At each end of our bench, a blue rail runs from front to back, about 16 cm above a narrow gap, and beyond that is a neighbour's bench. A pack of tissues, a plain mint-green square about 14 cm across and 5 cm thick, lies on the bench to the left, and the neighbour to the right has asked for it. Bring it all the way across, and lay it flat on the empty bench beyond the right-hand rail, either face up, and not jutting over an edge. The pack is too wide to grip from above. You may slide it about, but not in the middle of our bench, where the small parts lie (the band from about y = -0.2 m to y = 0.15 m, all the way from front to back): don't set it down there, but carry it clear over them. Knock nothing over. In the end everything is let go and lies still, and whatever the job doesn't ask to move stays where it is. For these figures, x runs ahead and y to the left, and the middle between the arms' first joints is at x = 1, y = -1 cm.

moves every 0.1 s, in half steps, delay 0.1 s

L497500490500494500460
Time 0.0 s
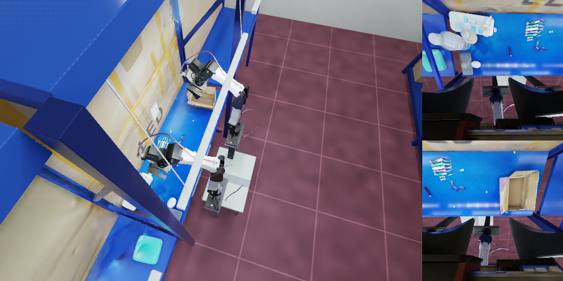C561 R481776489457589515531499595087 L440775359455588516530498595087

L491500479500488502460
L485500462498476502460
L479500448499468504460
L473500435497458506460
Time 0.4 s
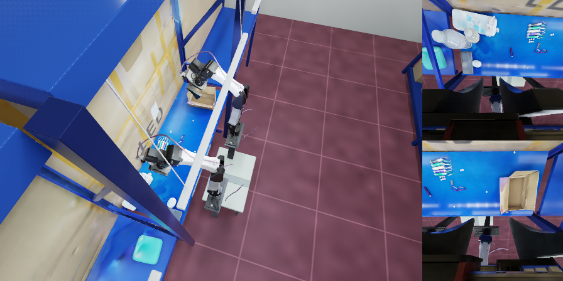C561 R481776489457589515531499595087 L439775356453588513524498597029

L472500425497452506480
L473502417497448506500
L472504413497446506500
L472506413499446506500
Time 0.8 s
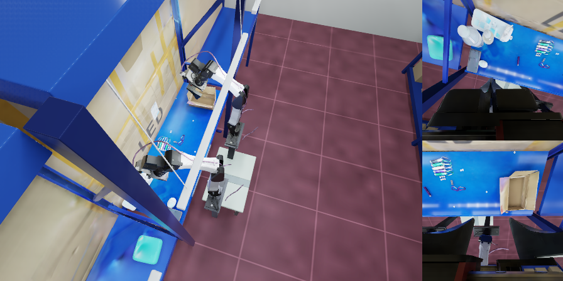C561 R481776489457589515531499595087 L436774346449586502504500600000

L474508413499446504500
L474508411499446506500
L474506409497446506500
L476506406497446508500
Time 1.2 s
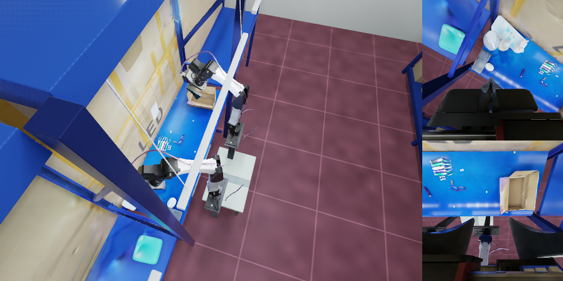C561 R481776489457589515531499595087 L431775330447584485473500596000

L478506406497446508500
L473506405497446510500
L471506403495444511500
L460512396495444511500
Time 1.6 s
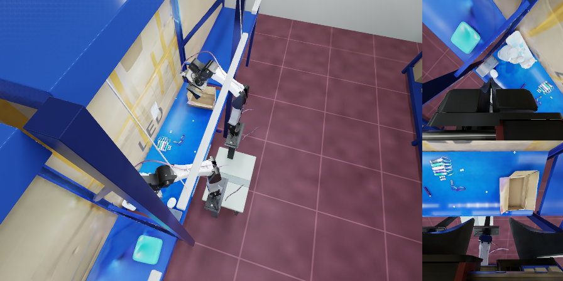C561 R481776489457589515531499595087 L427778316450582470448500585000

L453516389493444511500
L452530383495444509500
L458544380497444506500
L452554383497444504500
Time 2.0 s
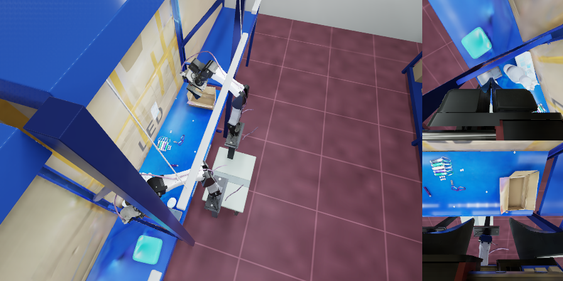C561 R481776489457589515531499595087 L419785299460581457427499568000

L445558388495444505500
L432560398491446507500
L425562403489446508500
L432564410489448508500
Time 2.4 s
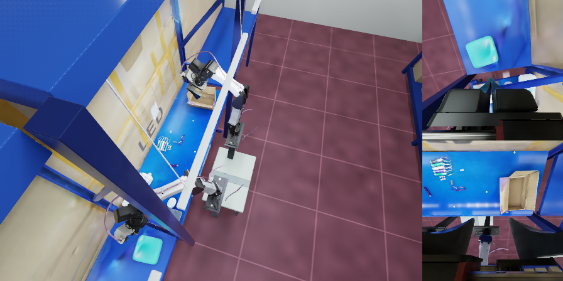C561 R481776489457589515531499595087 L411797285472581449413501549000

L441570417491450507500
L467572430494458503500
L484570440498464500500
L496560456500474498500
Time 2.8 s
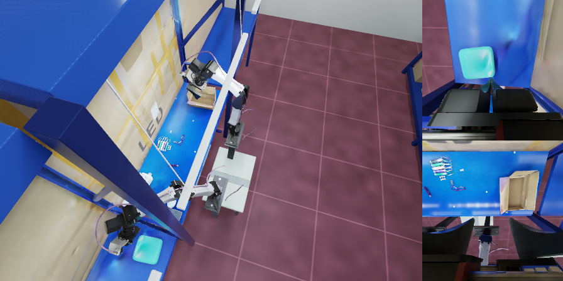C561 R481776489457589515531499595087 L400812274484581443404502529000

L500552466500482498500
L499538476498488498500
L497532480498492498500
L500522482498494498500
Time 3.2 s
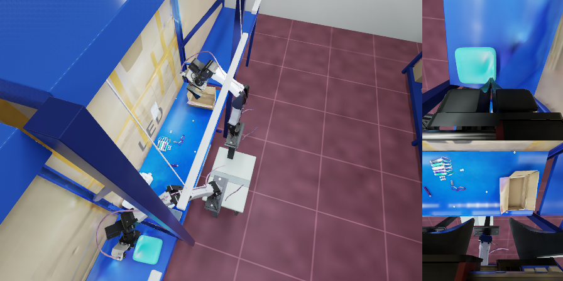C561 R481776489457589515531499595087 L400823271492582444402504520000

L502518484497494496500
L502512484498496498500
L500506484
L502500484496496501500
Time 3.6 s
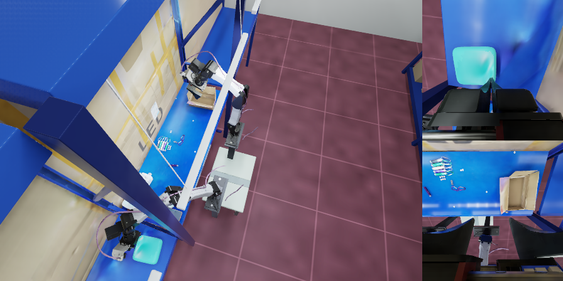C561 R481776489457589515531499595087 L400826271494583445402505519000

L502500484496496501500
L502500484496496501500
L502500484496496501500
L502500484
L500500486
L499500490
L495500493
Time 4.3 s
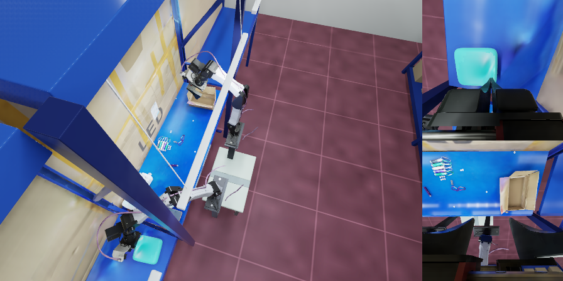C561 R481776489457589515531499595087 L401826270494583444402506518000

L495500493
L495500493
L495498495
L495496493
L495496493
L495496493
L495496495
L495496495
L495496495
L495496495
L495496495
L495496495
L495496495
L495496495
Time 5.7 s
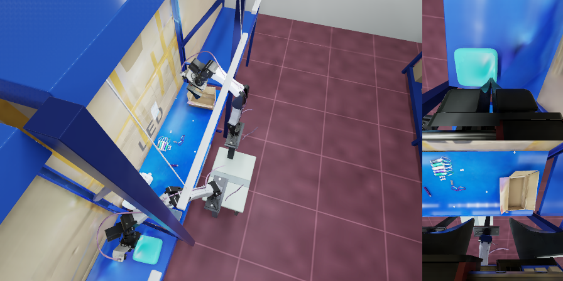C561 R481776489457589515531499595087 L401826269495583444402506518000

L497496496
hold
L502518502501500496500
L504536503505500491500
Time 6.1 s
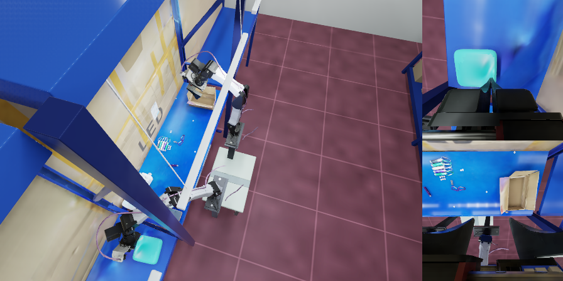C561 R481776489457589515531499595087 L400826269494582443402505518000

L504552503507500489500
L506560503509500489500
L504554503507500489500
L504548503505500491500
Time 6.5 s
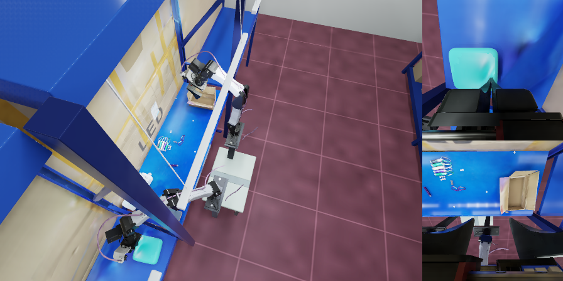C561 R481776489457589515531499595087 L401834269499584445402510518000

L503544504505500493500
L503552504505500491500
L510550503505500489500
L517548504504498487500
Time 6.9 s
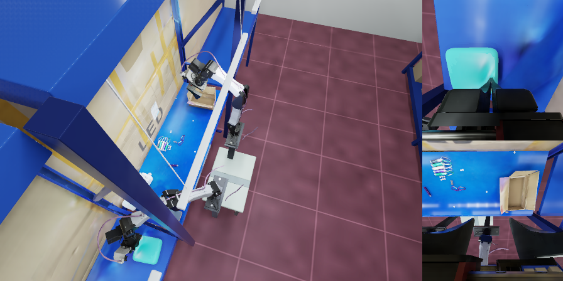C561 R481776489457589515531499595087 L400836268500584445402511517000

L534548500503496479500
L550548495500494472500
L573546488497492460500
L590546482494490452500
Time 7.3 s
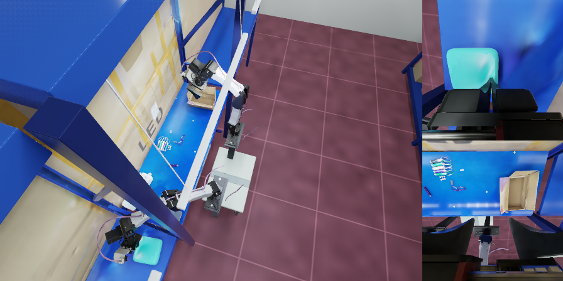C561 R481776489457589515531499595087 L402836267503582443402514515000

L600546479493490446500
L598542477491492449500
L582540479494494454500
L577542486496494458500
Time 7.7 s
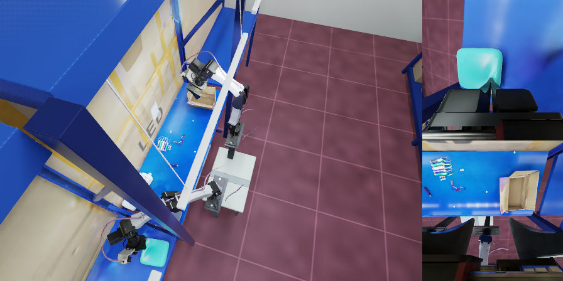C561 R481776489457589515531499595087 L412836264520576438406533509000

L569542491501496460500
L564542494503496463500
L556542497504498467500
L542542498507498475500
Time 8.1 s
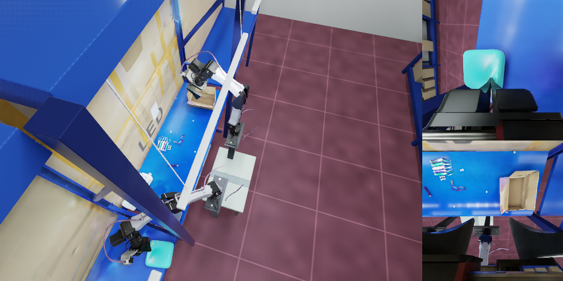C561 R481776489457589515531499595087 L419836261532568434411546505000

L540542501509498477500
L543542502509498475500
L543542502509498475500
L543542502509498475500
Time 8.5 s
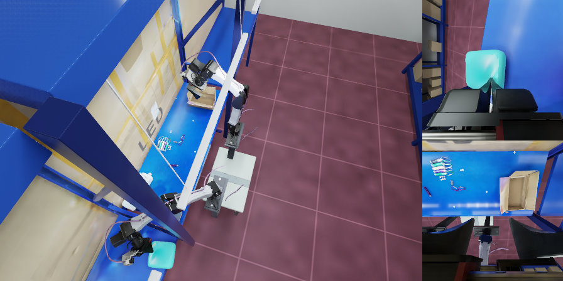C561 R481776489457589515531499595087 L422836260536565433414551503000

L539542503509498477500
L533542506512498480500
L529542506512498484500
L523542509515498488500
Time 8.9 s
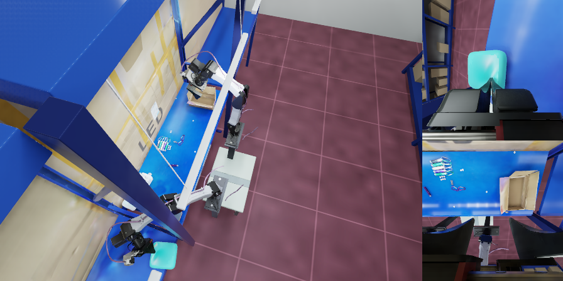C561 R481776489457589515531499595087 L425836259541560431418557501000

L523542509515498490500
L523542509515498490500
L523542509515498490500
L524542511515498488500
L524542511515498488500
L521542509515498490500
L525542505510498487500
L528542498506498483500
L526514499504498487500
L523488503505498495500
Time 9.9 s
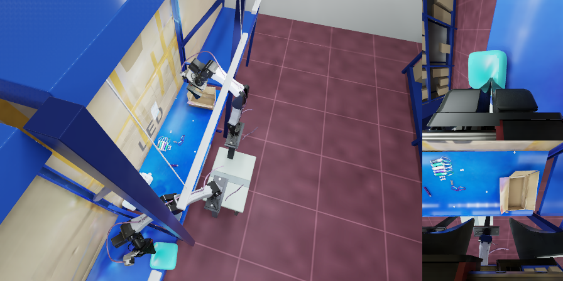C561 R481776489457589515531499595087 L425836259542559431419558501000

L517458506505498505500
L509428509502500516500
L492388513498504529500
L474352518491508538500
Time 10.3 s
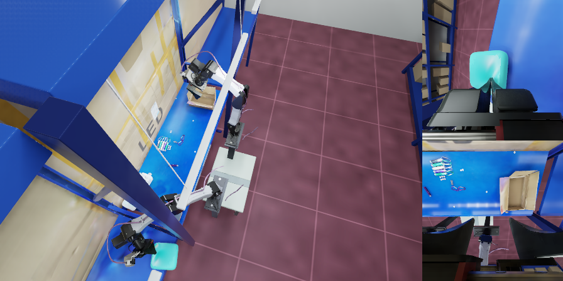C561 R481776489457589515531499595087 L426834258541560431418557500000

L472336536485512540500
L477334552483514541500
L497346581483514537500
L515362601486514534500
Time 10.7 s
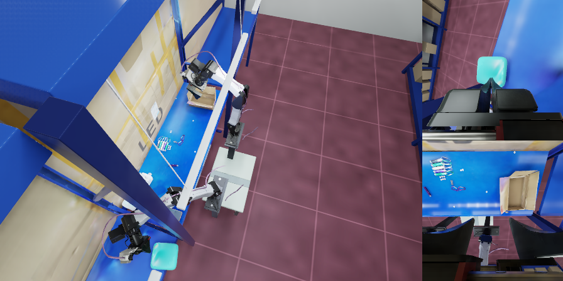C561 R481776489457589515531499595087 L423811260527560425408539498000

L527384613486512534500
L532396619487510536500
L529412629486512534500
L526422634484512534500
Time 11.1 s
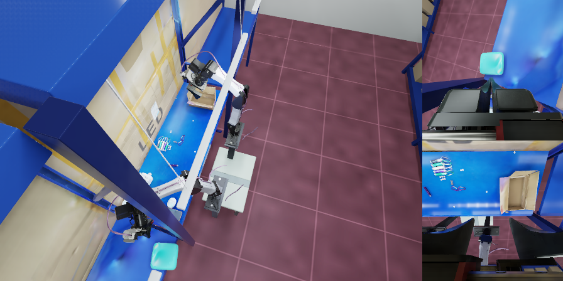C561 R481776489457589515531499595087 L426793277511558419402522502000

L544442631486510532500
L565458627490508532500
L595476609494504533500
L611486594497502537500
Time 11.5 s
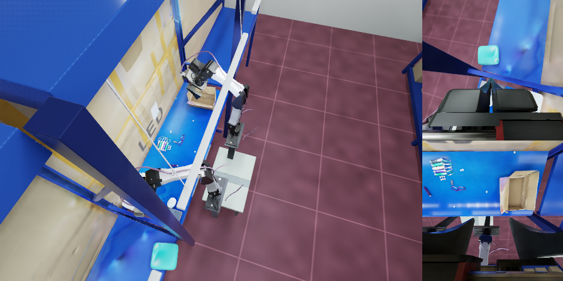C561 R481776489457589515531499595087 L432784298495553416401506509000

L629502564503496536500
L638512538509492535500
L640528510518484532500
L638540494526480529500
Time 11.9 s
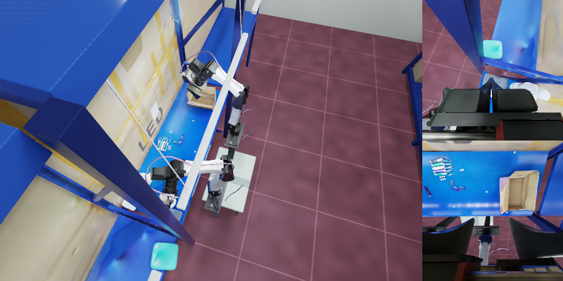C561 R481776489457589515531499595087 L452783308487552416401486507000

L622556480534478526500
L606566478537480521500
L586576481538488515500
L569580485536496513500
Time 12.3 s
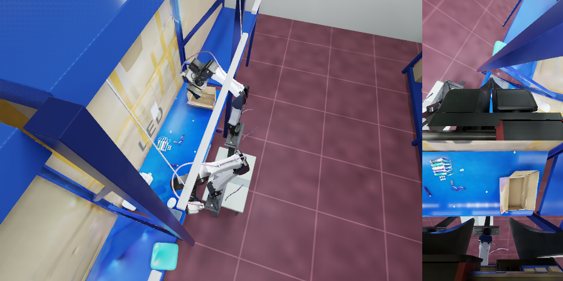C561 R481776489457589515531499595087 L474787300493560420408466482000

L544580484533508518500
L530578484529514522500
L509578477524524531500
L494578471519532540500
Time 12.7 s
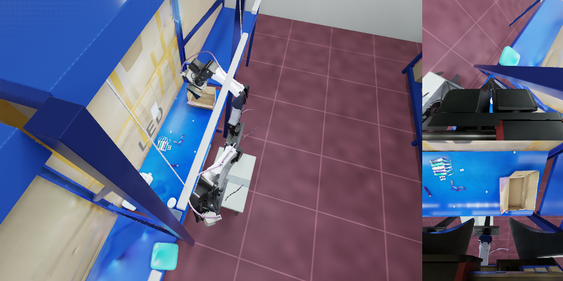C561 R481776489457589515531499595087 L486796291495567426417456466000

L473576465514540547500
L459576461512546549500
L440574459511550551500
L434568460509550553500
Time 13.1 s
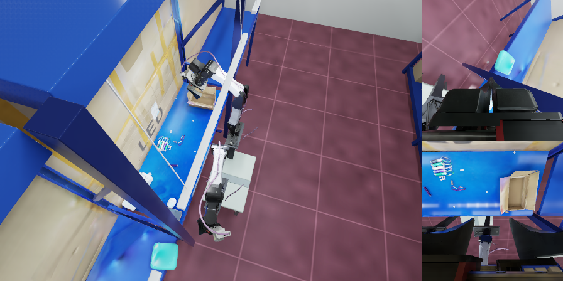C561 R481776489457589515531499595087 L488805277476565428426440470000

L431562467509548553500
L432558471507546554500
L434552474505544556500
L439554480509542555500
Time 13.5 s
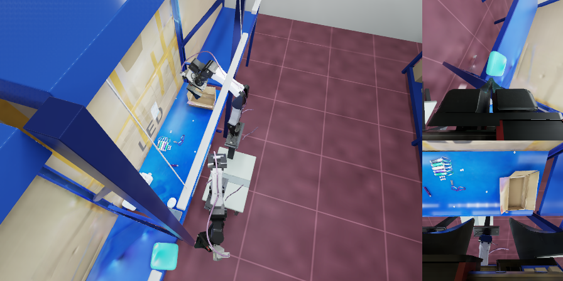C561 R481776489457589515531499595087 L480815263450556434438423482000

L444554487512542557500
L446548491511540555500
L449542495509542555500
L453532492507542556500
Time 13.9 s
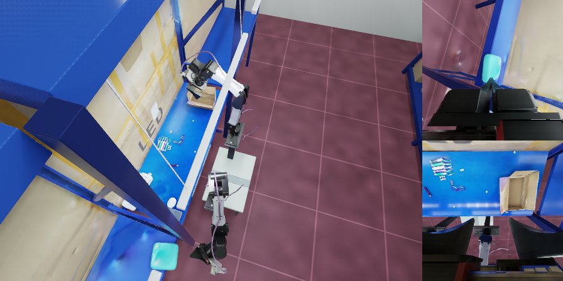C561 R481776489457589515531499595087 L474827253428541444457410491000

L457526492507542552500
L460524499509544549500
L463524509510544543500
L464524517513544537500
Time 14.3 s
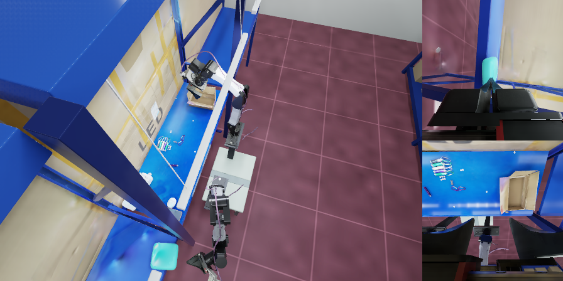C561 R481776489457589515531499595087 L469835246413520455478403499000

L465520525514542528500
L467514528513538522500
L468508530511534519500
L470506532510530515500
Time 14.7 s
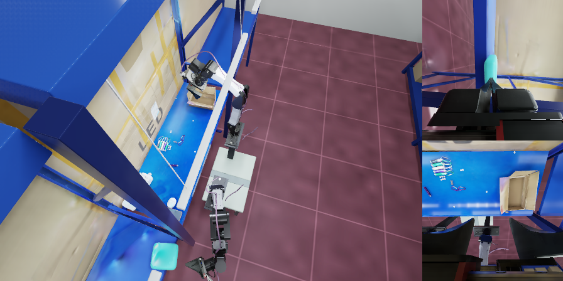C561 R481776489457589515531499595087 L466840245406508467491400501000

L478502531511524509500
L482498529511520505500
L485494524504516503500
L485494524502514502500
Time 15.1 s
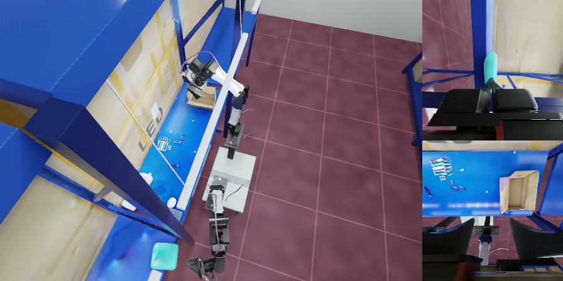C561 R481776489457589515531499595087 L465841245404505473495400497000

L485496524502514502500
L485496524500514502500
L485496522500514502500
L485496522500514502500
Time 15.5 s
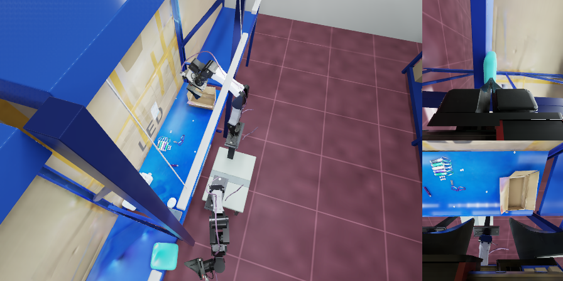C561 R481776489457589515531499595087 L465841246404505474496400497000

L485498522500512502500
L485498522500512502500
L485498524500512502500
L485498524500512500500
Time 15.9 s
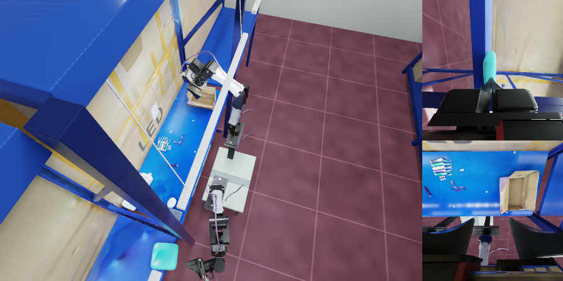C561 R481776489457589515531499595087 L465840246404504474496400497000

L485500524502512500500
L485498522500512500500
L485496522496512501500
L485494522496512501500
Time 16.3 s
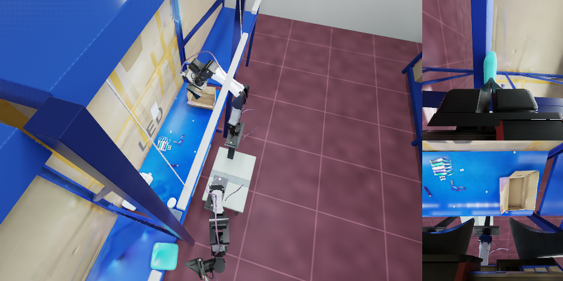C561 R481776489457589515531499595087 L465841246404505474496400495000

L485496522496512501500
L485496522496512501500
L485496522498512500500
L485496522498512500500
L485496522498512500500
L485496522496512501500
L485496522496512501500
L485496522498512500500
L485496522498512500500
L488496518498510500540
L491498511498506500540
L495500507498504500540
L498502502500502500540
L498502502500500500540
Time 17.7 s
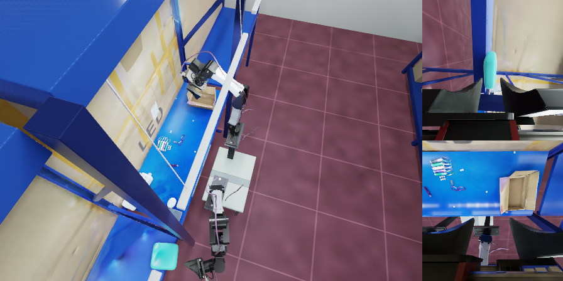C561 R481776489457589515531499595087 L465841245404505473496400496054

L491500507500504500523
L483500512500506500506
L478502517500508500500
L476502517500510500500
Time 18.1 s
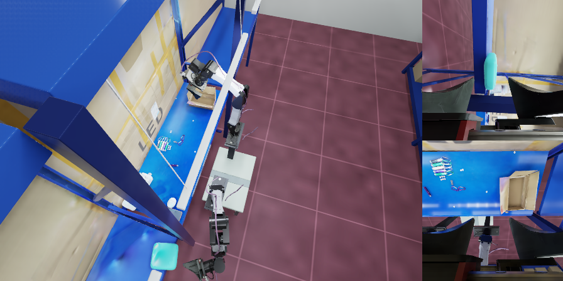C561 R481776489457589515531499595087 L465841245404505472496400496086

L470502520500512500500
L469502522500512500500
L469500522500512500500
L471502522500512500500
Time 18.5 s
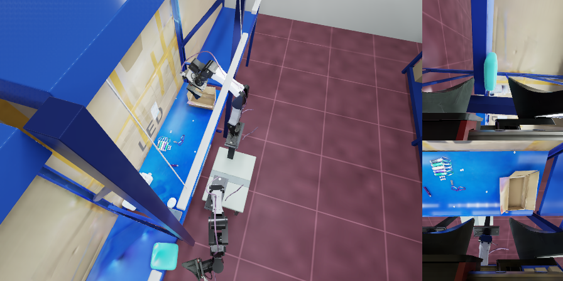C561 R481776489457589515531499595087 L463841245404505473496400496086

L471502522500512500500
L469502522498512498500
L469502522498512498500
L471500522498512498500
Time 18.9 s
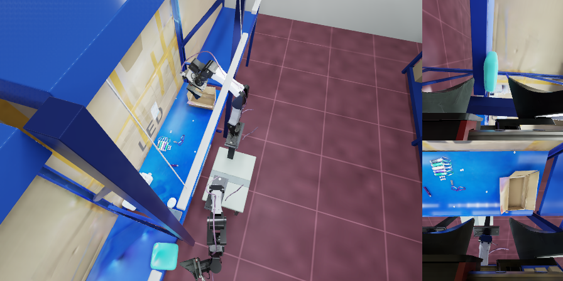C561 R481776489457589515531499595087 L460842246403506476495400495086

L473498522496512501500
L471496522496512501500
L471496522496512501500
L469498524498512500500
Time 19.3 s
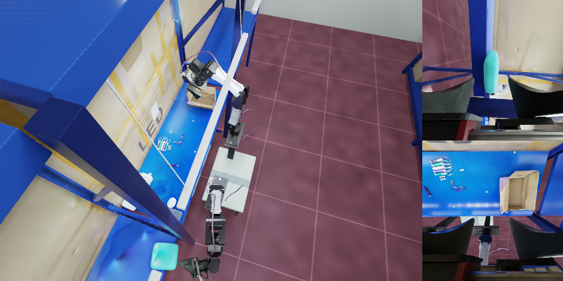C561 R481776489457589515531499595087 L458842247403506478495400496086

L469498524498512500500
L473498522500510500500
L473500522500510500500
L473498524500510500500
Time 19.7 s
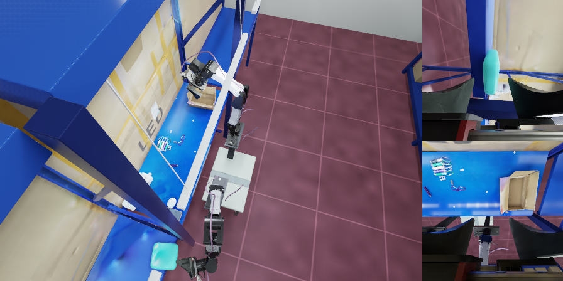C561 R481776489457589515531499595087 L455842248402506479495400496086

L471498524500512500500
L469498526500512500500
L469498526500512500500
L473498526500512500500
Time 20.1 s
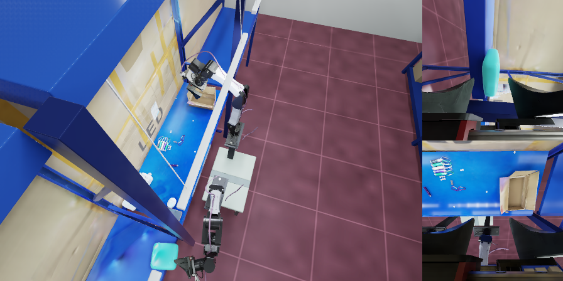C561 R481776489457589515531499595087 L453842249402506481495400496086

L473498526500512500500
L473498526500512500500
L471498526500512500500
L471498526500512500500
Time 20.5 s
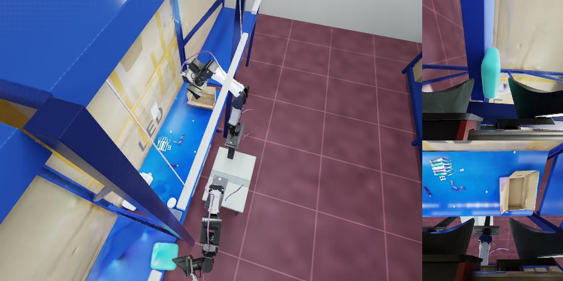C561 R481776489457589515531499595087 L450842251402506483494400497086

L471498526500512500500
L473498526500512500500
L473498526500512500500
L473500526500510500500
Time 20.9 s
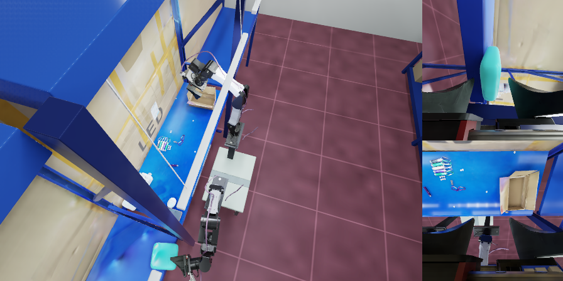C561 R481776489457589515531499595087 L447842252401506486494400497086

L473500526500512500500
L473500528500512500500
L473498528500512500500
L473498526500512500500
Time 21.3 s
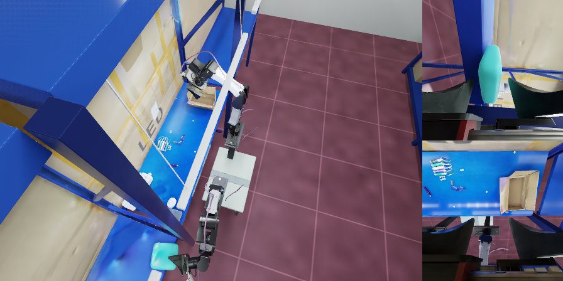C561 R481776489457589515531499595087 L445842254401506487494400497086

L473498528500512500500
L500500500500500500500
hold
hold
L495500509
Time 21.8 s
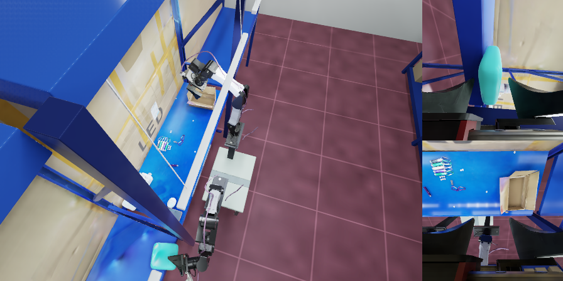C561 R481776489457589515531499595087 L444842253401507487494400497086

L495500511
L495500511
L499500508500504500460
L503498508500504500460
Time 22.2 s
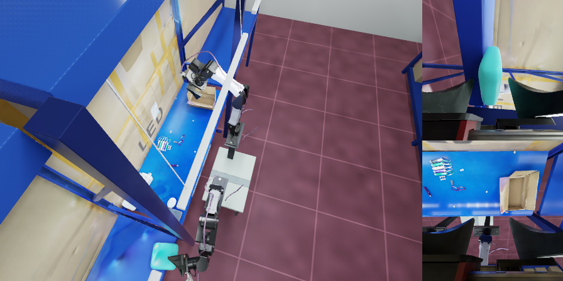C561 R481776489457589515531499595087 L444842253401507486494400497077

L503500508500504500460
L499498510500506500460
L499500510500506500460
L499498510498504500462
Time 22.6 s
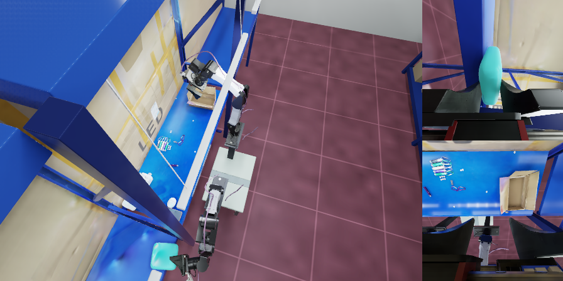C561 R481776489457589515531499595087 L444842253401507486494400496038

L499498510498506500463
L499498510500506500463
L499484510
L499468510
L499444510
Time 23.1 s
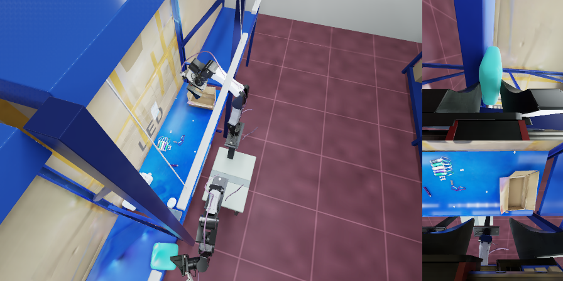C561 R481776489457589515531499595087 L444842253401507487494400495037

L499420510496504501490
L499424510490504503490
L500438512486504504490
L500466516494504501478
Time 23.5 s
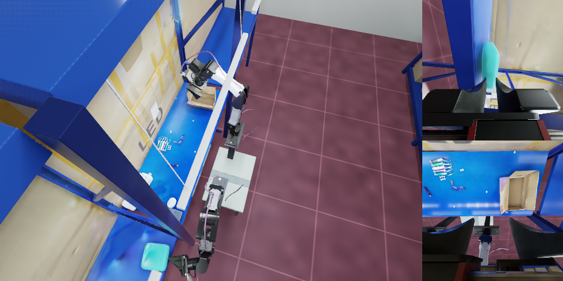C561 R481776489457589515531499595087 L444836252401507487494400495011

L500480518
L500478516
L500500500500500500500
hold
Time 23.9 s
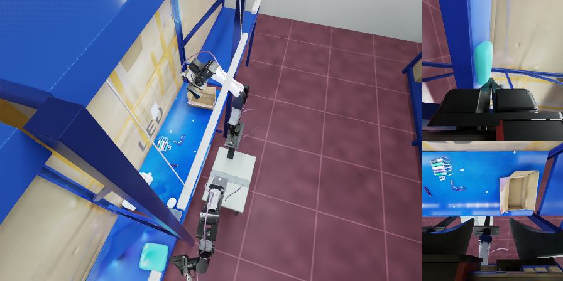C561 R481776489457589515531499595087 L444835252401507487493400494000

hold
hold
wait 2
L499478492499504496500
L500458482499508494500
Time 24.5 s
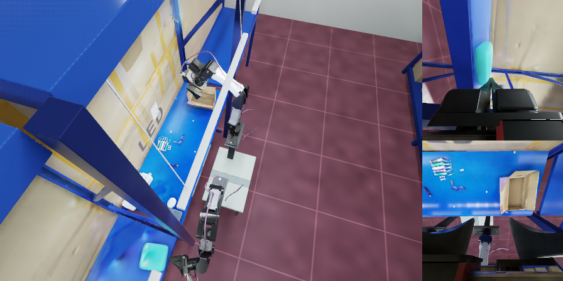C561 R481776489457589515531499595087 L444835252401507486493400494000

L491438479491510491500
L483414480475514493500
L472414488469518492500
L465428495470518490500
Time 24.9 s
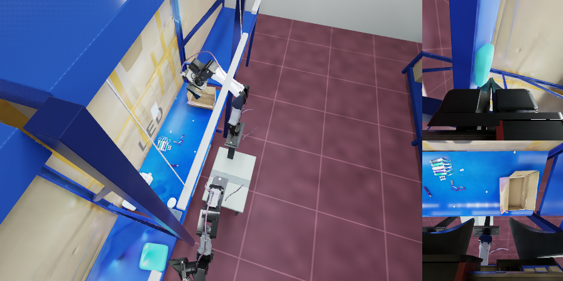C561 R481776489457589515531499595087 L443833248402517490485403481000

L453442508470522488500
L447446511470522486500
L447444511468522484500
L451442510468522484500
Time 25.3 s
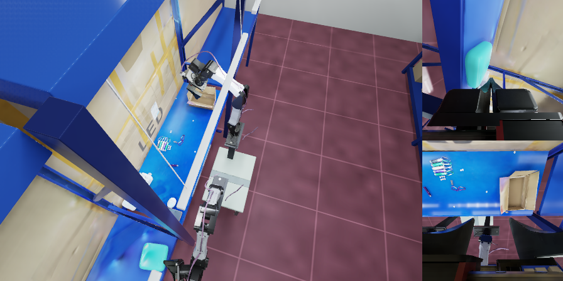C561 R481776489457589515531499595087 L437829249403526500474405480000

L444454516468526484500
L438468520468530484500
L434502523470528490500
L436540523477526495500
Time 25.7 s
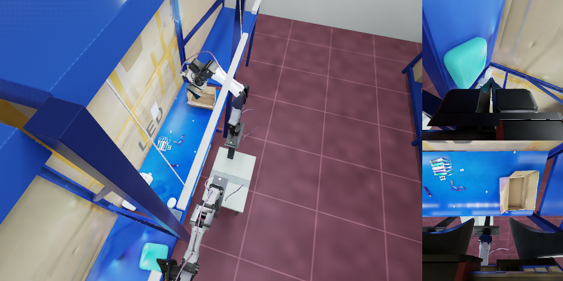C561 R481776489457589515531499595087 L429823251407536509463408491000

L460568519492516497500
L482572515498510498500
L493560509
L497558510
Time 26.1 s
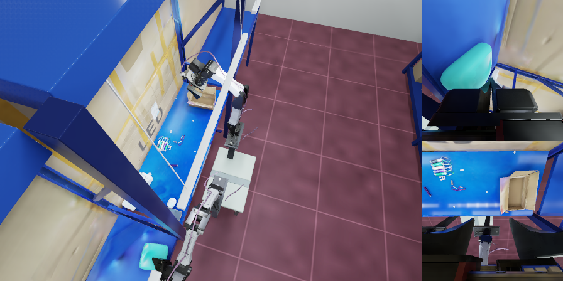C561 R481776489457589515531499595087 L423831253409539514461408499000

L500564516
L501570522506504497500
L503554524506504497500
L505550524507502495500
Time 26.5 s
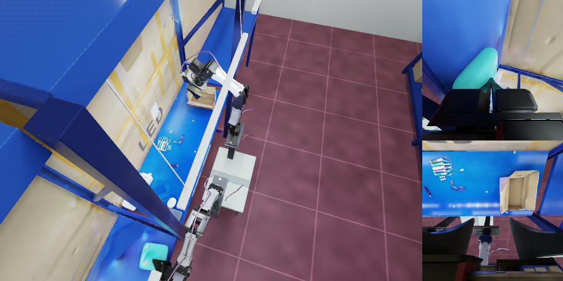C561 R481776489457589515531499595087 L422837251408537513463407504000

L509550523507500493500
L513548521509500493500
L524548517509496491500
L532548516509494491500
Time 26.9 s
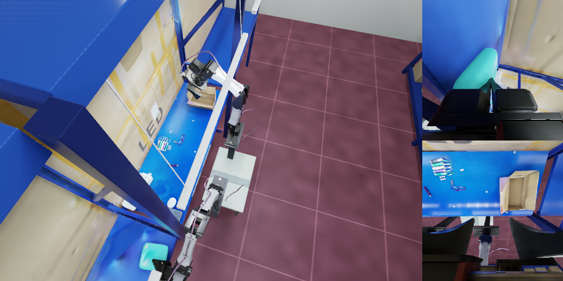C561 R481776489457589515531499595087 L422837251408536513465407505000

L546548512509490491500
L559546506509486489500
L564546498506484487500
L564546494504482485500
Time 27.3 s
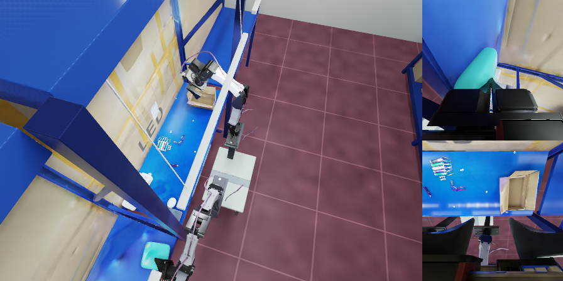C561 R481776489457589515531499595087 L425837252406532514468405501000

L554546493502484484500
L548546494502484484500
L544548494500486484500
L544546494500486484500
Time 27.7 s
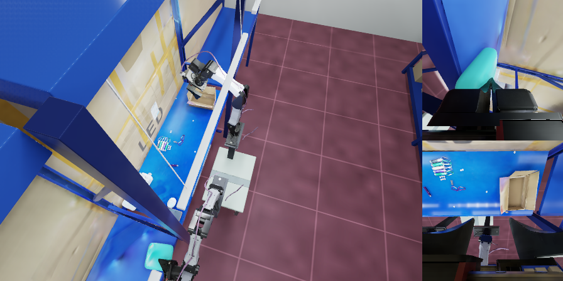C561 R481776489457589515531499595087 L430837251406531511468405499000

L538546495500486482500
L538546495500486482500
L540546495500486482500
L540544495500486482500
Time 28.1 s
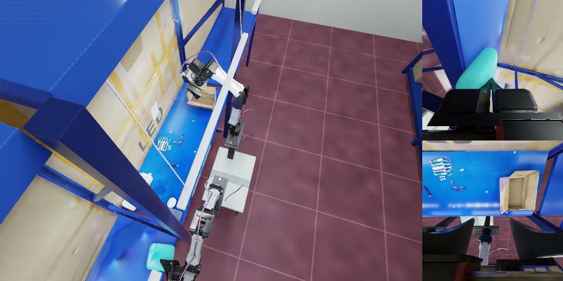C561 R481776489457589515531499595087 L432837250405531509469405498000

L538544495500486482500
L536544495500488484500
L532544498500488484500
L530544498500490484500
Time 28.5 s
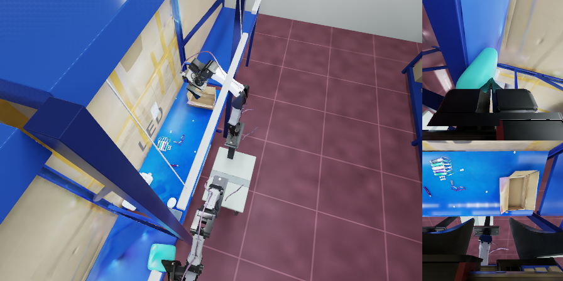C561 R481776489457589515531499595087 L434837250405531508468405497000

L528544498500490484500
L526544499500490484500
L526544499500490484500
L526544499500490484500
L526544501500490482500
L526544501500490484500
L532544498500488484500
L538544495500486484500
L544544494500486482500
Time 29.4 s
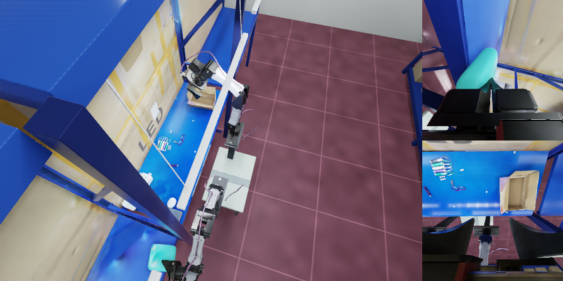C561 R481776489457589515531499595087 L435837250405531507469405497000

L545544492500484482500
L544544494500484482500
L542546496500486482500
L532520498502488482500
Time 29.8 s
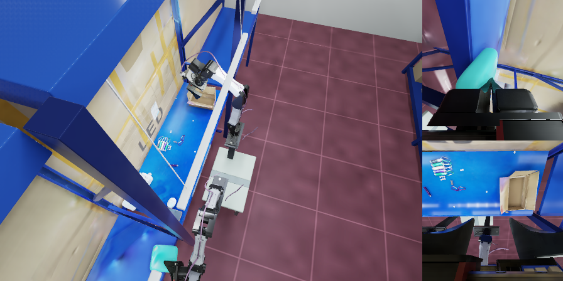C561 R481776489457589515531499595087 L438837248405531504469405496000

L526492501500490482500
L520464499496490484500
L514438498492494489500
L529418488490490499500
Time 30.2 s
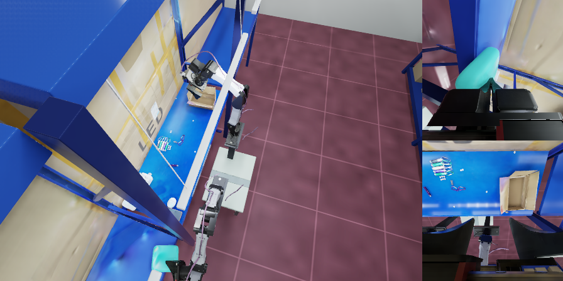C561 R481776489457589515531499595087 L440836249407537502463408490000

L543398474485486510500
L558418464484480518500
L563450472491480525500
L559488492503482526500
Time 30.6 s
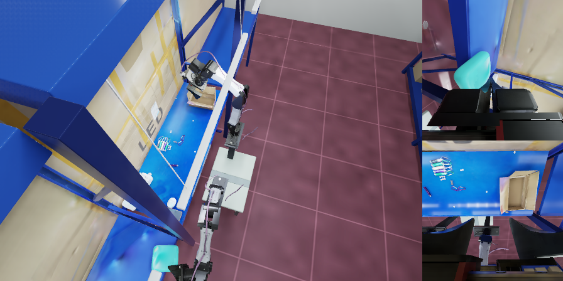C561 R481776489457589515531499595087 L447827241406534489466406499000

L555508507514486526500
L550514514515490524500
L548524516517492524500
L543544523519494522500
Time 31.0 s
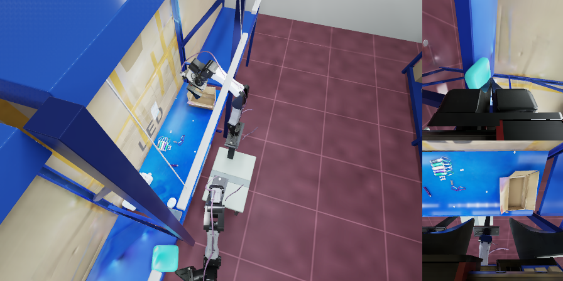C561 R481776489457589515531499595087 L456826236405520477478403504000

L536558532523494521500
L528562541525498519500
L518556546526500517500
L511544541526504513500
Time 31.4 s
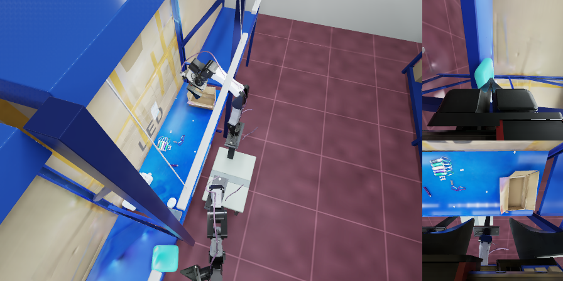C561 R481776489457589515531499595087 L462833237405510472488401506000

L505532542523506509500
L501524540517508508500
L499522540511508507500
L499524538513510506500
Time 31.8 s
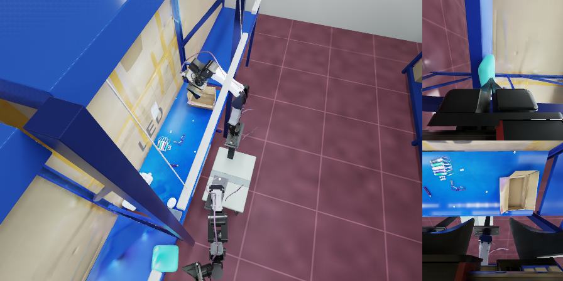C561 R481776489457589515531499595087 L462837240404507473492400502000

L499524536513508506500
L497522537513510504500
L497520539513512504500
L497518537511512505500
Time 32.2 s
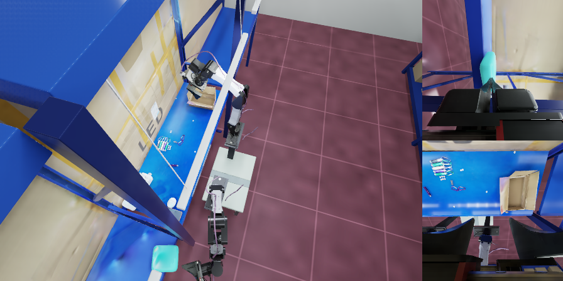C561 R481776489457589515531499595087 L462839243403505476495400502000

L496516533510510503500
L498514529512508502500
L497510525510506501500
L499510524510504501500
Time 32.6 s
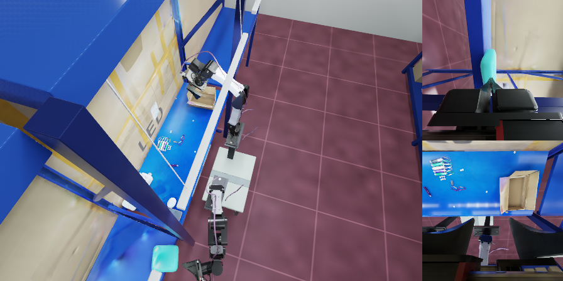C561 R481776489457589515531499595087 L462840244403504478496400501000

L499510522508504501500
L499510522508504501500
L497510521508504501500
L497510521508504501500
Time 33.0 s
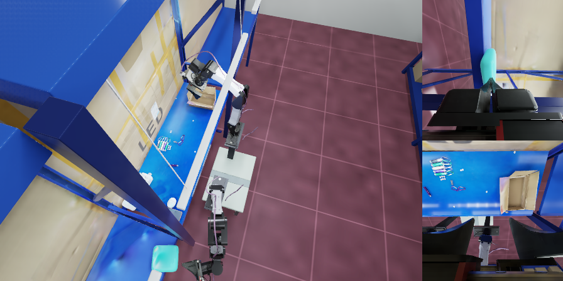C561 R481776489457589515531499595087 L462840245402504478496400500000

L499510520506504501500
L499510520506504501500
L499512520508504501500
L497512521508504499500
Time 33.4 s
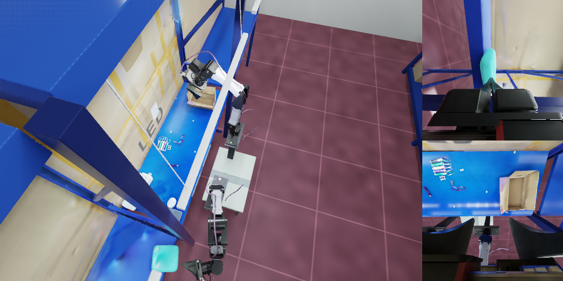C561 R481776489457589515531499595087 L462840245402503478496400501000

L497512521508504499500
L499510520506504499500
L498506518
L499506520
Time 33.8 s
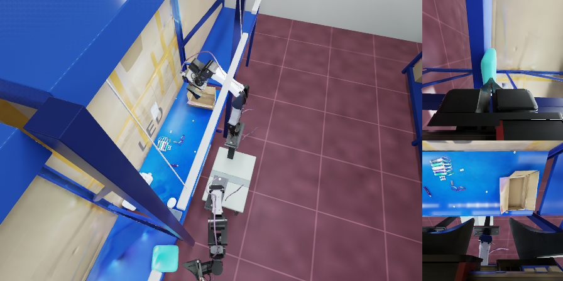C561 R481776489457589515531499595087 L462840245402504478496400499000

L499506520
L499506520
L499506520
L498506518
L498502514
L497498508
L499498506
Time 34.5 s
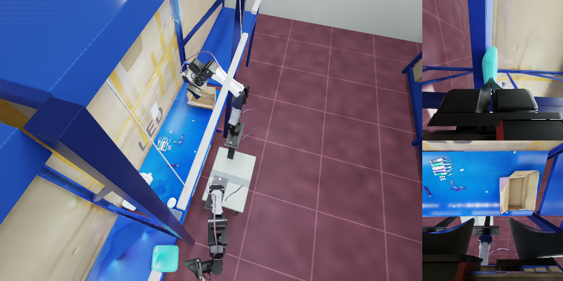C561 R481776489457589515531499595087 L462841246402504479496400497000

L499498506
L499498506
L499498504500502500540
L500500502500502500540
L500500502498502500540
L500498502498502500540
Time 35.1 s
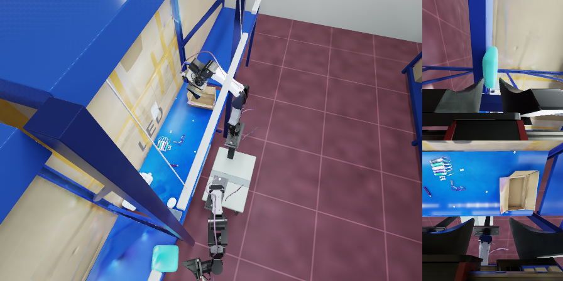C561 R481776489457589515531499595087 L462841246402504479496400497041

L492498503498502500540
L486498504498502500523
L484500504500502500506
L479500507
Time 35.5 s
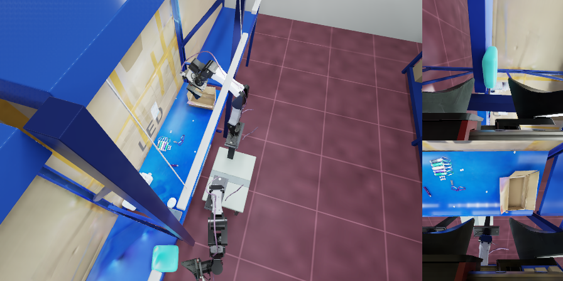C561 R481776489457589515531499595087 L462841247402504479496400498085

L475500507502504500500
L475500507
L474502505
L474500505502502500500
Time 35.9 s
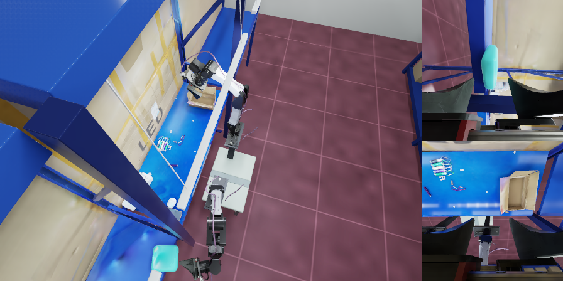C561 R481776489457589515531499595087 L459841248402504481496400498086

L474502505
L474502505
L476502505502502500500
L474502505
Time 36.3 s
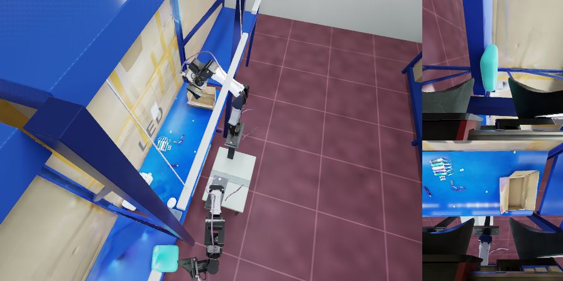C561 R481776489457589515531499595087 L457841248402504483496400499086

L474502505
L474502505504502499500
L474504505
L476502505
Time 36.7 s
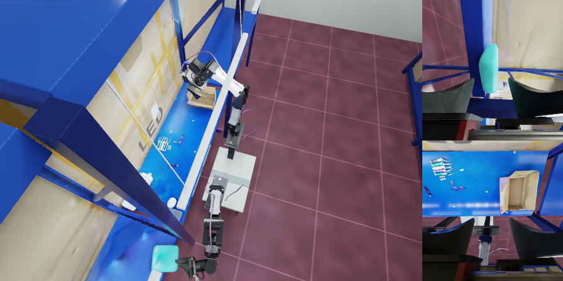C561 R481776489457589515531499595087 L454841249401504485496400498086

L474504505502502498500
L475504507
L475502507
L474500505498502500500
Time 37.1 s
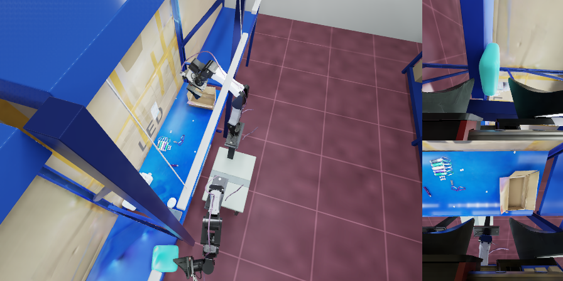C561 R481776489457589515531499595087 L451842251401505486495400497086

L476500505
L477500507
L475502507502502498500
L475504507
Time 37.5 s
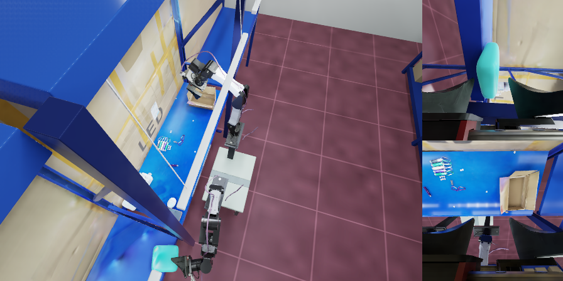C561 R481776489457589515531499595087 L448842251401505487495400498086

L475502507
L477498507
L477498507498502500500
L475498507
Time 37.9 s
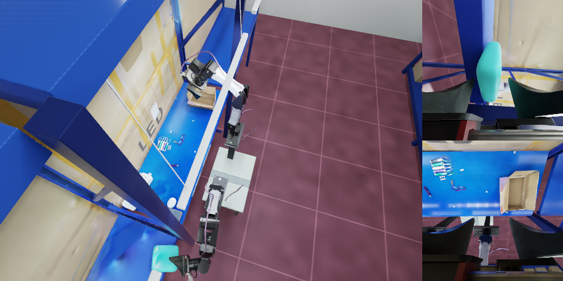C561 R481776489457589515531499595087 L445842253401506489494400497086

L475498509
L475500509502502500500
L475502509
L469502512
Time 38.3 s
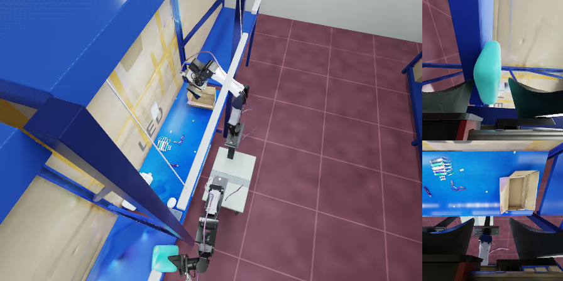C561 R481776489457589515531499595087 L444842253401506490495400499086

L500500500500500500500
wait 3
L502500498500500500460
L508500497500500500460
L506500497500500500460
L504500499500500500460
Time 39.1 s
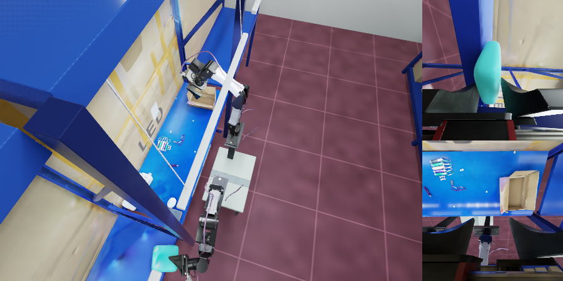C561 R481776489457589515531499595087 L444842253401506489494400499044

L502500500500502500460
L500498500500502500462
L502498500500502500463
L502496500498502500463
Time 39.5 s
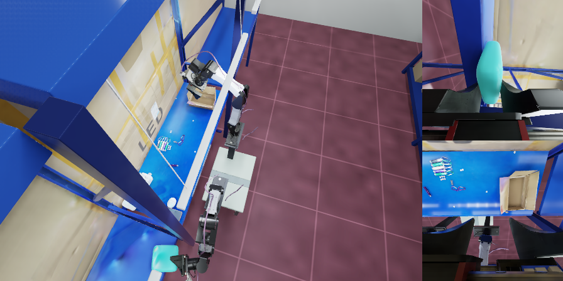C561 R481776489457589515531499595087 L444842253401506489494400498037

hold
hold
L500488500
L500480500
L502464500
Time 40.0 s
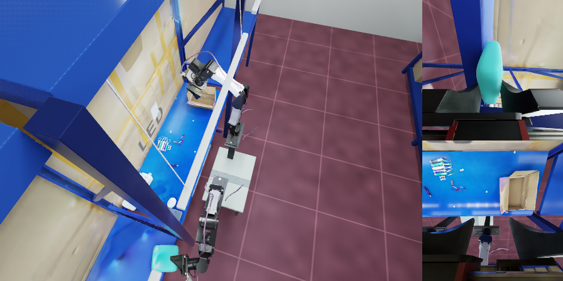C561 R481776489457589515531499595087 L444842253401506490494400498037

L502450500
L502432500
L502414500492500503490
L500424498488500504490
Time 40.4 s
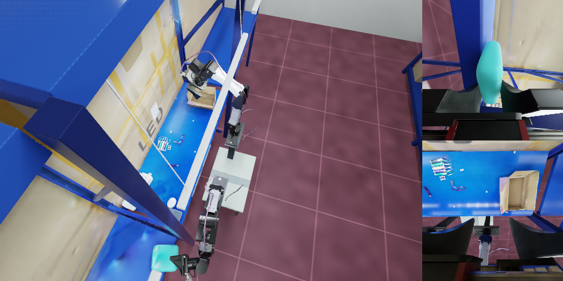C561 R481776489457589515531499595087 L444839254401508490493400494037

L500444498490500503490
L502466500
L502472500
L500472500
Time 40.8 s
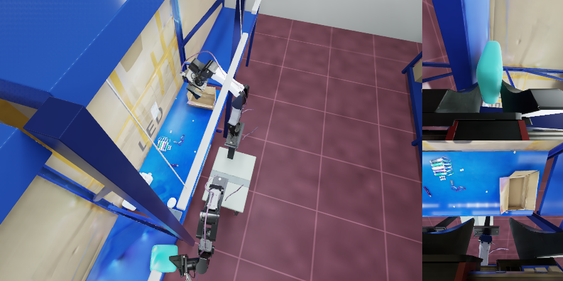C561 R481776489457589515531499595087 L444835253401507490494400497037

L502472500
L502472500
L500472500
L500472500
L502472500
L502472500
L502472500
L502472500
L502472500
L500474500
L500478498
L502488500
L502496500
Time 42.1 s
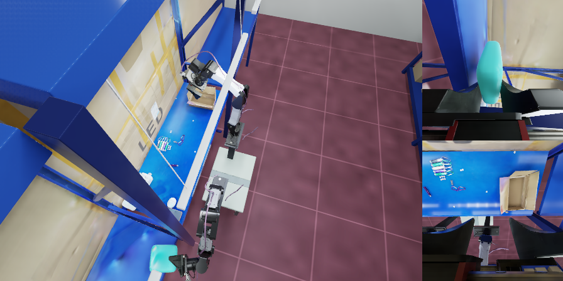C561 R481776489457589515531499595087 L444832253401506490494400498037

hold
L500496500
hold
hold
L502496500
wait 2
R499502496498500502500 L511488492498496498490
R497502494496502503500 L520480483495490495490
R496506488495504505500 L539468471487480490490
R496506482491504507500 L551460461478472485490
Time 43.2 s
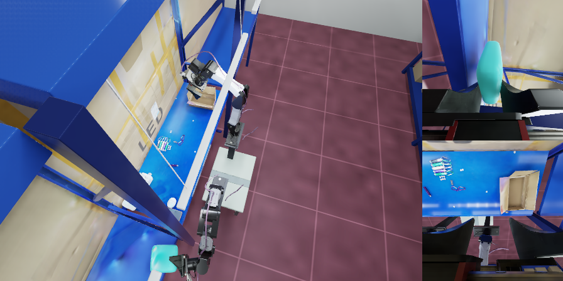C561 R481777489457589515531499595087 L445831253401507489493400494037

R495506476487506510500 L567462459471466478490
R494502471486506514500 L576466462466464472490
R493502465484506516500 L581476473463466465490
R495502460482506516500 L582486481464470458490
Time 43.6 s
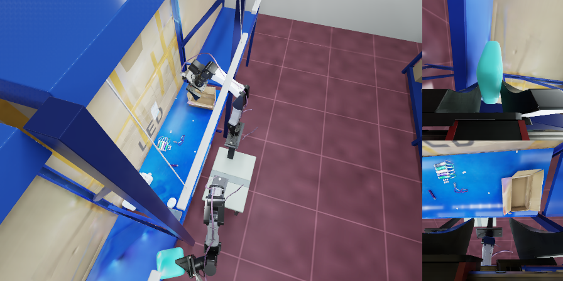C561 R480779487455588513535504594087 L457823248406518471483402496037

R492504457478506517500 L582494493465474452490
R490506455476508519500 L583498501465478450490
R490506453474508520500 L582502511471484445490
R491506451474508518500 L585504517475486445490
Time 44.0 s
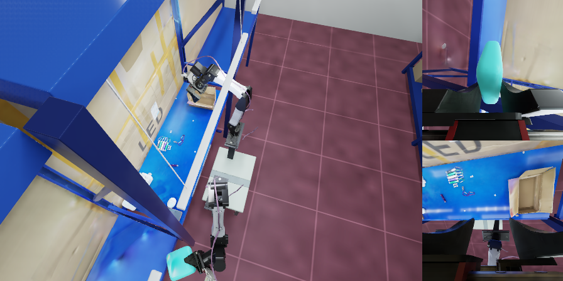C561 R478780483449585508538514592087 L470820250417535457462408498037

R491504451474508518500 L584500525478490442490
R491504451474508518500 L587496529482492442490
R492504453472508518500 L584492539488496441490
R492504453472508518500 L584484543490498441490
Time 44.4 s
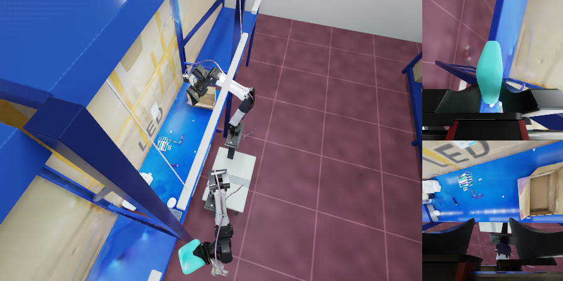C561 R476782478442581502540526588087 L482820259432555452439421495037

R492502455472508518500 L576470555494500440490
R494502454472508518500 L569456562494502442490
R494502454472506518500 L552448574499504448490
R496502454472506516500 L541448583504504451490
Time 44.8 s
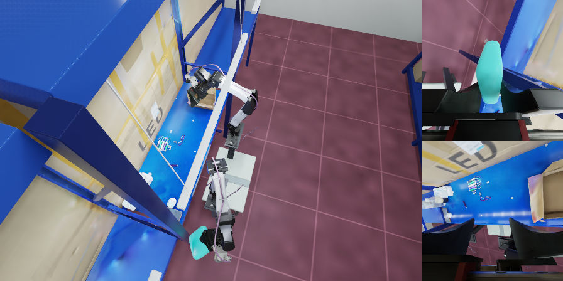C561 R475783473434575497542539582087 L491817275450575457421440489037

R496502454470506516500 L520452592511504460490
R496502454470506516500 L502454595512504466490
R496502456470506516500 L482456595515506474490
R498502456472504514500 L474456594518502482490
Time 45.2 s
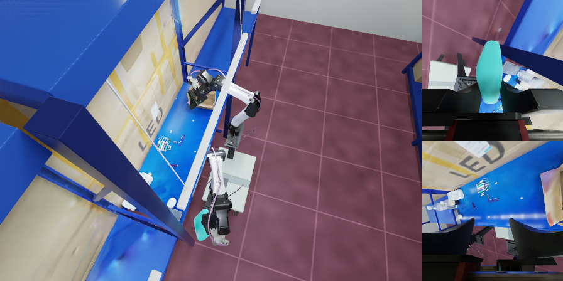C561 R473784468428569492541552575087 L493810297463587467411457486037

R498502458472504514500 L460458592521500489490
R498500458472504514500 L449460589522500497490
R501500460470504514500 L430466584525500505490
R501500460470504514500 L416470580528500512490
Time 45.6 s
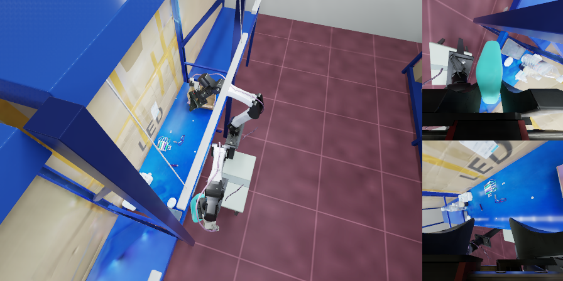C561 R472785464422561488539563567087 L486804317466592481408463487037

R501502462470504514500 L404478581533500518490
R501500462470502514500 L398482586535500522490
R503500463469502512500 L398488596538504525490
R505500463469502512500 L403500606542506527490
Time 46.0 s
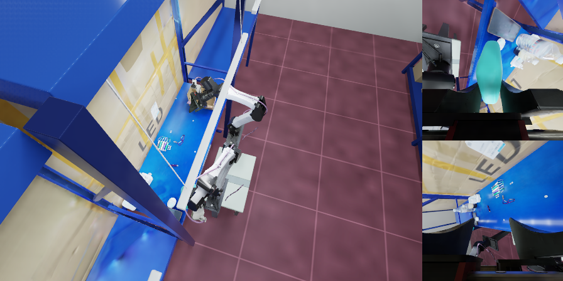C561 R471785460416552484535574558087 L471801331456590495411456491037

R505502463469502512500 L417508608544510527490
R505502465469502512500 L428512608542514527490
R506502467469500510500 L439514605536518528490
R508502467469500510500 L449516604534522526490
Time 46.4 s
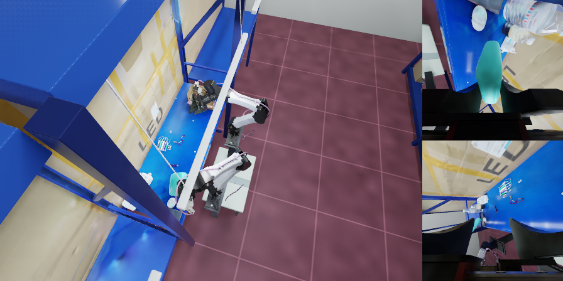C561 R471785457412544481531582549087 L458802346441580510419442493037

R508502467469500510500 L456518597529522524490
R510502468469500510500 L458518592525524525490
R510502470469500510500 L463516588521524523490
R510502470471500510500 L469512587517526524490
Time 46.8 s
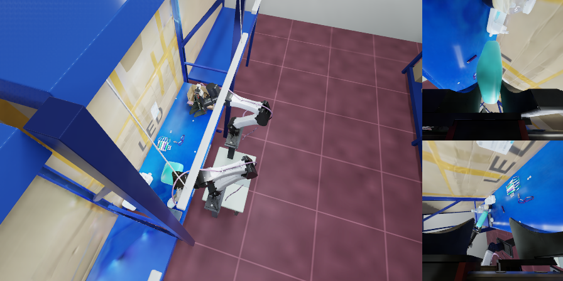C561 R471785454408533478524590536087 L448803363426560530437423499037

R510504470471500510500 L479504587513526524490
R510504472471500510500 L485500589511526525490
R513504474469500510500 L496494589509526525490
R513506474469500508500 L500488591507524525490
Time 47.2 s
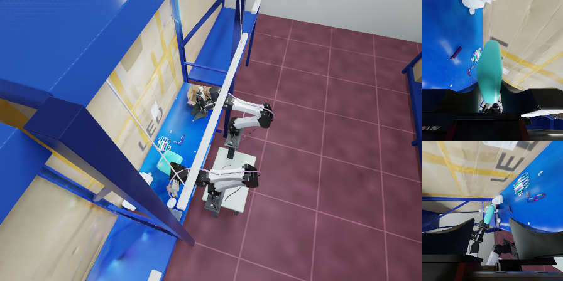C561 R472784451406524477518595527087 L445802377422544545452412502037

R514506472469498508500 L510482593505524526490
R514506472471500510500 L517476595506522527490
R515506474471502510500 L522478592505520526490
R513508474473504510500 L524480590503516524490
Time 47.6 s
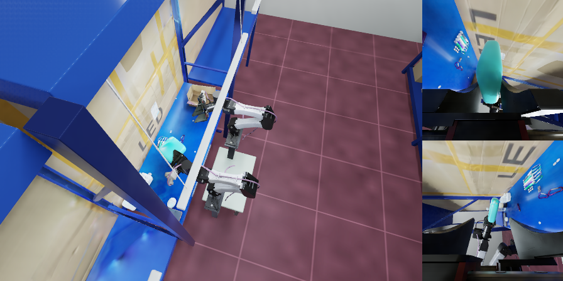C561 R474784446404511473508599513087 L449794396426521564476403504037

R511508474475506509500 L525484579503512522490
R509510473479508509500 L523484570503508520490
R487510478484510504500 L519490556502504516490
R467506482490512501500 L517492550500504516490
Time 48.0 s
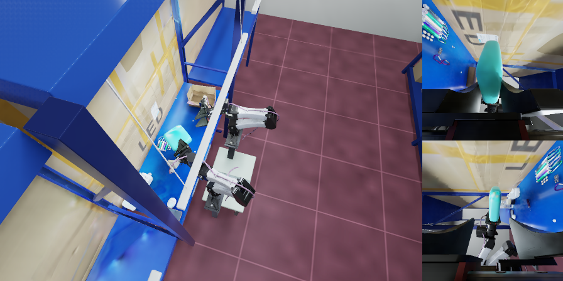C561 R477784439405500470500600503087 L457787410433506574491400501037

R454508490494512497500 L509498537498500512490
R453516492495512493500 L506500531495500511490
R457512492497512496500 L498506518495496507490
R462502489498510498500 L493506511497496504490
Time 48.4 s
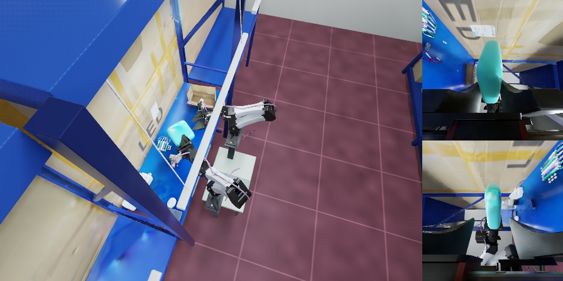C561 R471785434404500471500600500087 L460786416437502577496400500037

R466496490500510500500 L491504507496494503490
R467490492500508502500 L491508507496496503490
R469480492499508506500 L493508507
R473474491499506506500 L493510507
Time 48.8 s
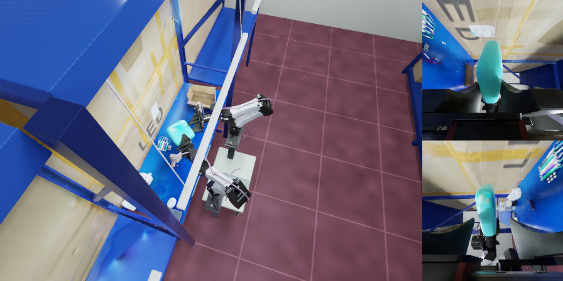C561 R466788431404503472503600500087 L460786416436501577498400499037

R477476493499506506500 L493510507
R479470495499506508500 L493510507
R484470498499506506500 L493508507
R488472502499504506500 L493508507
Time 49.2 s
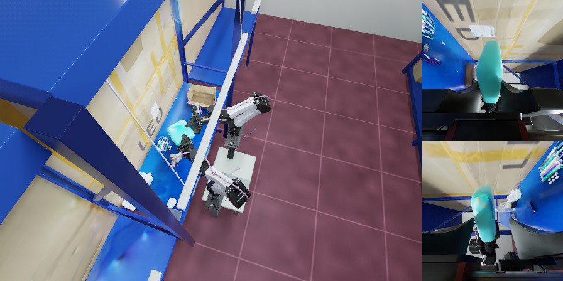C561 R463789429404504473504600500087 L460786416436501577498400499037

R493470505499504506500 L495508505
R494474503499502506500 L495504505
R494474503499502506500 L497504504
R494474503499502506500 L497504504
R494474503499502506500 L497504504
R494474503499502506500 L497504504
R496474501499502506500 L497504504
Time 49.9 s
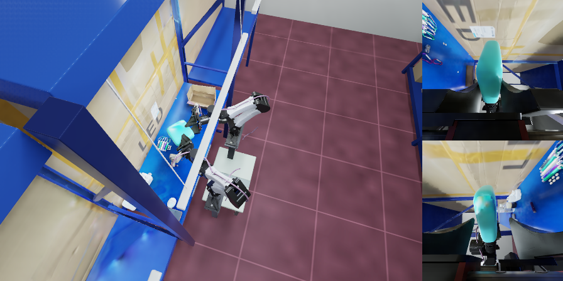C561 R463788429404504474504600500087 L460786417435502576498400500037

R496480501 L497502504
R498488502 L498502502
R498490502
R498492502
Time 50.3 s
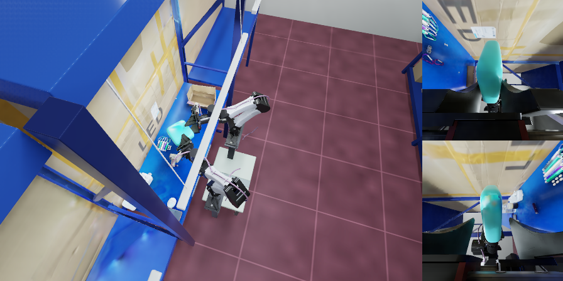C561 R462787429403502474502600500087 L459787417435502576498400501037

R498492502
R498490502
R498492500
R498492500
R498492500
R498492502
R498490502
R498492502
R498492500
R498492500
R498490500
R498490502
R498490502500502502460
R500490500500500502460
R500490500500500502460
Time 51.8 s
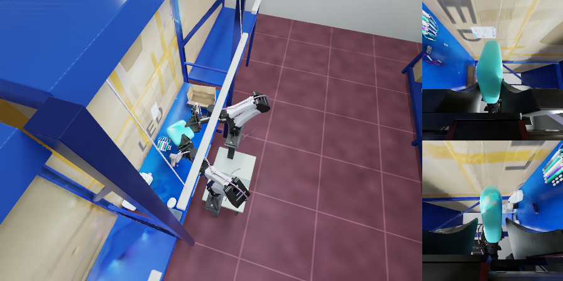C561 R462787429403502474502600500069 L459787417435502576498400501037

R500492500500500502460
R500492500500500502460
R500492500498500502464
R500492500498500502464
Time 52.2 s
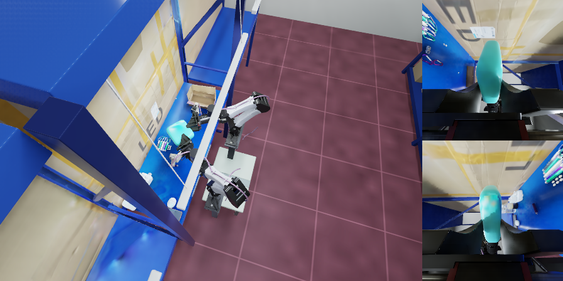C561 R462787429403502474502600500036 L459787417435501576499400501037

R500492500498500502464
R500492500
R500492500
R500492500
R500492500
R500494500
R500494500
R500494500
R500494500
R500494498
R500494498
R500494500
R500494500
R500494500
R502494498
R502494498
R500494500
R500494502
R500494500
R502494500
R500494500
R500494500
R502494498
R502494498
R500492500
R500492500
R500494500 L498498500500500500540
R500492500 L498498500500500500540
R500492500 L498498500500500500540
R500492500 L498496500500500500511
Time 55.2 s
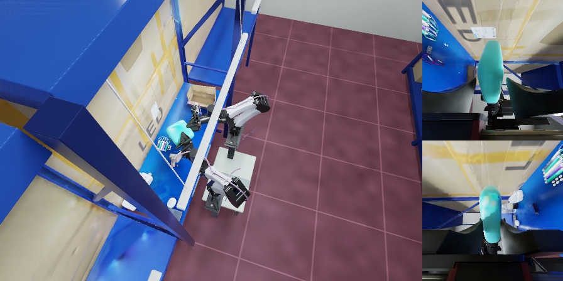C561 R462787429403502474502600500036 L459787417435502576498400502077

R500494500 L498496500500500500507
R500492500 L498492500
R500494500 L498490500
R502494500 L498490500
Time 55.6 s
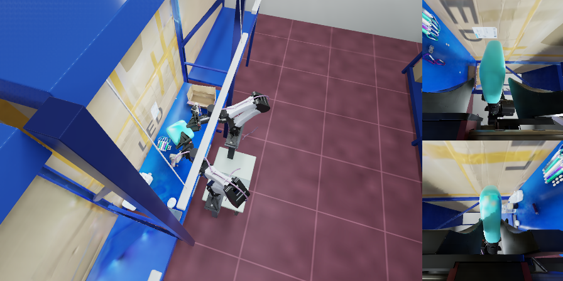C561 R462787429403502474502600500036 L459788417435503576497400502085

R500494500 L498490500
R500494500 L498490500
R500494500 L498490500
R500494500 L498490500
R500494502 L498490500
R516494512 L504490483
R531494524 L510492466
R554494543 L517494447
R570500553 L520502437
R558518575501504492490 L522516441
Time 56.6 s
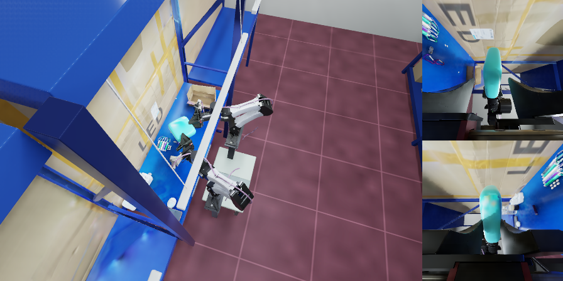C561 R466783435402500479500600500036 L460784411434501575499400500085

R540524590500506486490 L523528448497504496500
R531526601500512484490 L519536473495506495500
R533520600500512486490 L513536490495508495500
R545504597503514490490 L508538501495506495500
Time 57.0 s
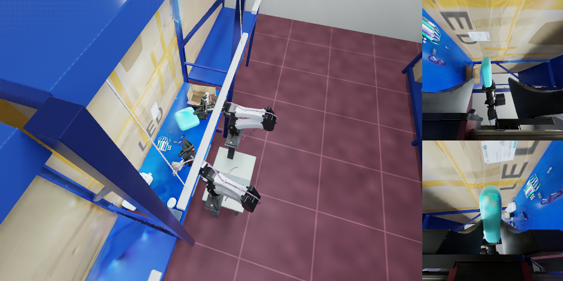C561 R472788457401508494509600496036 L463781403433497575502400498085

R551494594505516493490 L504538499495504493500
R562494589505518493490 L502538500495502493500
R568500586505520493490 L502536498495500493500
R577502581503522494490 L500536498495500493500
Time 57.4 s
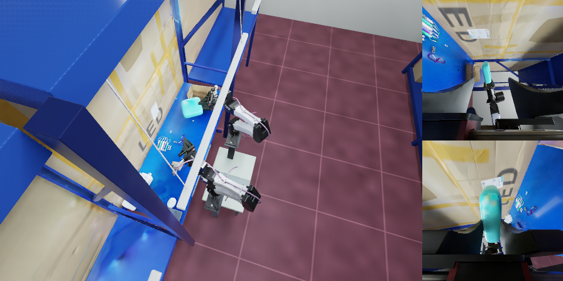C561 R481789479403515516514599491036 L464781403435497576502400499085

R582504574505524495490 L500534498497500494500
R587502563506526497490 L498534498497500494500
R590502555508526497490 L498534498497498494500
R591502545508528499490 L498534498495498495500
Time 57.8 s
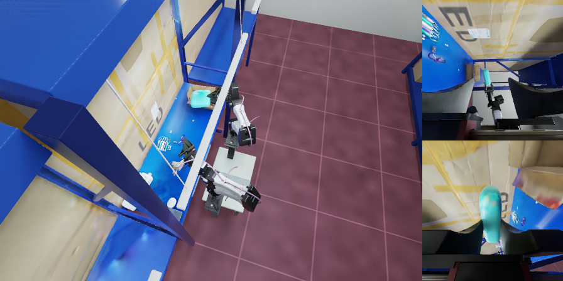C561 R497792496411521540516597484036 L464782403435498576502400499085

R590500539510528499490 L498534498495498495500
R589500529510528499490 L497532496497498494500
R588500523510528499490 L497532496495498495500
R587500517512530500490 L498532498495498495500
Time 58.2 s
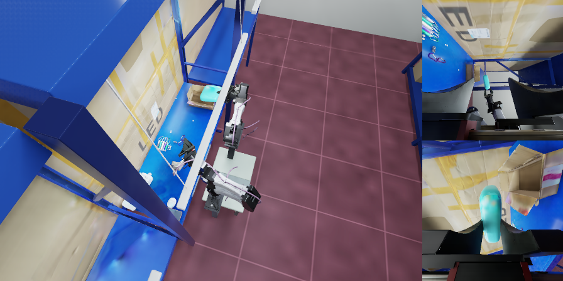C561 R514794506425524562513597478036 L464782403435498576502400499085

R586500513512530500490 L498532498497498494500
R586500507512530500490 L498532498495498495500
R585502503512532498490 L497534496495498495500
R589506500512532498490 L497532496495498495500
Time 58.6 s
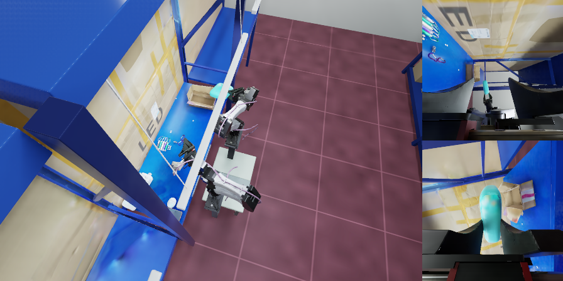C561 R532797511445525579507596475036 L464782403435498576502400499085

R591508498512532496490 L498532498497498494500
R601514499510530497490 L498532498497498494500
R609516500510530497490 L498534498495498495500
R613512513511518494490 L497534496495498495500
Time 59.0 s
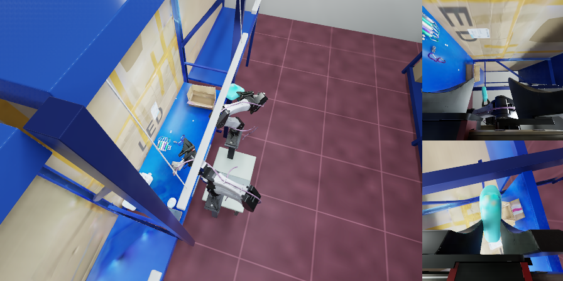C561 R551802512467527590500596471036 L464782403435498576502400499085

R613506528511508494490 L497534496495498495500
R607500546512498496490 L498532498495498495500
R602500557510494501490 L498534498495498495500
R590504571507490507490 L498534498495498495500
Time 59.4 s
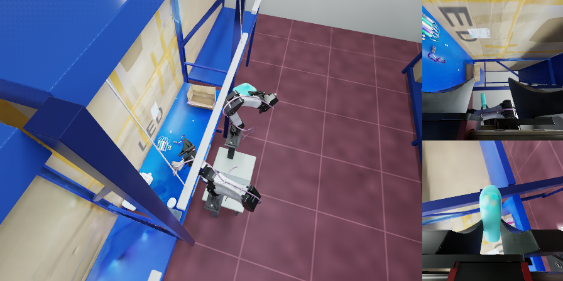C561 R574806519476527593504596473036 L464782403435498576502400499085

R581508580506488511490 L497534496495498495500
R567514592506486513490 L497534496495498495500
R559518597504486516490 L498534498495498495500
R544522605502486518490 L498534498495498495500
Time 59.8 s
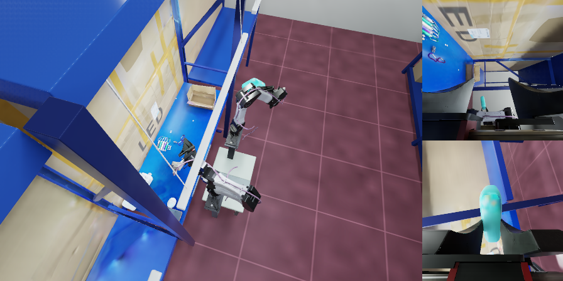C561 R591809534472524593509597478036 L464782403435497576502400499085

R535524610502486518490 L498534498495498495500
R517528617502484518490 L498534498495498495500
R506534620501484520490 L497534496495498495500
R483540619501482520490 L497526496497498494500
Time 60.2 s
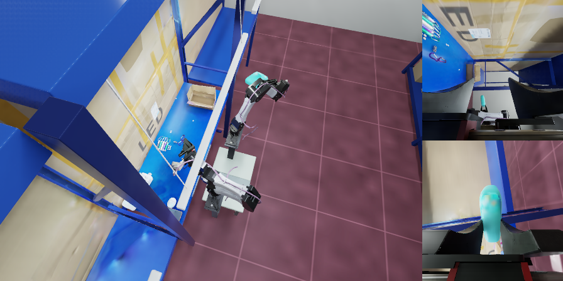C561 R599813554465520592511598483036 L464783403435499576501400499085

R467542615501480520490 L498514498
R443544606501478520490 L498512498
R426544600501478520490 L498512498
R411546590499476520490 L498512498
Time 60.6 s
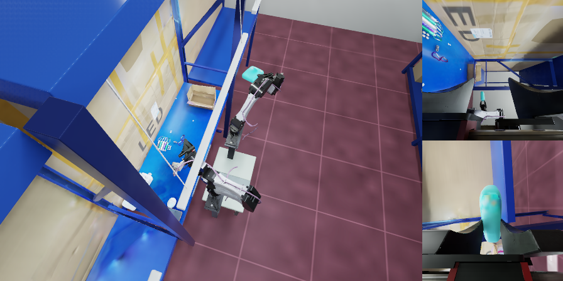C561 R593820575454513588510599490036 L464784403435499576500400500085

R404548583497476521490 L498512498
R401548572496476519490 L498512498
R401546563496478517490 L498510498
R410544548496480517490 L498506498
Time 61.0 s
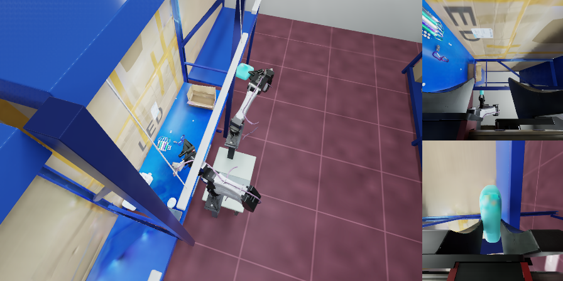C561 R577826590442507581506600496036 L464785403435500576500400500085

R416540537498482514490
R430536523496486513490
R440534516493488511490
R453528510495490509490
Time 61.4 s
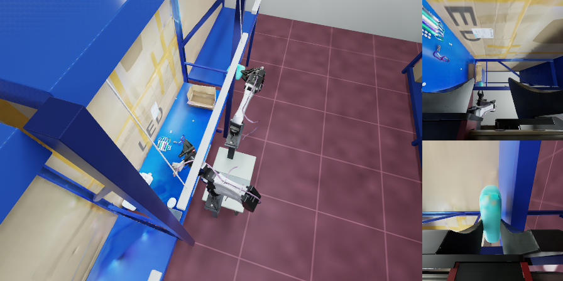C561 R562831596433502574502600500036 L464785403435500576500400500085

R463524507497492506490
R480520503495496507490
R490516499493498505490
R498514500495500505490
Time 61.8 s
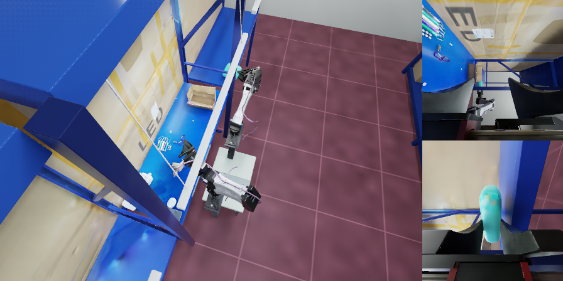C561 R557833597430500571500600500036 L464786403435501576499400500085

R498512500
R498512500
R498514500
R498514500
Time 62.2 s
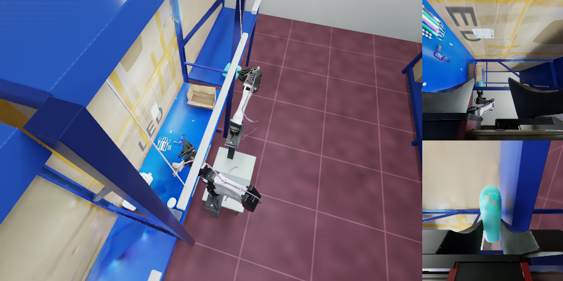C561 R557833597430499571499600500036 L464786403435501576499400500085

R498514500
R498514500
R498510500
R500504500
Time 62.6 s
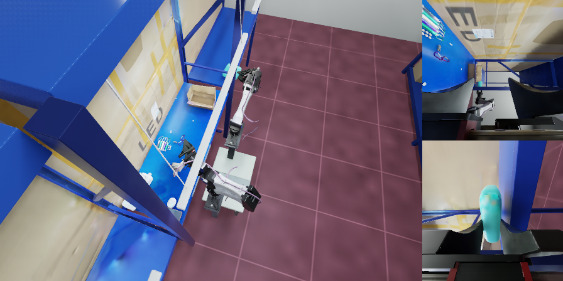C561 R557834597430500571498600499036 L464786403435501576499400500085

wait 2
R500506500
R502512500
R504518499
R506520499
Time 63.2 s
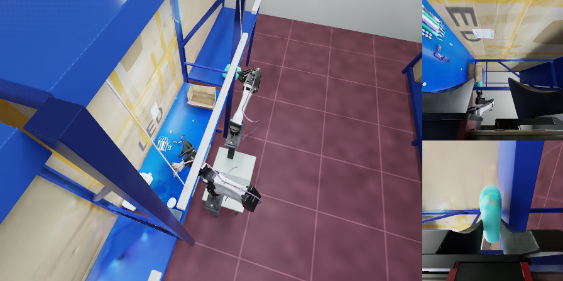C561 R557835597430500571498600498036 L464786403435501576499400500085

R506518497
R506516497
R504512497
R504514497
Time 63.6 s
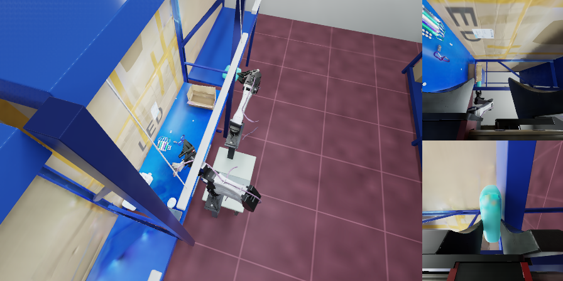C561 R557838597430500571498600498036 L464786403435501576499400500085

R504516497
R504518497
R504518497
R504518497
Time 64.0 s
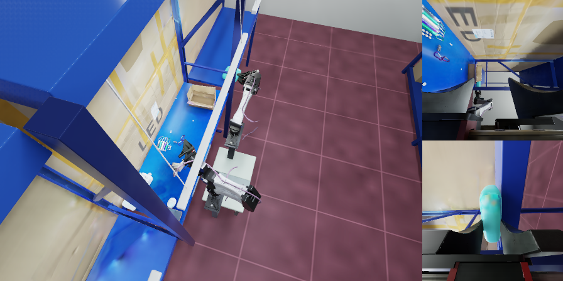C561 R557841597430500571498600498036 L464786403435501576499400500085

R504518497
R501520496
R501526494
R501532494
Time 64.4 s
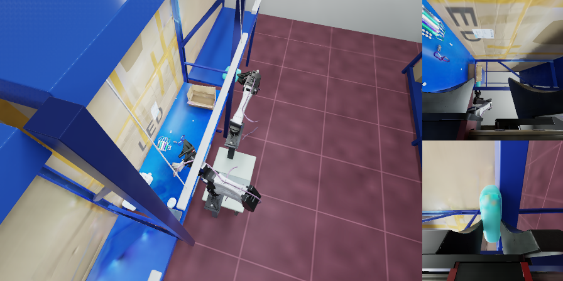C561 R557842597430499571498600499036 L464786403435501576499400500085

R500500500500500500490
hold
hold
hold
R502502500500500500540
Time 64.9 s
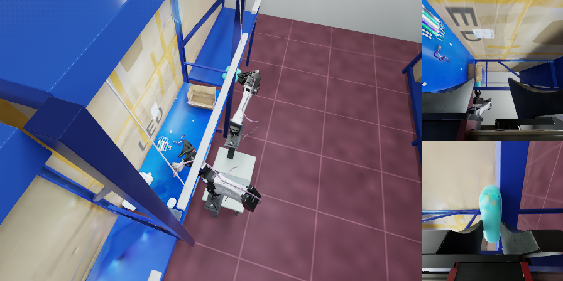C561 R557842598430499571498600499036 L464786403435501576499400500085

R502502500500500500540
R500502500500500500540
R500502500500500500513
R500502500500500500509
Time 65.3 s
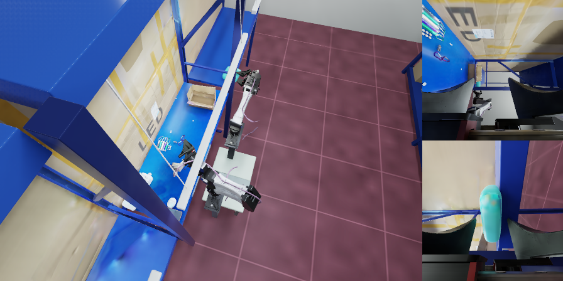C561 R557842598430499571497600499081 L464786403435501576499400500085

hold
hold
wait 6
R507504479500494500500
R515504458500488498500
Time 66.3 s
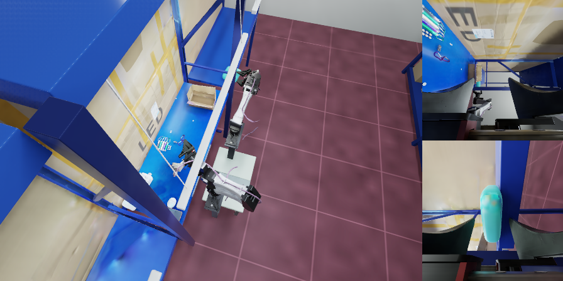C561 R557841598430498571498600500086 L464786403435501576499400500085

R537508443496482499500
R560510434494480499500
R572502452496494499500
R574490476500508498500
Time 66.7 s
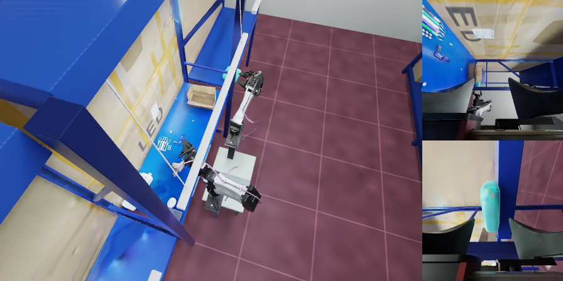C561 R564842592427499568498600498086 L464786403435501576499400500085

R555470503501514494500
R541452519501516492500
R527422525506512483500
R524388527513510476500
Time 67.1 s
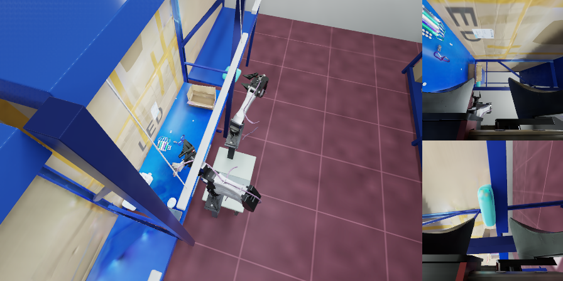C561 R571845591430503572494599491086 L464786403435501576499400500085

R506376529518506471500
R486384530520504469500
R461416529519500475500
R441440528515496480500
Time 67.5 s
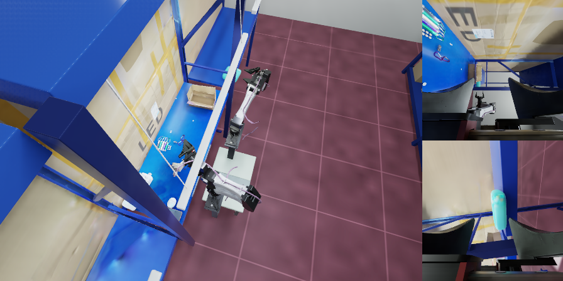C561 R573834596435509575502599489086 L464786403435501576499400500085

R429458526510492487500
R428460524509492491500
R434456523511494492500
R436456523509496495500
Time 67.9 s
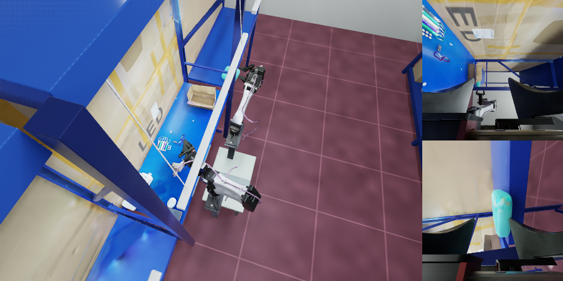C561 R561833600432511573507599491086 L464786403435501576499400500085

R454456516509498495500
R458458516506498497500
R461458513506500497500
R463458513506500497500
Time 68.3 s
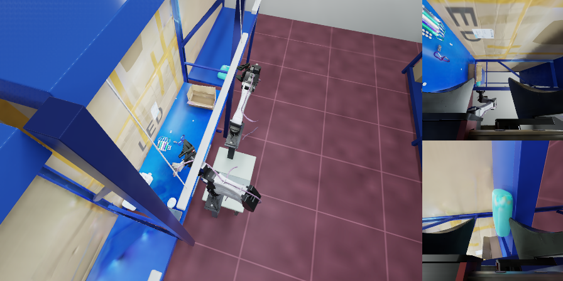C561 R553833602431511572508599492086 L464786403435501576499400500085

R463458511508498499500
R467458508508498499500
R473462508
R476464505
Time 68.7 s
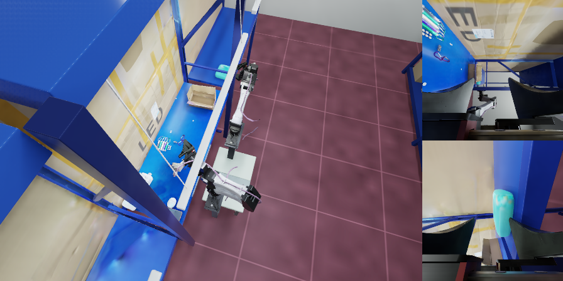C561 R548832604431511572509599494086 L464786403435501576499400500085

R482466504
R480466503
R480466503
R478466503
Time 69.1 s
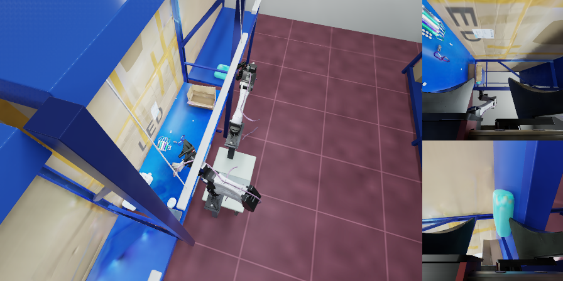C561 R547832605431511572509599493086 L464786403435501576499400500085

R482466502
R486466500
R490466499
R492466499
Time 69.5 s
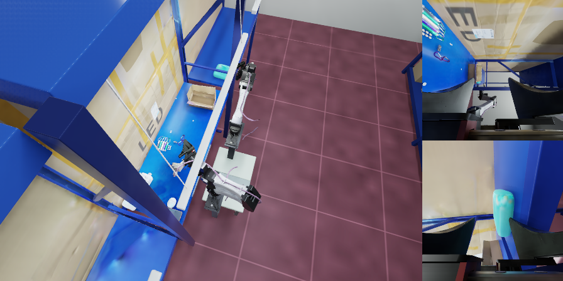C561 R545832606431511572509599493086 L464786403435501576499400500085

R492466499
R492466499
R492466499
R492468499
R494468499
R498474498
R499484496
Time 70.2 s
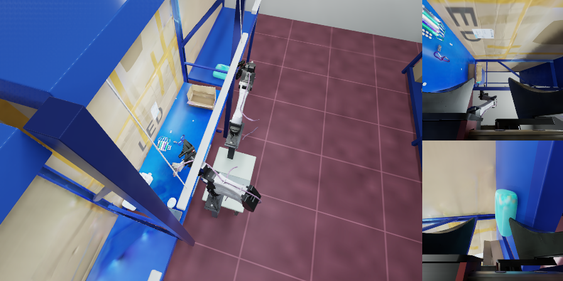C561 R544830606431510572509599495086 L464786403435501576499400500085

R499490496
R501490496
R501490496
R499490496
R499490496
R501490496
R501490496
R501490496
R501490496
R501490496
R502492498
R502496498
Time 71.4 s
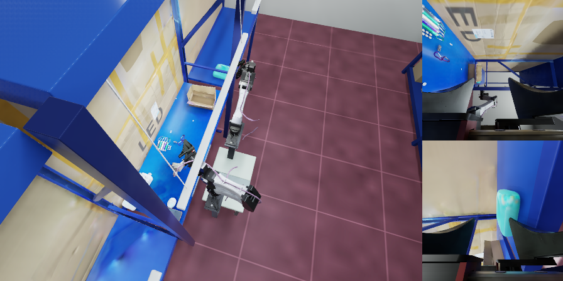C561 R544828606431510572509599496086 L464786403435501576499400500085

R502502498
R502506498
R502506498
R513504492
R527504488
R546494482
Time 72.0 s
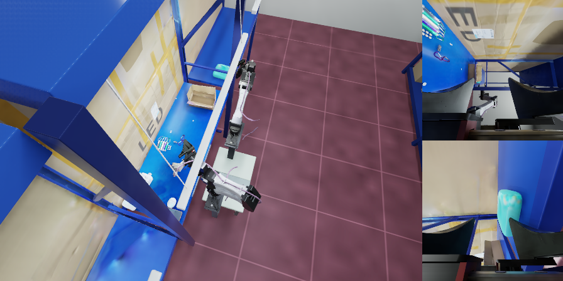C561 R544827606431509572509599496086 L464786403435501576499400500085

R567486475498502500500
R562486478
R559472476
R553464473502500498500
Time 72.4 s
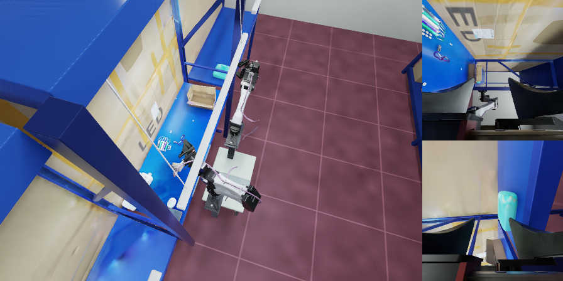C561 R553825604433510574508599494086 L464786403435501576499400500085

R547454474
R547448478
R530466482
R515484490
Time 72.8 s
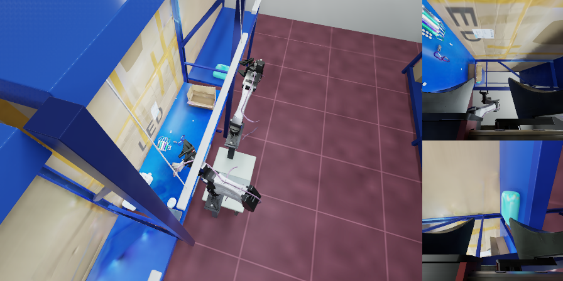C561 R560818601434510575508599493086 L464786403435501576499400500085

R505496493
R505498495
R505498495
R505498495
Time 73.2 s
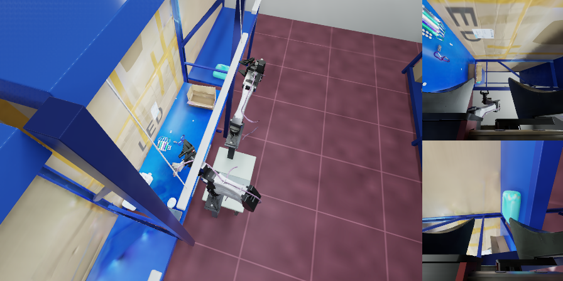C561 R560817601434510574509599494086 L464786403435501576499400500085

R506498497
R506498497
R506498497
R506498497
R506498497
R508498497
R508496499
R508498501
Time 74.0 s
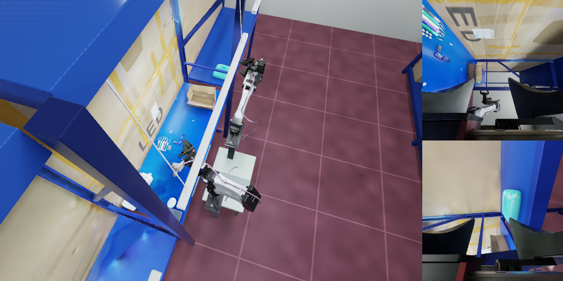C561 R560817600433510574509599494086 L464786403435501576499400500085

R504498501
R504498503
R504498503
R504498501
R504498501
R504500501
R504500501
R504500501
R504500501
R504500501
R504500501
R504500501
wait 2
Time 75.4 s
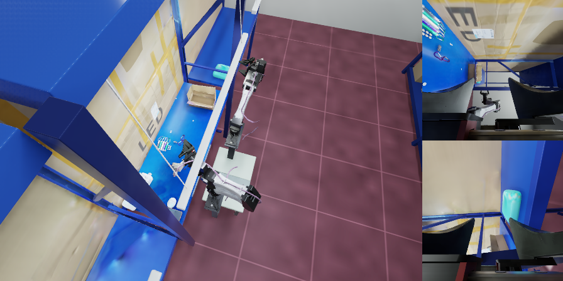C561 R561817600433510574509599495086 L464786403435501576499400500085

hold
hold
hold
hold
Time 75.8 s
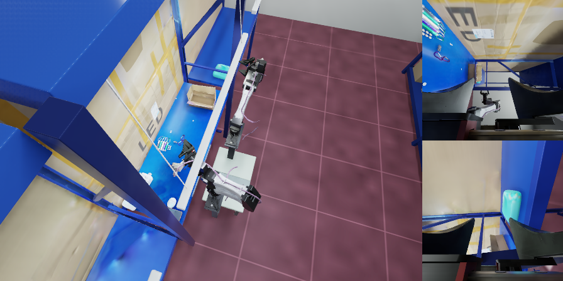C561 R561817600433510574510599496086 L464786403435501576499400500085

hold
hold
hold
hold
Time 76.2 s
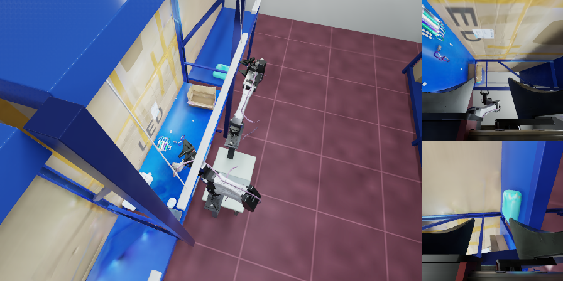C561 R561817600433510574510599496086 L464786403435501576499400500085

done
